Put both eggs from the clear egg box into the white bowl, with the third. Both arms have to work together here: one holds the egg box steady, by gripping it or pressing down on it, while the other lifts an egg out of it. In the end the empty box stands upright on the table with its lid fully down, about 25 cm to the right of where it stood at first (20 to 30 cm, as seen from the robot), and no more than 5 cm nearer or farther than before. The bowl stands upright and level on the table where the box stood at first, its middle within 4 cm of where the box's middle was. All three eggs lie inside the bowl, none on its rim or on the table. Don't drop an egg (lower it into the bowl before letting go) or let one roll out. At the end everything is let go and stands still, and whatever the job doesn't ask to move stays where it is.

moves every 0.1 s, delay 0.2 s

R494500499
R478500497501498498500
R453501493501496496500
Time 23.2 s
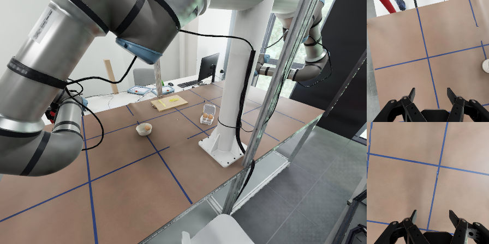C535 R675640623506600497574498567088 L335626418494600506594503534087

R422502485503493494500
R391504472504491492500
R362506454505488491500
R386505458505490493500
R370506438505488494500
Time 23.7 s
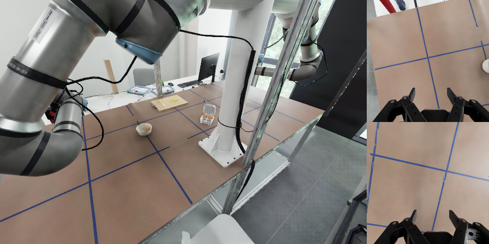C535 R655641619512599500569492572088 L335626418494600506594503534087

R405504450504491497500
R385504425505490498500
R413503440504492499500
R392502410504490500500
R418501427503492501500
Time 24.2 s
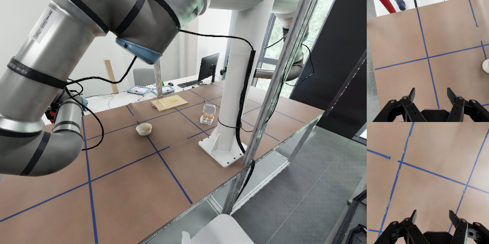C535 R620643602516598506561485578088 L335626418494600506594503534087

R399499395503490503500
R424498416503493503500
R410494384502491505500
R433494408502494504500
R424487377501492506500
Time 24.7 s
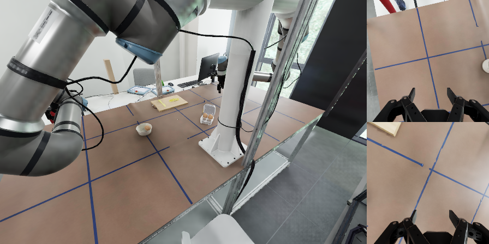C535 R593643576514598511553483583088 L335626418494600506594503534087

R444489404500494505500
R438481377499493508500
R455484405499495506500
R453477383497495509500
R456470369496495510500
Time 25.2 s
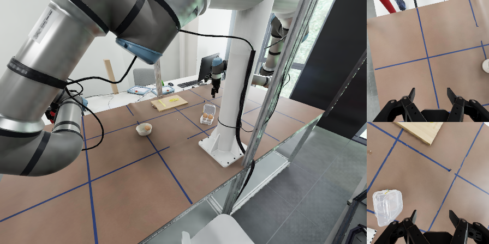C535 R573640543508599512548486586088 L335626418494600506594503534087

R466474393496497509500
R470469388495497509500
R477467395494498509500
R482468405494498508500
R488473424495499507500
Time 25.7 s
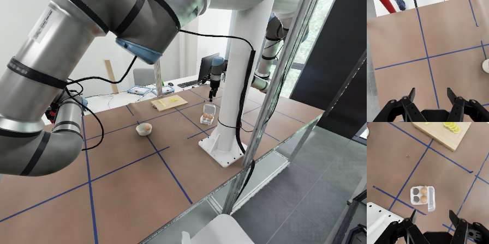C535 R561632509498600509546493589088 L335626418494600506594503534087

R493481449496499505500
R496488470498500503500
R498493484
R499496493
R499497497
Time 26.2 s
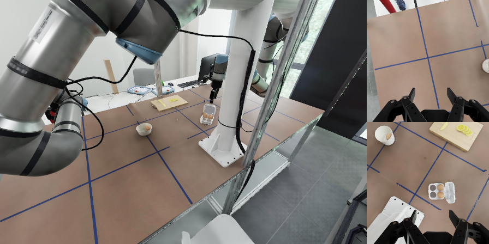C535 R558626491493600504545499589088 L335626418494600506594503534087

R499498499
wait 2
R498501500
R494507500502498503500
R488515500504497505500
R481527501507495509500
R476537501510494512500
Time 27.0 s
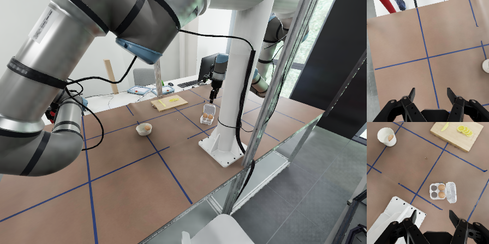C535 R557626490491599505544500590088 L335626418494600506594503534087

R472545500512492515500
R470551499514492519500
R471554498516492521500
R475555497516492524500
R482554496517493525500
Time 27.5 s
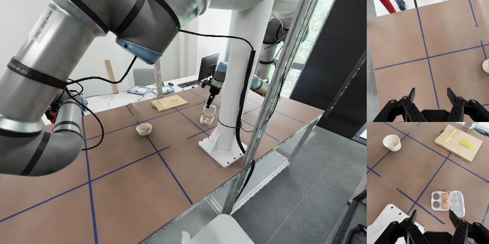C535 R549638490475596515538495592088 L335626418494600506594503534087

R490550496517495526500
R500545497516496526500
R510539499515498526500
R520532502514500525500
R527526505512501523500
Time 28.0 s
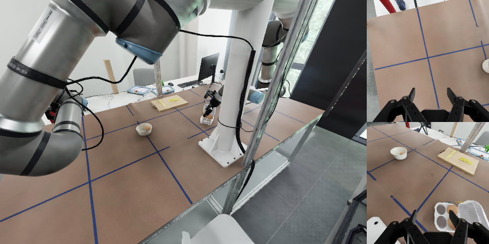C535 R544653489450582528534489593088 L335626418494600506594503534087

R532520507511502521500
R533515508509502518500
R530511509507502514500
R524507507505502510500
R517505506503502506500
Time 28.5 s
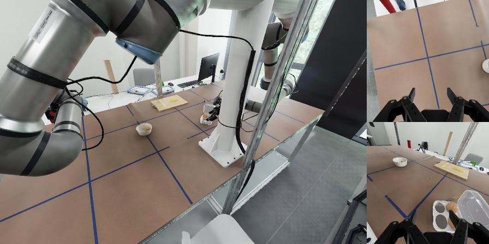C535 R552660490433564538539487591088 L335626418494600506594503534087

R511503504502501504500
R506502502
R504502501
R502502501
R502502501
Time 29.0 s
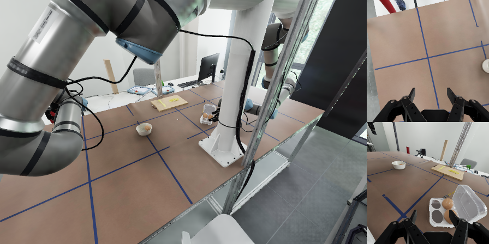C535 R556660491430560540541487590088 L335626418494600506594503534087

R501502501
R501502501
R501502501
R501501501
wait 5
R498505504500501499460 L500500500500500500465
R494509506500501499460 L500500500500500500465
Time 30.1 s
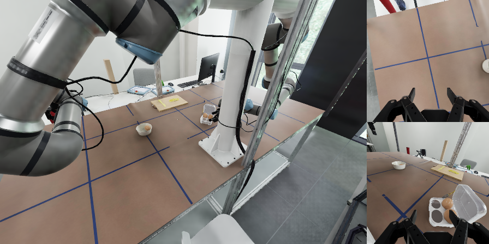C535 R556661491430559540540486590088 L335626418494600506594503534087

R494509506500501500460 L500500500500500500465
R492513505
R492515504500501500460 L500500500500500500477
R493519503500501500468 L500500500500500500491
R494521503500501500481
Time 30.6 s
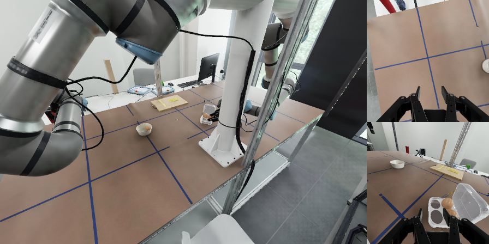C535 R555664493431560541541486590047 L335626418494600506594503534052

R495517502500500500481
R496515501500500500491
R497514500
R498513500
R499513499
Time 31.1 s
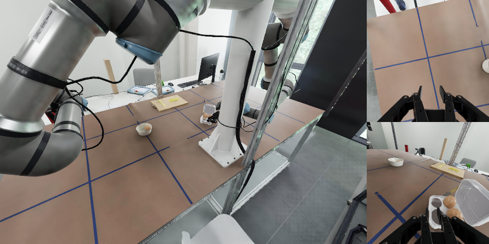C535 R553669494431560541541486590028 L335626418494600506594503534052

R499511499
R499510499
R499507499
R499506499
R499503500
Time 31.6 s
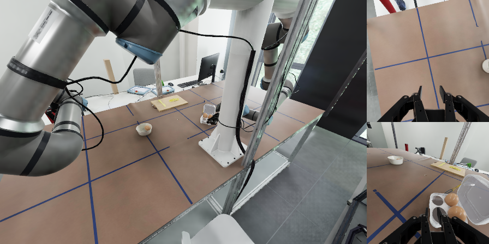C535 R553673494431560541541485590028 L335626418494600506594503534052

R499502500
R499501500499500500472
R499500499499500500472
R499500499499500500472
hold
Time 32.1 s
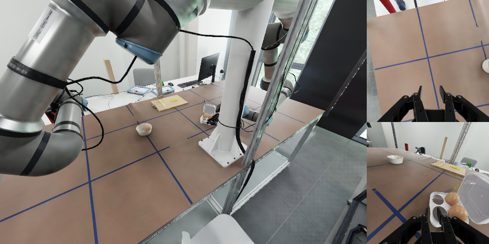C535 R553673494431560541541486590028 L335626418494600506594503534052

R499499499500500501484
R499500499500500500495
R499500499500500500495
R499500499500500500495
hold
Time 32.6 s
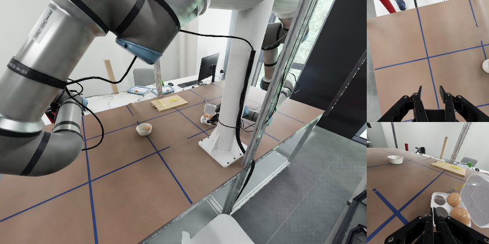C535 R553673494431560541541486590005 L335626418494600506594503534052

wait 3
R499497500
R499494500
R499489500
R499484500
R500483500
R500483500
R500483500
R500484500
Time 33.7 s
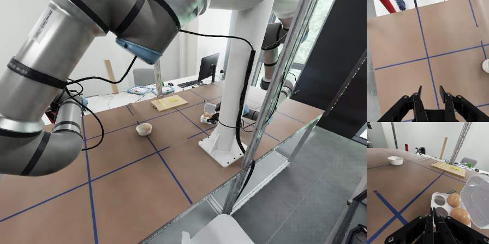C535 R553670494431560541541486590005 L335626418494600506594503534052

R500486500
R501488500
R501489500
R501489500
R500490500
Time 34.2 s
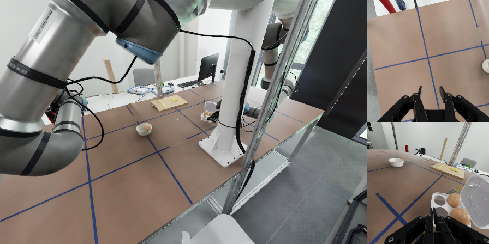C535 R553666494431560541541486590005 L335626418494600506594503534052

R500490500
R500491500
R500492500
R500493500
R500493500
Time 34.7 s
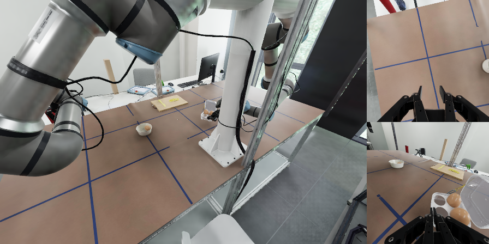C535 R553664494431560541541486590005 L335626418494600506594503534052

R500494500
R500494500
R501494500
R501494501
R501494501
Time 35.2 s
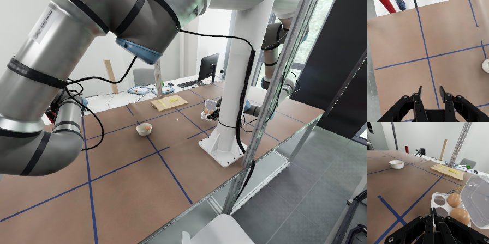C535 R553662494431560541541486590005 L335626418494600506594503534052

R500495501
R500495500
R500495500
R500494500
R500495500
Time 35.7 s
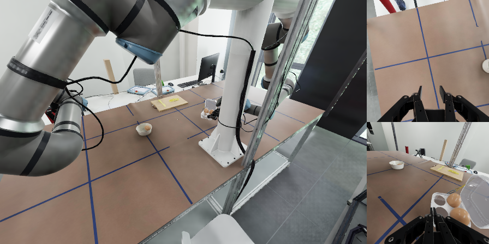C535 R553661494431560541541486590005 L335626418494600506594503534052

R500496500
R500497500
R500498500
hold
hold
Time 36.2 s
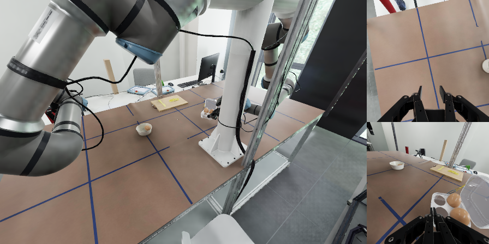C535 R553660494431560541541486590005 L335626418494600506594503534052

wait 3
R496503500500499500496
R485510500499495499496
R468518499498490497496
R448524499497483496496
R430524499497476497496
R418519500498471499496
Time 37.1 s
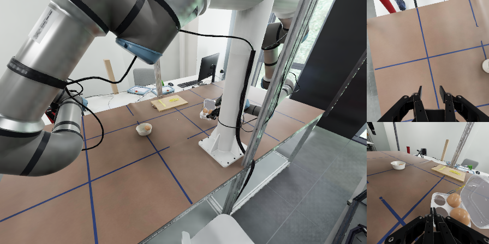C535 R548662493430561537537487592005 L335626418494600506594503534052

R414511502500468502496
R421502504502469504496
R437497504503474505496
R457496503502482504496
R475496502502489502496
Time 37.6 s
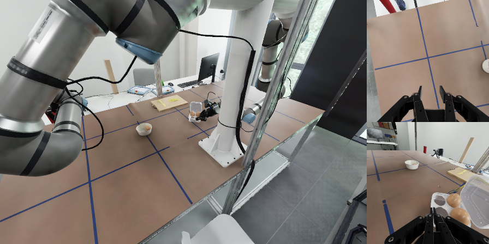C535 R525667494422561514508488599005 L335626418494600506594503534052

R486498502501494501496
R493499501
R496500501
R498500501
hold
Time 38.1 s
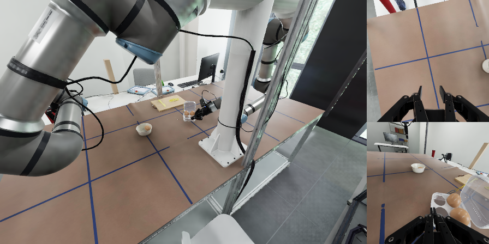C535 R519666494420560507499486599005 L335626418494600506594503534052

hold
R499503501
R499506500
R499509500
R499509500
R499510500
R499509500
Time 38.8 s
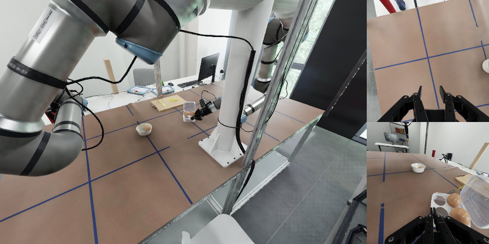C535 R519667494420560507499486599005 L335626418494600506594503534052

R500508500
R500507500
R500506499
R500506499
R499506499
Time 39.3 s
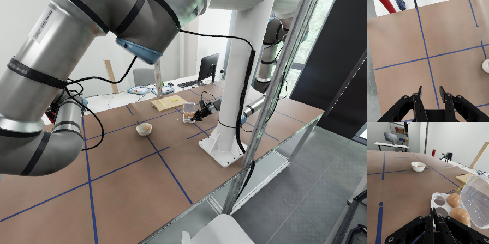C535 R519670495420560507499486599005 L335626418494600506594503534052

R499506499
R499505499
R500505499
R500505499
R500505499
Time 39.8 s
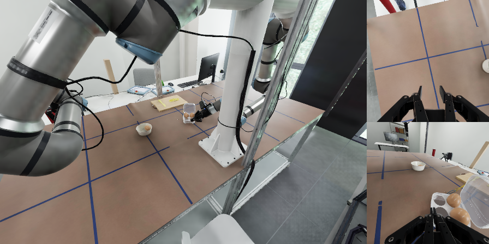C535 R519671494420560507499486599005 L335626418494600506594503534052

R500505499
R499505499
R499504499
R499504500
R500504500
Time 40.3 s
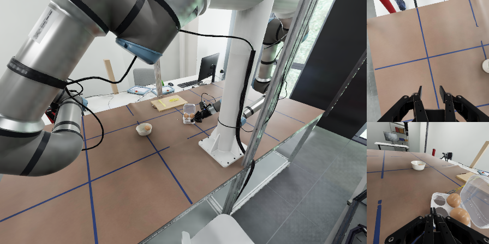C535 R519672494420560507499486599005 L335626418494600506594503534052

R500503500
R500503499
R500502499
hold
hold
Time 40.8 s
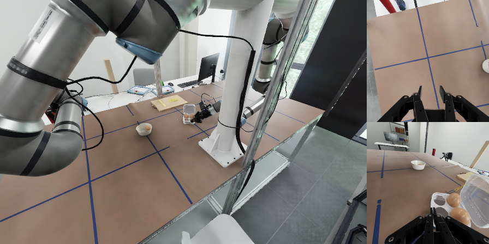C535 R519673494420560507499486599004 L335626418494600506594503534052

hold
L503501503
L510503510499500501500
L522507521499499503500
L537510534498499505500
L554514547499498507500
L571517557500497508500
L588519565502497508500
L604520568505496508500
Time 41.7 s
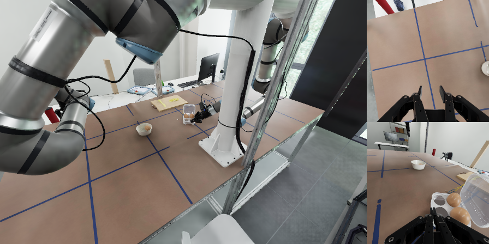C535 R519673494420560507499486599004 L344629427490599504593508536052

L584515553505497506500
L594514552507497504500
L602512550509496502500
L615510549511495500500
L593507538509496500500
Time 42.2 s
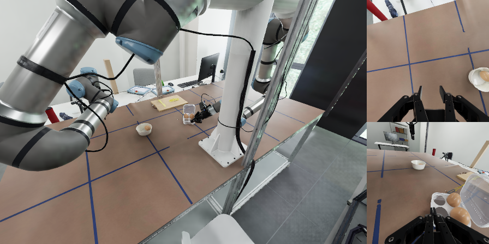C535 R519673494420560507499486599004 L372634445483598508591513539052

L597504534510496498500
L596502529511496496500
L595500525511495495500
L587498521510495495500
L568497515508496495500
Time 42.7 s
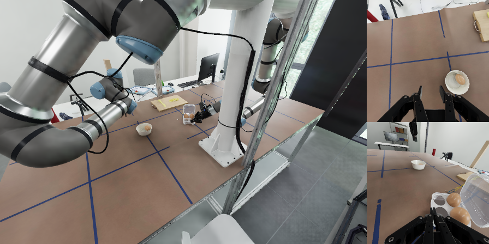C535 R519673494420560507499486599004 L402636456484597518589507545052

L545497509505498497500
L527498505503499498500
L514499503
L507499502
L504499501
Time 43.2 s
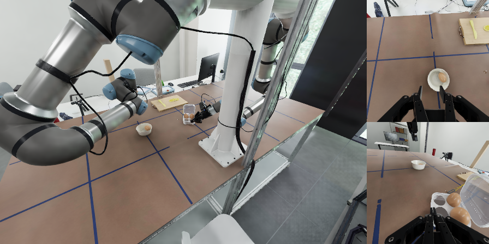C535 R519673494420560507499486599004 L418636459486596523588501548052

L502499501
L502499501
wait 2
L504503506501500500500
L514512520503500502500
L530525541505499504500
L553540564508499506500
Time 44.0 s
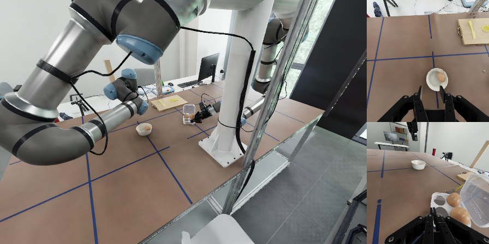C535 R519673494420560507499486599004 L419636460487596524588500548052

L581551583511498508500
L572542569509499506500
L597544576512498506500
L622542577515498505500
L603533561513498503500
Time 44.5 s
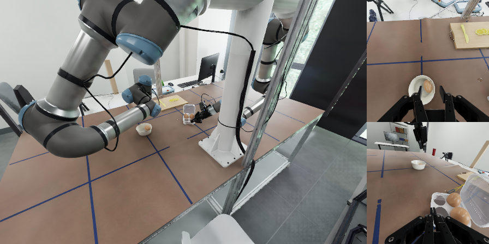C535 R519673494420560507498486599004 L437648480480593532587502549052

L626530561515498502500
L595520542511499501500
L614517541513498500500
L623511536514498499500
L600508527511498499500
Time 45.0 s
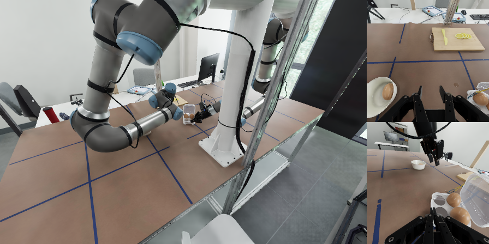C535 R519673494420560507498486599004 L470657498477586545586497550052

L598504522511498498500
L577501515509498498500
L554500510506499498500
L534500506504499499500
L519500503
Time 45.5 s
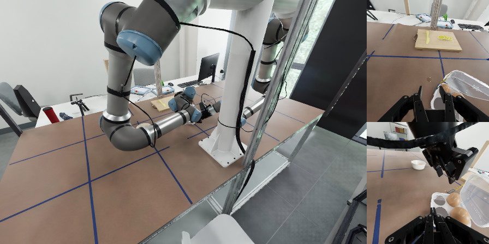C535 R519673494420560507498486599004 L500659506477581554585490551052

L509500501
L504500501
hold
hold
hold
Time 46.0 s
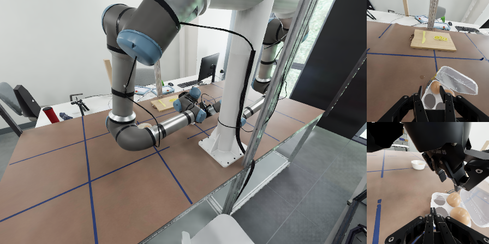C535 R519673494420560507498486599004 L504659506477580555585489552052

hold
L504504503
L507508506
L510512509
L512513511
L511515512
L509516514
L507517514
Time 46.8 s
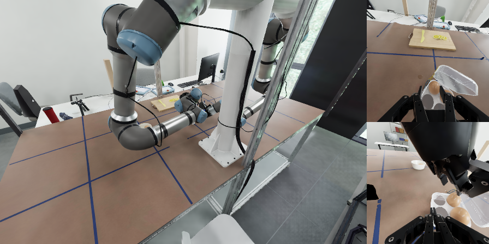C535 R519673494420560507499486599004 L506662509477580555585489552052

L505517513
L503516512
L501513510
L500511508
L500507506
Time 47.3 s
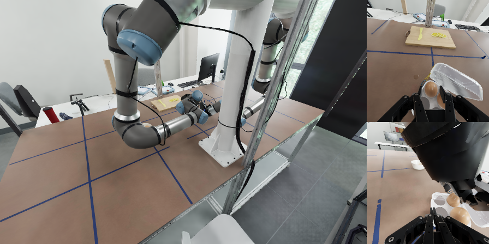C535 R519673494420560507499486599004 L508667512477580555585489552052

L500505505
L500503503
L499502502
L499501502500500500460
L499500501500500500460
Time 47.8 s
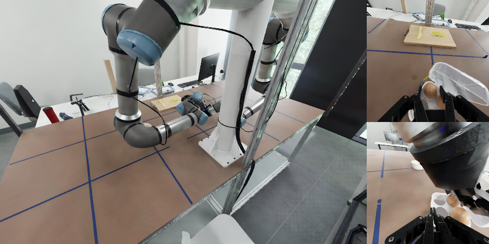C535 R519673494420560507499486599004 L509669514477580555585489552052

L499499501500500500460
hold
L499499501500500500460
L499499501500500500460
L500499501500500500460
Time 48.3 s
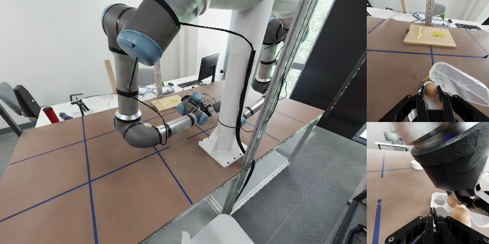C535 R519673494420560507499486599004 L508669514477580555585489552040

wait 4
L500494500
L499489500
L499484497
L498481494
L497482492
L494483490
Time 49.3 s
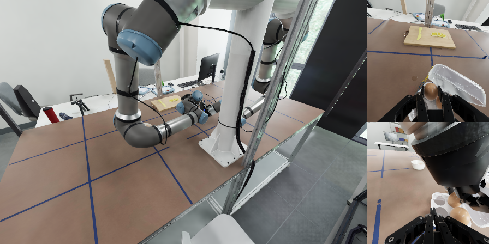C535 R519673494420560507499486599004 L509666514477580555585489552040

L493483489
L491482488
L490482487
L491485489
L491485489
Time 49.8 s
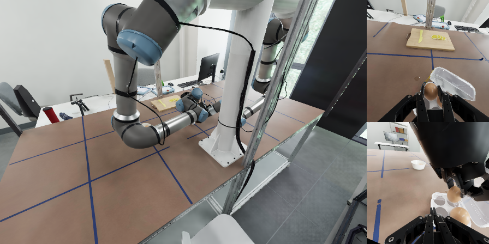C535 R519673494420560507499486599004 L507661511477580555585489552040

L491484489
L490483489
L490482488
L491485490
L493490492
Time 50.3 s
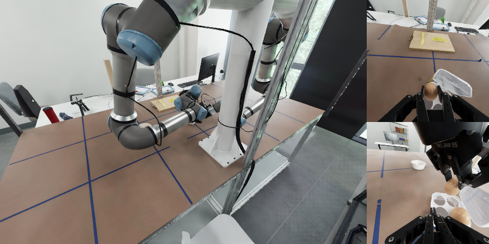C535 R519673494420560507499486599004 L505655508477580555585489552040

L495494495
L497497497
L498499498
L498500498
L499501499
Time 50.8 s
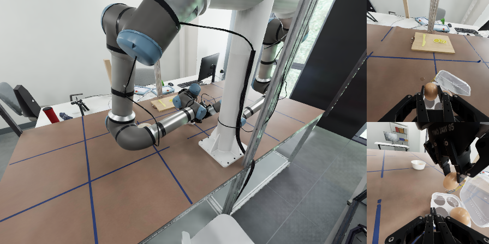C535 R519673494420560507499486599004 L503653506477580555585489552040

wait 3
L493503497499500500490
L473508491495501500490
L445514480490500499490
L415518466485500499490
L388519449480499497490
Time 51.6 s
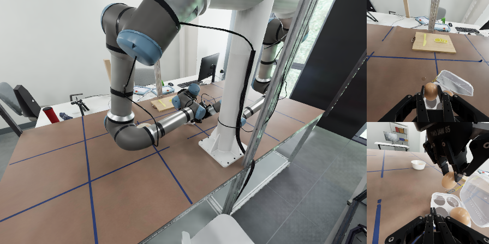C535 R519673494420560507499486599004 L499654505477582553585490552040

L407515456483499498490
L396510442481499496490
L391504430479498493490
L413501441484498494490
L409494430482497492490
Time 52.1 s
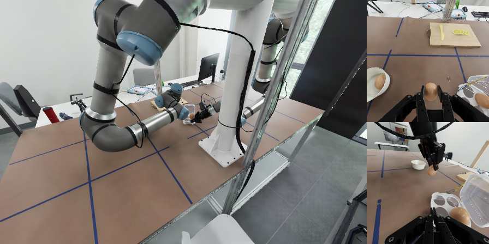C535 R519673494420560507499486599004 L469659491479591536584498554040

L414488423483496490490
L419483418483495489490
L430480422485495489490
L449482437488496491490
L468486458493498493490
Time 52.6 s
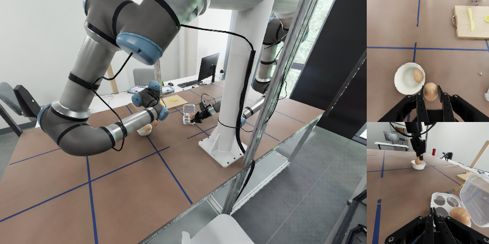C535 R519673494420560507499486599004 L442657468487597518582501557040

L482491475496499496490
L491495488498499498490
L496498494
L498499498
hold
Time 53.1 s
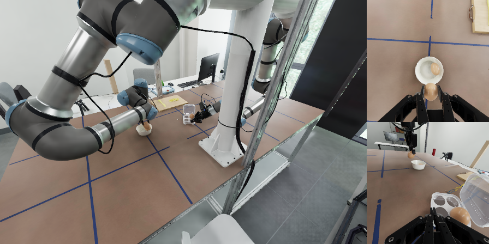C535 R519673494420560507499486599004 L434653458492599511581500559040

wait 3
L496501503500503500490
L491503507500505500490
L487504511500508500490
L488504510500507500490
L487505512500507500490
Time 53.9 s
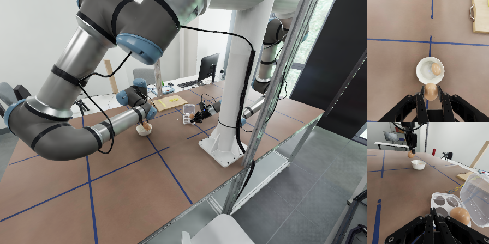C535 R519673494420560507499486599004 L432654459492599511582500557040

L486505512500508500490
L484505514500509500490
L487504512500507500490
L486505512500508500490
L486505513500508500490
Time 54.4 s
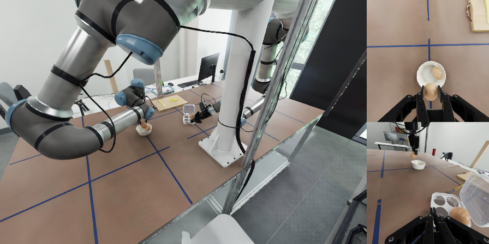C535 R519673494420560507499486599004 L428655462493599512587500550040

L484505514500509500490
L487504511500507500490
L486505512500508500490
L486505512500508499490
L484506514501509499490
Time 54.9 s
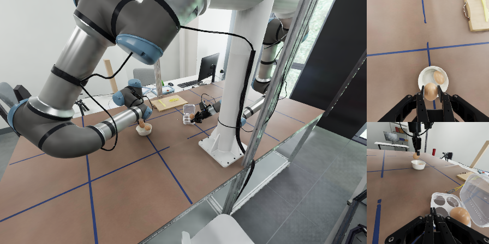C535 R519673494420560507499486599004 L424656466494599512590501543040

L487505512501507500490
L491509509501505500490
L494514505500503500490
L497516503
L499520502
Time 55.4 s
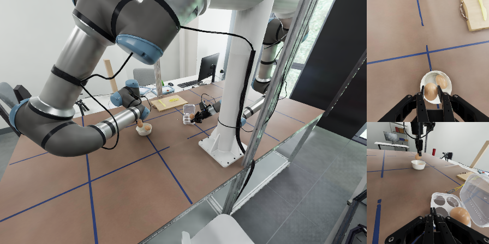C535 R519673494420560507499486599004 L420658469495599513593500536040

L501522501
L501522501
L501520501
L501517500
L501514500
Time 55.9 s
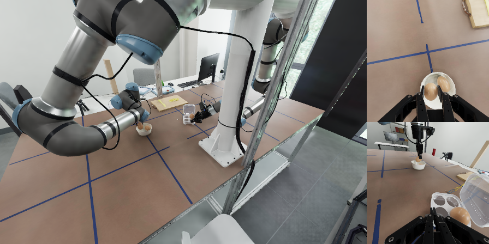C535 R519673494420560507499486599004 L419664469495599513593500536040

L501512500
L501509500
L501507501
L501505501
L501503501
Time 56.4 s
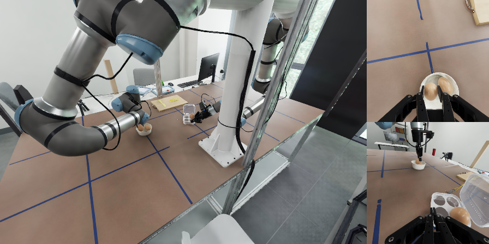C535 R519673494420560507499486599004 L419668469495599513593500536040

L501502501500500500514
L501502500500500500513
L501501500500500500513
L501501500500500500513
L501501500500500500511
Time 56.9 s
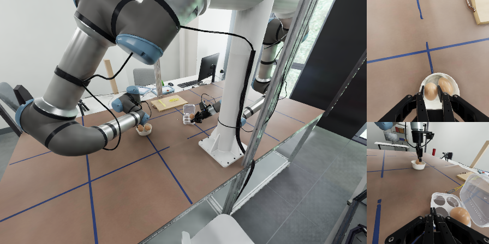C535 R519673494420560507499486599004 L419668469495599513593500536041

hold
hold
hold
hold
hold
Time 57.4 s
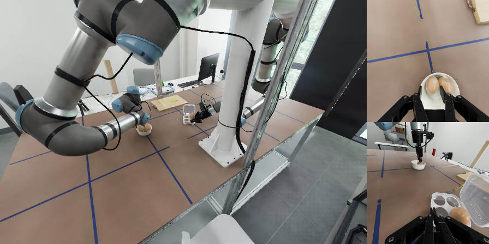C535 R519673494420560507499486599004 L420669469495599513593500536053

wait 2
L500494500
L500488500
L500482500
L499481500
L499479500
L499478499
L499477499
L499480499
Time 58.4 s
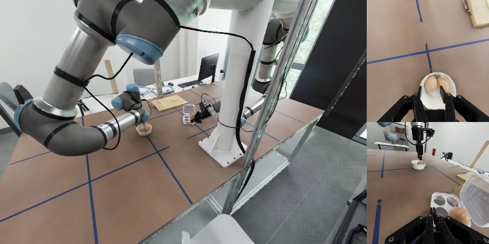C535 R519673494420560507499486599004 L420664469495599513593500536053

L499485499
L499490500
L499494500
L499497500
L499498500
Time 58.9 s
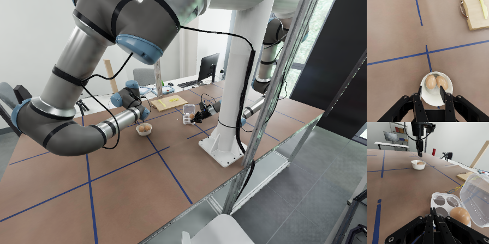C535 R519673494420560507499486599004 L420659469495599513593500536053

L499498500
hold
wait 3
L517503512502503499500
L563511543505511495500
L632518579510520490500
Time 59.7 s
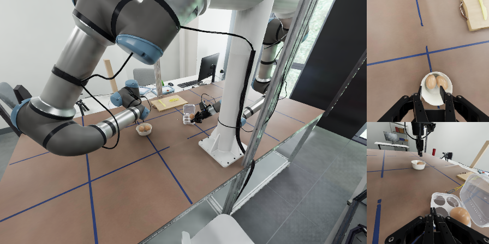C535 R519673494420560507499486599004 L420658469495599513593500536053

L624518573509519490500
L600513556507515492500
L645510566509518488500
L615507549507514491500
L673501562511520485500
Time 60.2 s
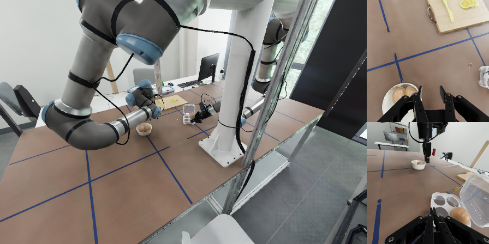C535 R519673494420560507499486599004 L450662488506598521597490520053

L639499547508515488500
L606498533506511491500
L626492532507512489500
L618489526507511489500
L597491520505509491500
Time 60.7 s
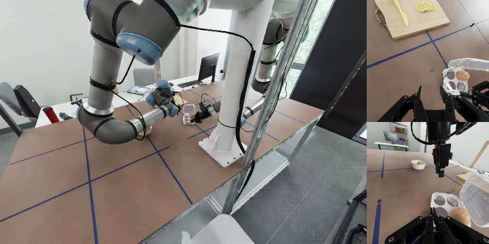C535 R519673494420560507499486599004 L490662503521594527597477503053

L568493513504507494500
L539496506502504496500
L520499503
L510500501
L506501500
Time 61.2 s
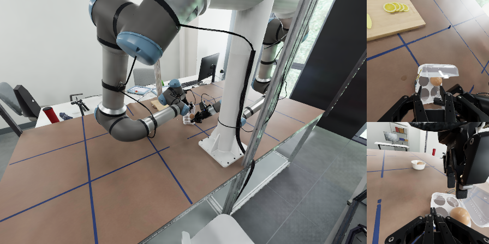C535 R519673494420560507499486599004 L513660508530591529595470494053

L504501500
L503501500
L503501500
L502501499
L502501499
hold
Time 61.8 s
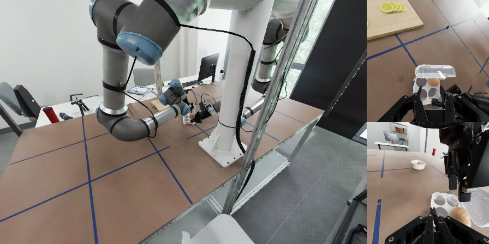C535 R519673494420560507499486599004 L514660508531591529595470494053

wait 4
L504503502
L508507504
L513510506
L515511507
L515513508
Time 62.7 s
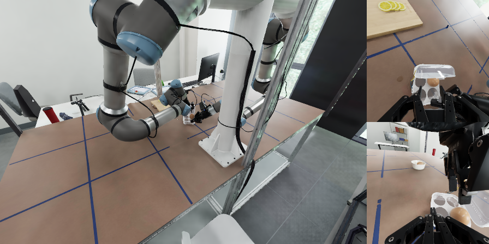C535 R519673494420560507499486599004 L515661508531591529595469493053

L514515509
L513517510
L509514508
L507512506
L506511505
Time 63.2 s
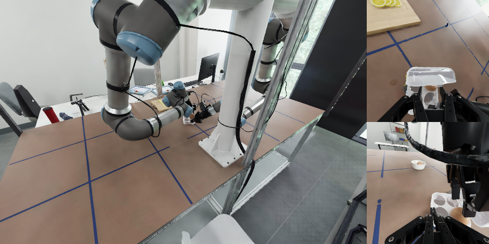C535 R519673494420560507499486599004 L520665511531591529595470494053

L505510504
L505510504
L504509503
L504508503
L503507502
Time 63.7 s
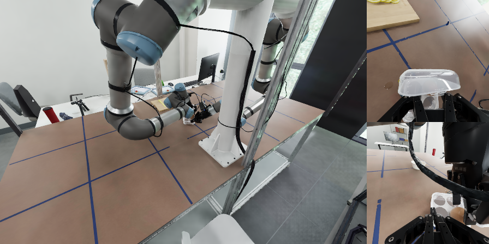C535 R519673494420560507499486599004 L521669512531591529595470494053

L502505502
L502503501
L501502501
L501501501500500500460
L500500501500500500460
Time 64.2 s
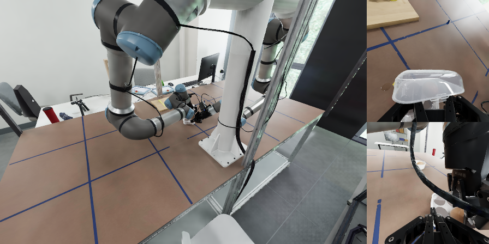C535 R519673494420560507499486599004 L522670513531591529595470494053

L500500501500500500460
hold
L501500499500500500460
L501500499500500500460
L501500499500500500460
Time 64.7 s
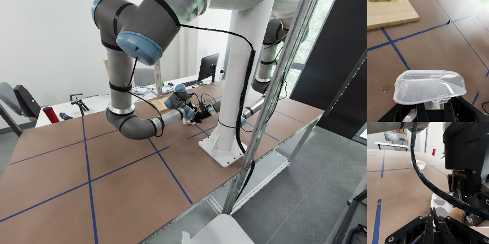C535 R519673494420560507499486599004 L522671513531591529595470494044

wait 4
L501495499
L501490498
L500484496
L498480494
L496480493
L492481492
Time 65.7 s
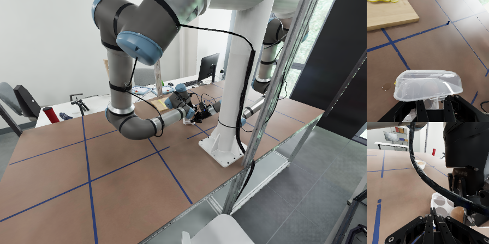C535 R519673494420560507499486599004 L522668512531591529595470494044

L489481492
L487481491
L486481491
L487483492
L487483492
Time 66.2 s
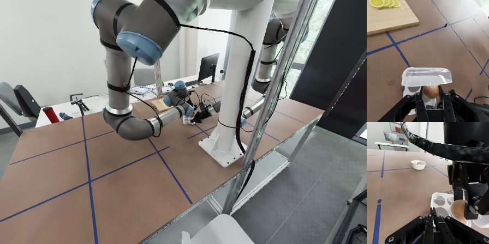C535 R519673494420560507499486599004 L520662510531591529595470494044

L487483492
L486482491
L486482491
L487483492
L490488494
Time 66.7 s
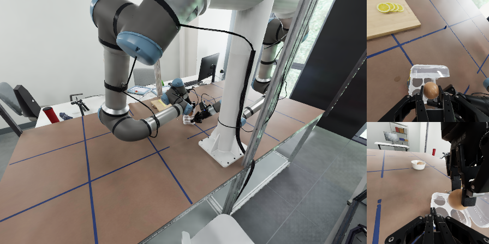C535 R519673494420560507499486599004 L517657507531591529595470494044

L493492496
L495496498
L497498499
L497499499
L498499500
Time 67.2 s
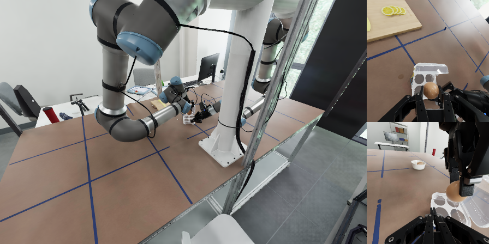C535 R519673494420560507499486599004 L515654506531591529595470494044

L498499500
L498499500
L498499500
L498499500
L498499500
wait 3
L488503496499500501490
L458508486498500505490
L414514469497499509490
L368516448495498514490
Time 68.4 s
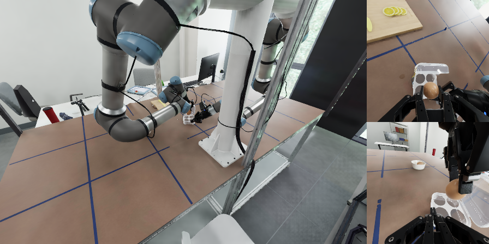C535 R519673494420560507499486599004 L512654505530591529595470494044

L384513453496498512490
L359509434494497514490
L396505448495498511490
L375499430493497513490
L406498445495498510490
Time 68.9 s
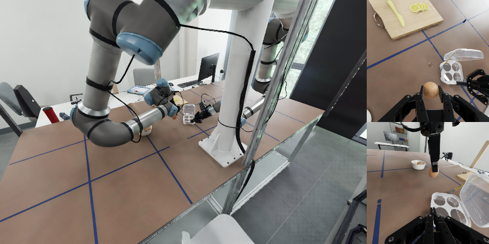C535 R519673494420560507499486599004 L476658491518595525598483497044

L389492428493497511490
L385486417492496511490
L408487431493497509490
L415485430493497508490
L436487444495497506490
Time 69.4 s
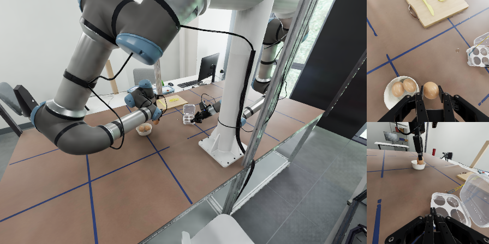C535 R519673494420560507499486599004 L443657470505598518600494501044

L457490460497498504490
L473494474498499503490
L486497486
L494499493
L497499497
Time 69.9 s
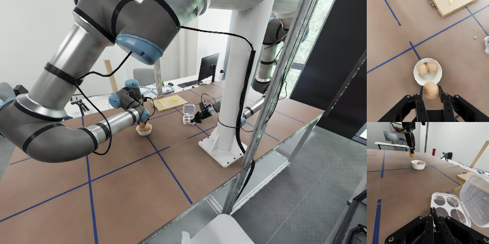C535 R519673494420560507499486599004 L428653457500599514600499503044

hold
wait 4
L502504505500495500490
L503507510500490500490
L504510515500485500490
L504509513500487500490
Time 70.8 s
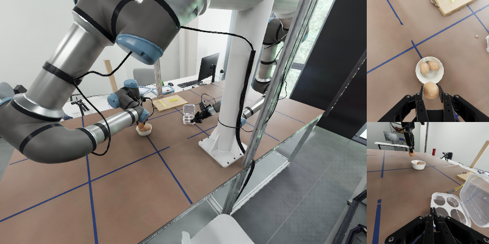C535 R519673494420560507499486599004 L427653456499599514600500505044

L504510515500485500490
L505511516500484500490
L505512518500483500490
L504510514500486500490
L503514510500490500490
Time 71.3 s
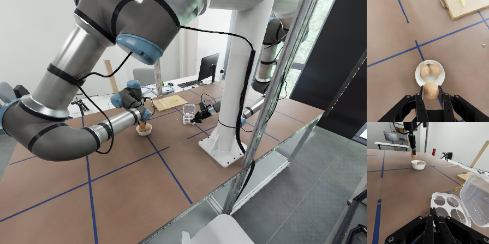C535 R519673494420560507499486599004 L428656461497599514598500521044

L502517506500494500490
L502521503
L502520502
L502521501
L502522501
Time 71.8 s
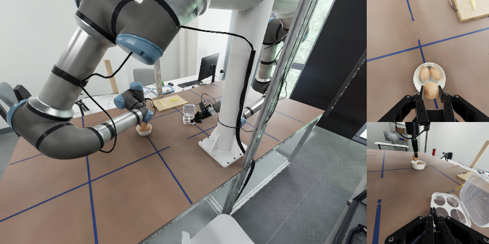C535 R519673494420560507499486599004 L429661463496599513596500529044

L502523500
L501521500
L501519500
L501517500
L501514501
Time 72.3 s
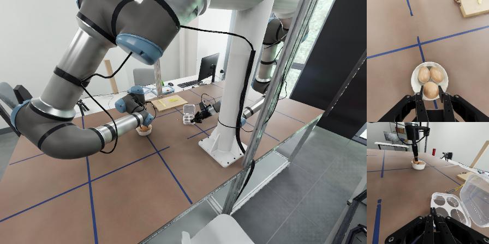C535 R519673494420560507499486599004 L429667463495599513596500529044

L502512501
L502509501
L502507501
L501505500
L501503500
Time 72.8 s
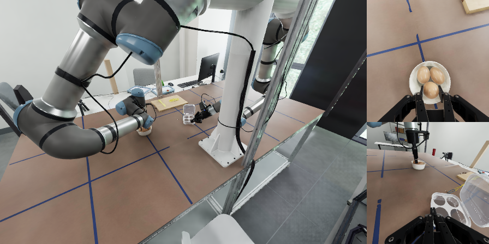C535 R519673494420560507499486599004 L429670463495599513596500529044

L501502500500501499514
L501502500500501499509
L501501500500500499509
L501501500500500500509
L501501500500500500507
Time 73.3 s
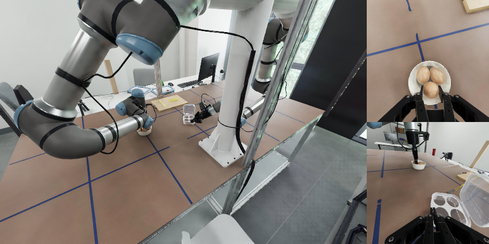C535 R519673494420560507499486599004 L429671463496599514596500529045

hold
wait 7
R500494500 L499494501
R500488500 L499489501
R500482500 L499484501
R499477501 L499480501
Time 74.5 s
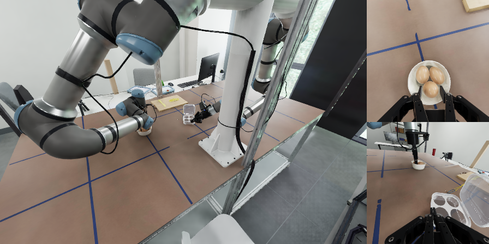C535 R519673494420560507498486599004 L429671463496599513596500529053

R499480501 L499483500
R499479501 L499482500
R500479500 L499482499
R500477500 L499481500
R500475500 L499480500
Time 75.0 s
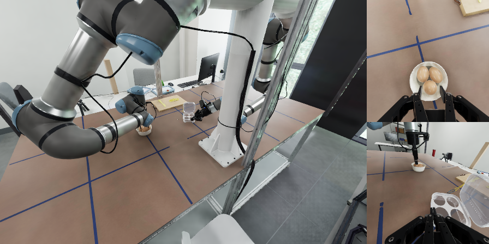C535 R519667494420560507498486599004 L429666464496599513596500529053

R500479500 L499483500
R500479501 L498484498
R500478501 L497484496
R500477501 L496483494
R499475500 L496482493
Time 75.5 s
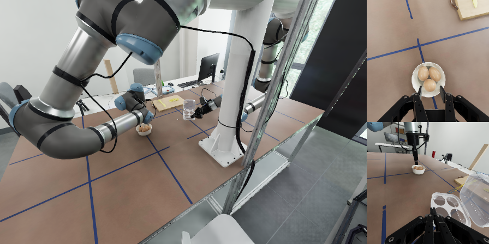C535 R519661494420560507498486599004 L429661463496599513596500529053

R499479500 L497485494
R499485500 L497489495
R500490500 L498493497
R500494500 L498496498
R500496500 L499498499
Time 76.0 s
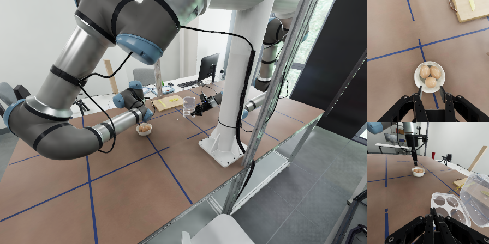C535 R519656494420560507498486599004 L428657462496599513596500529053

R500498500 L499498499
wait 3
R506502502
R524511506
R551522512
R583533520
R614539529
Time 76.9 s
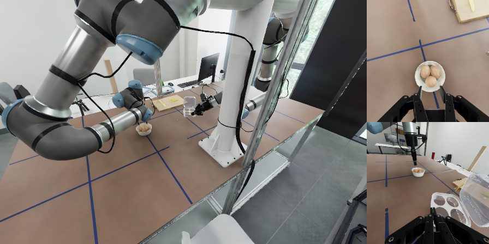C535 R522656495420560507499486599004 L428656461496599514596500529053

R597531525
R615528533
R629520541
R605513534
R619505543
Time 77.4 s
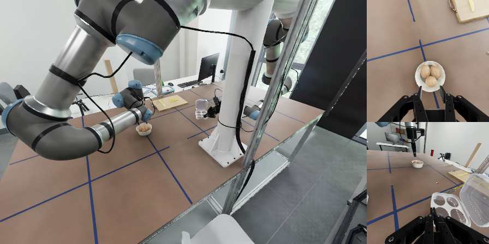C535 R553667503420560507499486599004 L428656461496599514596500529053

R623495549
R598493540
R601485545
R594479545
R586476544
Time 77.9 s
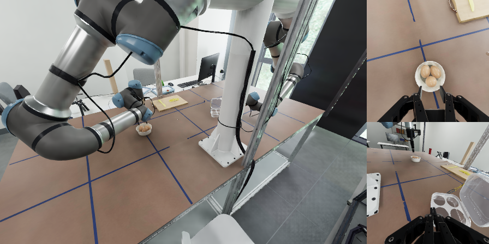C535 R587668516420560507499486599004 L428656461496599514596500529053

R569478536
R546483525
R527489515
R514494508
R507497504
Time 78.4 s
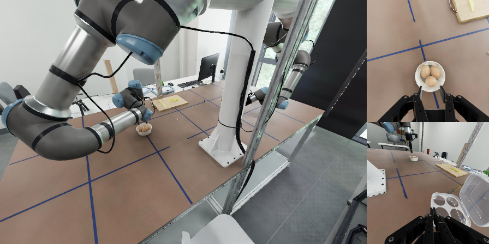C535 R609662527420560507499486599004 L428656461496599514596500529053

R503499502
hold
hold
hold
hold
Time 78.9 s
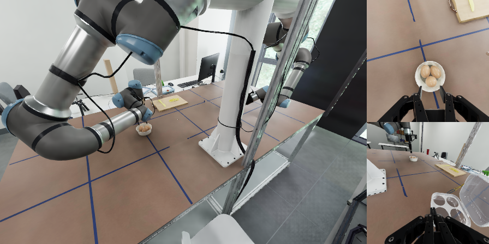C535 R610661528420560507499486599004 L428656461496599514596500529053

R499506499
R499512499
R499518499
R499517499
R499519499
R499521500
R499523500
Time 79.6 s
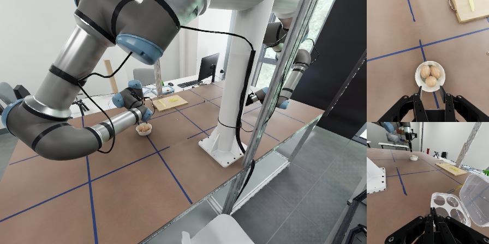C535 R610665528420560507498486599004 L428656461496599514596500529053

R499519500
R499517500
R499515500
R499512500
R499511500
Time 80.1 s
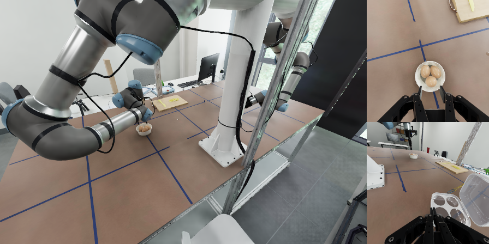C535 R610670528420560507498486599004 L428656461496599514596500529053

R499508499
R499506499
R499504499
R499503500
R499502500500500500523
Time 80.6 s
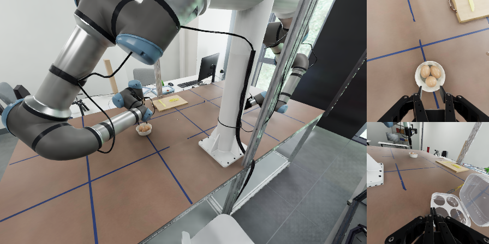C535 R610673528420560507498486599004 L428656461496599514596500529053

R499501500500500500523
R499501500500500500523
R500501500500500500523
R500501500500500500512
hold
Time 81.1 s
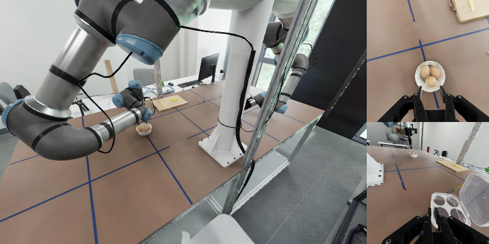C535 R610673528420560507498486599027 L428656461496599514596500529053

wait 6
R499494499
R500488500
R500482500
R501482500
R505481501
R509482501
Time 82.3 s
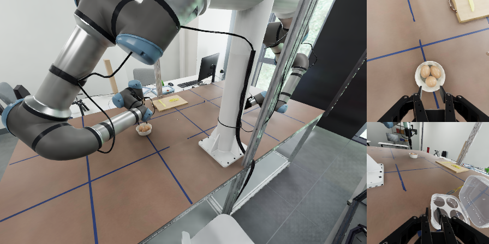C535 R610671528420560507499486599027 L428656461496599514596500529053

R512482501
R515481501
R516481501
R515482501
R511487501
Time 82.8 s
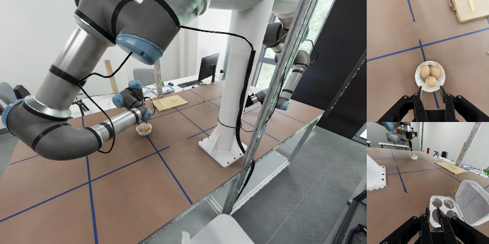C535 R613665528420560507499486599027 L428656461496599514596500529053

R507491501
R504495501
R502497501
R501498501
R501498500
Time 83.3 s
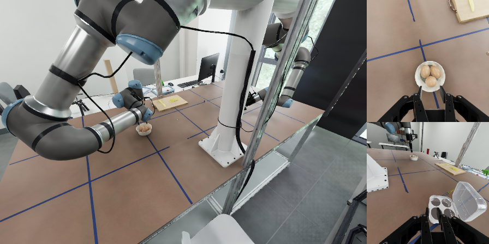C535 R616663528420560507499486599027 L428656461496599514596500529053

hold
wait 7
R503498504498500500540
R507495508496500499540
R510492512494501498540
R513491515493501498540
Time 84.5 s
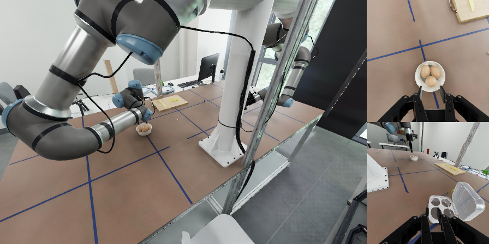C535 R616662529420560507498487599027 L428656461496599514596500529053

R511491513494501498540
R512491513494501498534
R512491514494502497521
R513490515493502497521
R513489516493502497511
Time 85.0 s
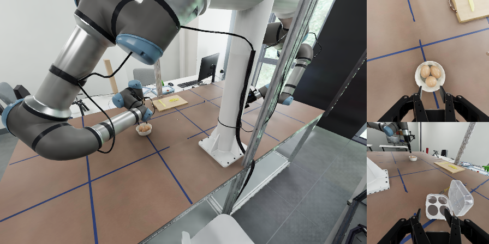C535 R620659533422562503499493600077 L428656461496599514596500529053

R511491513494502498500
R508492515495501499500
R505493517497501499500
R503494520
R502495523
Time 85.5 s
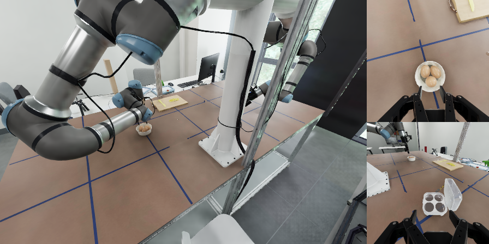C535 R623656537423564501501499600088 L428656461496599514596500529053

R502496520
R501496521
R500496520
R499496522
R499495523
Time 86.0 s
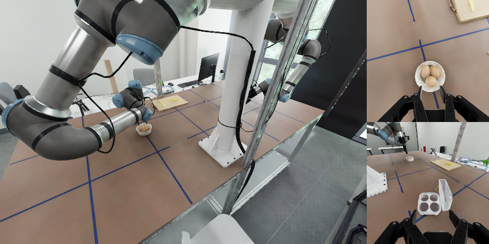C535 R624655543424564501501500600088 L428656461496599514596500529053

R499496520
R494497517
R488498514
R483499512
R482499510
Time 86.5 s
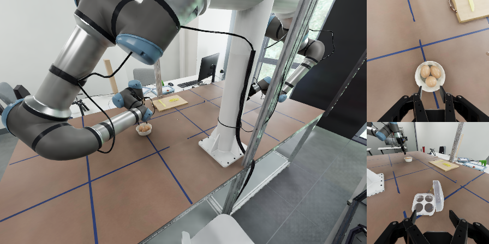C535 R623653549423564501501500600088 L428656461496599514596500529053

R480500506
R478500503
R477500501
R475500499
R480500499
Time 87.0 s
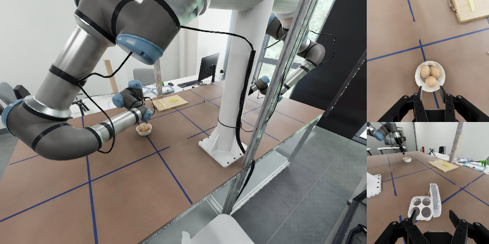C535 R617653551424565501501500600088 L428656461496599514596500529053

R484499493
R488499488
R491499482
R493499482
R496500480
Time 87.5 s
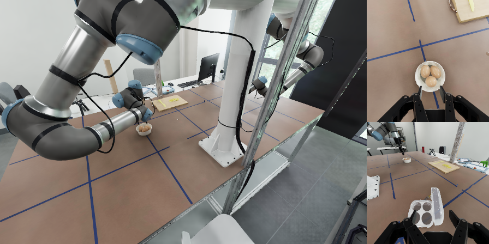C535 R612653549423564501501500600088 L428656461496599514596500529053

R498501480
R499502478
R499502477
R499502479
R500504479
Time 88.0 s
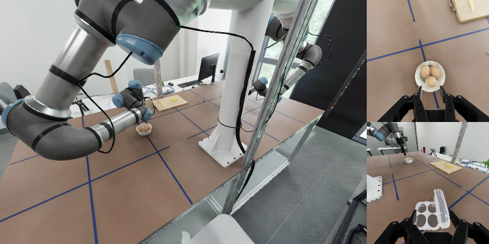C535 R611653543423564501501500600088 L428656461496599514596500529053

R500505479
R500506478
R500507477
R500506480
R504500484
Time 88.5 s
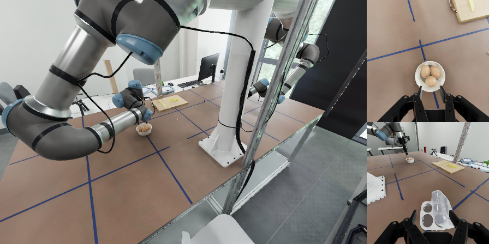C535 R611655537423564501501500600088 L428656461496599514596500529053

R508494488
R511489491
R511489494
R512487494
R513485495
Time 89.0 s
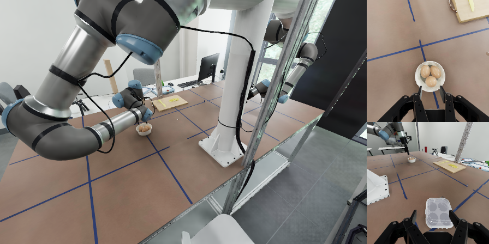C535 R613654532424564501501500600088 L428656461496599514596500529053

R514484494
R512486495
R513485496
R513484498
R514483499
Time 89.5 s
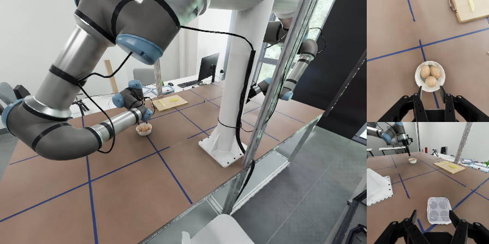C535 R617649531424564501501500600088 L428656461496599514596500529053

R514483500
R515482500
R515482500
R516481500
R515482500
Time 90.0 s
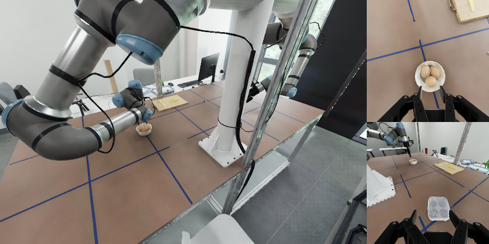C535 R622644530423564501501500600088 L428656461496599514596500529053

R511486500
R507491500
R504495500
R502498500
hold
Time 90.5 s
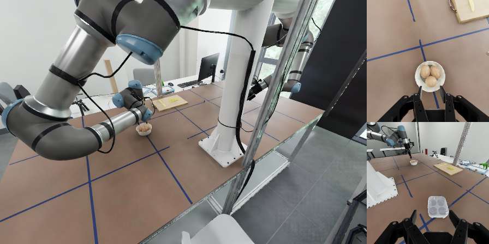C535 R625640530423564501501500600088 L428656461496599514596500529053

hold
hold
hold
L495503499500494497467
L491506497500489493467
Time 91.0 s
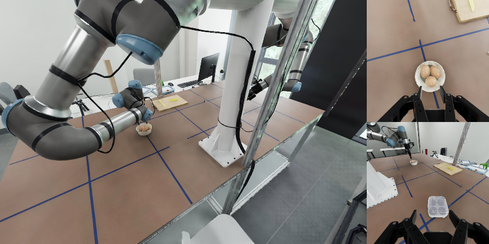C535 R625640530423564501501500600088 L428656461496599514596500529053

L486508495500484490467
L482510494501480488490
L481510493501479487479
L480511492501478486493
L480511492501477486500
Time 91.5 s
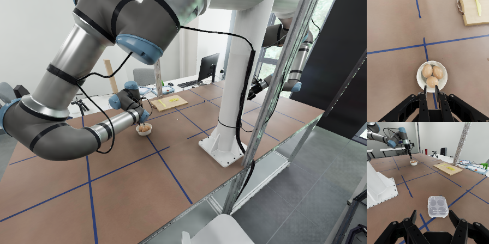C535 R625640530423564501501500600088 L425658461503599514591492542019

L480511492501477486500
L479511492500477486500
L479511492500477486500
L484514494500483489500
L489517496500488492500
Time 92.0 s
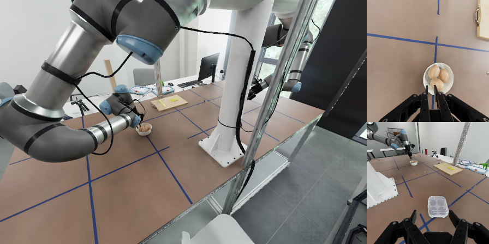C535 R625640530423564501501500600088 L419662458514598517576479562020

L494520498500493496500
L498522500500496498500
L500518501
L501517501
L501515501
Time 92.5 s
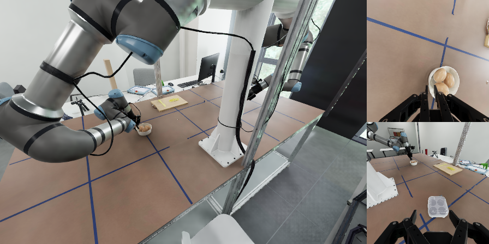C535 R625640530423564501501500600088 L417667458518597518568474569020

L502514501
L502513502
L502512502
L502510502
L501508501
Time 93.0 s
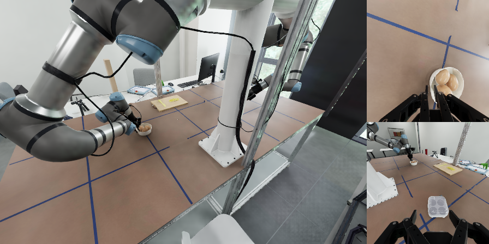C535 R625640530423564501501500600088 L417671458518597518567474569020

L501506501
L501504500
L501503500
L500502500500501500480
L500501500500501500480
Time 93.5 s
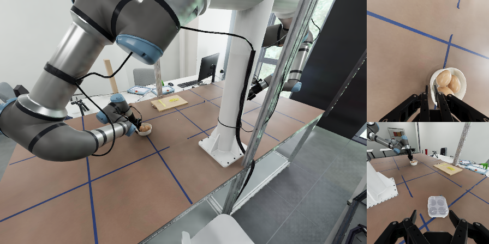C535 R625640530423564501501500600088 L417673458518597518567474569020

L500501501500501500480
hold
L500500501500500500492
hold
hold
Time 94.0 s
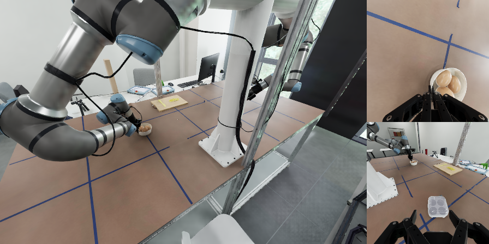C535 R625640530423564501501500600088 L417673458518597518568474569004

hold
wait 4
L500497500
L500494500
L500488500
L500483500
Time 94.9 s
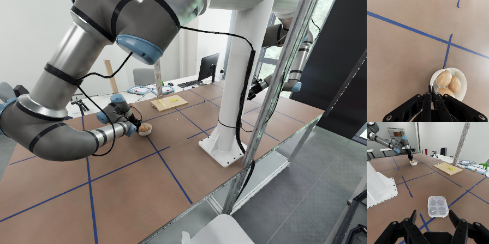C535 R625640530423564501501500600088 L417673458518597518568475569004

L500479500
L500477500
L499475500
L499475500
L499477500
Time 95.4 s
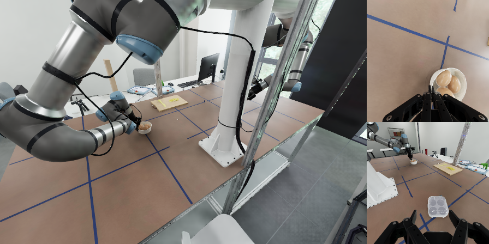C535 R625640530423564501501500600088 L418668458518597518568475569004

L500477500
L500476500
L500475500
L500475500
L500475500
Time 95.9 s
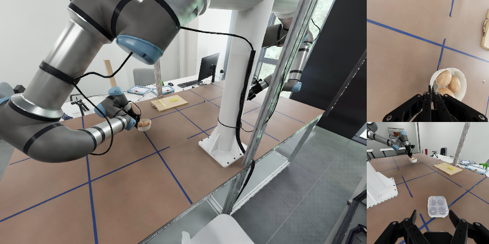C535 R625640530423564501501500600088 L417661458518597518568475569004

L500475500
L500477500
L499483500
L499488500
L499493500
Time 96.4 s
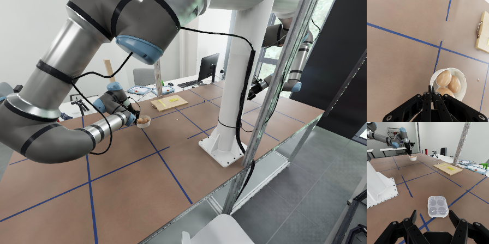C535 R625640530423564501501500600088 L417654458518597518568475569004

L500496500
L500498500
hold
hold
hold
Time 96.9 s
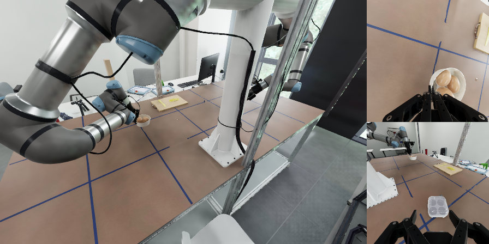C535 R625640530423564501501500600088 L417652458518597518568475569004

L503501504500502500496
L515507517500506500496
L533517535500513501496
L558528556499521501496
L586536575499529502496
L575530563499524502496
L599532572499529502496
L625531578499534501496
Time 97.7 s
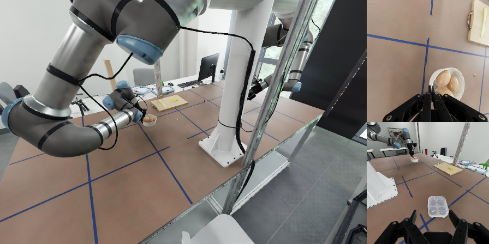C535 R625640530423564501501500600088 L432659472520597514580476555004

L606524563499528501496
L633521567499533500496
L602514547499525500496
L629510550499530500496
L600506536499523500496
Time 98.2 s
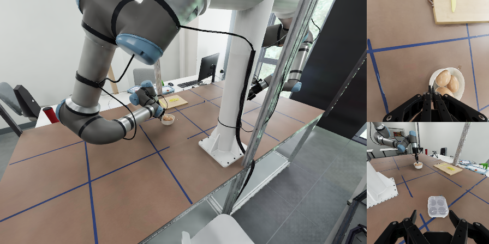C535 R625640530423564501501500600088 L465667493522597507593477529004

L629501538500528499496
L600499528500522499496
L625493528500526498496
L639486525500529498496
L614487518500524498496
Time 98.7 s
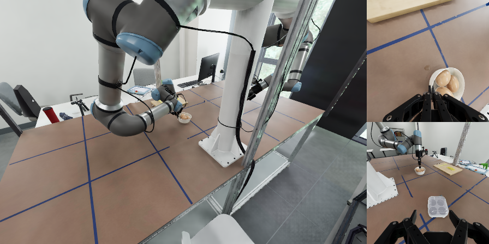C535 R625640530423564501501500600088 L498668504523597500597477503004

L617482515500524498496
L605480509500521498496
L586482506500518498496
L562486503500512499496
L538491502500508499496
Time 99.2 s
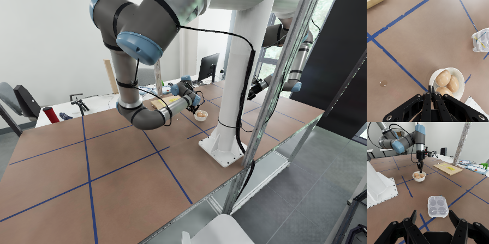C535 R625640530423564501501500600088 L533663509525597494594475479004

L521495501500504500496
L511498500
L506499500
L504500500
L503500500
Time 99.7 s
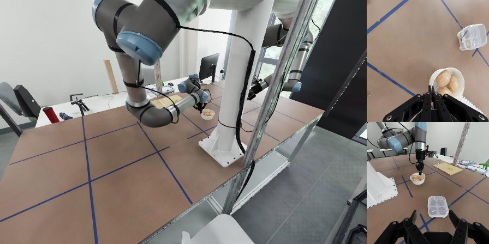C535 R625640530423564501501500600088 L541661509525597493593474473004

L503500500
L503500500
L502500500
L502500500
hold
L501506500
L500512500
L500517500
L500516500
L500518500
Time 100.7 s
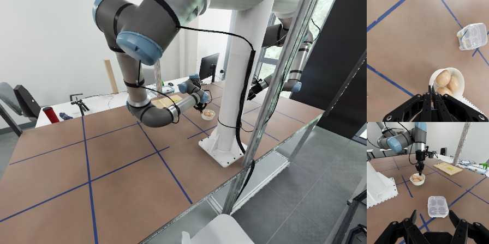C535 R625640530423564501501500600088 L542663509525597492593474473004

L499520500
L499522500
L498519499
L498517499
L498515499
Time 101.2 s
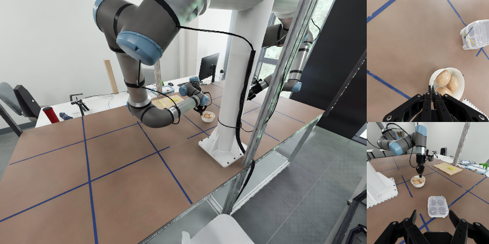C535 R625640530423564501501500600088 L543668510525597493593474473004

L498514499
L498512499
L498510499
L498508499
L498506499
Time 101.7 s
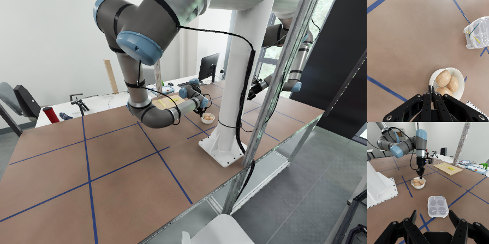C535 R625640530423564501501500600088 L543672510525597493593474473004

L498504499
L498503499500500500516
L498502499500500500516
L498502499500500500516
L498502499500500500516
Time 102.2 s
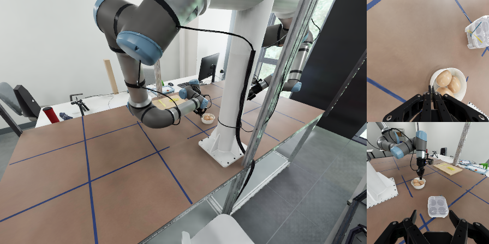C535 R625640530423564501501500600088 L543673510525597493593474473004

L498502499500500500507
L498502499
L499501499
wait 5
L499494500
L498488500
L497482501
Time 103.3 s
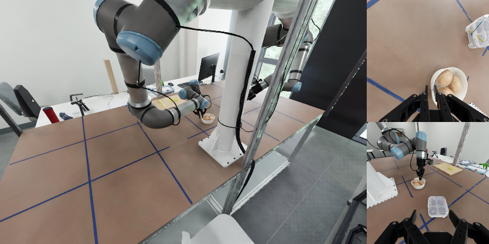C535 R625640530423564501501500600088 L542673509525597493593474472020

L496483501
L495481502
L494480502
L493478503
L493477503
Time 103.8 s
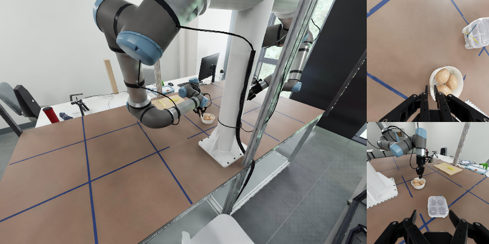C535 R625640530423564501501500600088 L542669509525597493593474472020

L493480503
L493479503500500500540
L492479503500500500540
L492478503500500500540
L491477503500500500540
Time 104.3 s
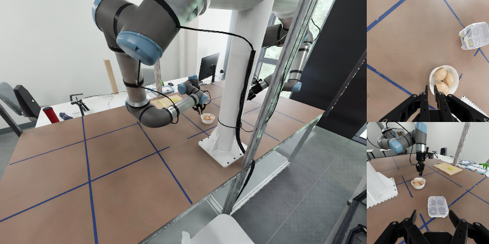C535 R625640530423564501501500600088 L540662510525597493593474472020

L491477503500500500540
L491477503500500500540
L491477503500499500529
L491476504500499500527
L491476504500499500518
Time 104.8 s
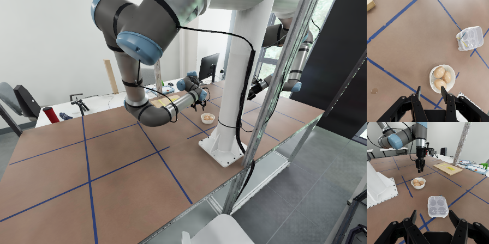C535 R625640530423564501501500600088 L538656510525597492593474472069

L491476504500500500505
L493481503
L496486503
L498491503
L499494502
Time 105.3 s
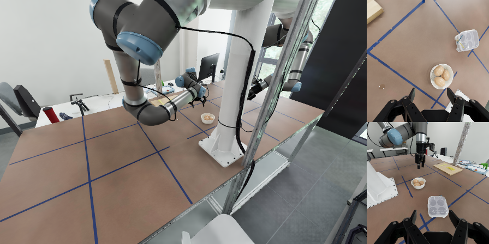C535 R625640530423564501501500600088 L535650511525597492593474473087

L500496502
L500497502
L500497502
L500497502
L500497502
L500497502
L500498502
L500498502
L500498502
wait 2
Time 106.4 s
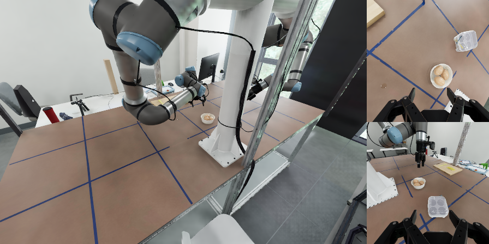C535 R625640530423564501501500600088 L535649511525597492593474473087

hold
hold
hold
hold
hold
hold
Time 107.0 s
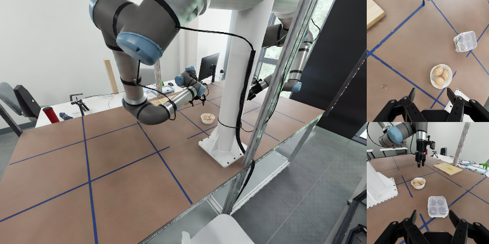C535 R625640530423564501501500600088 L535648512525597493593474473087

hold
hold
hold
hold
hold
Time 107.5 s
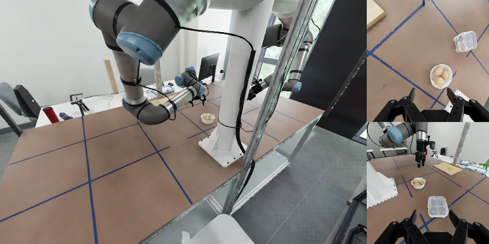C535 R625640530423564501501500600088 L535648512525597493593474473087

hold
hold
hold
hold
hold
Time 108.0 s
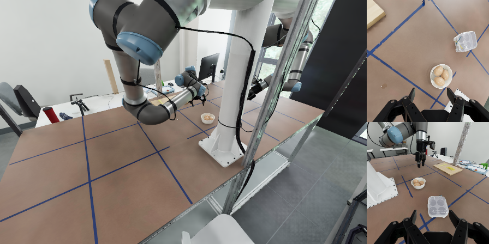C535 R625640530423564501501500600088 L535648512525597493593474473087

done
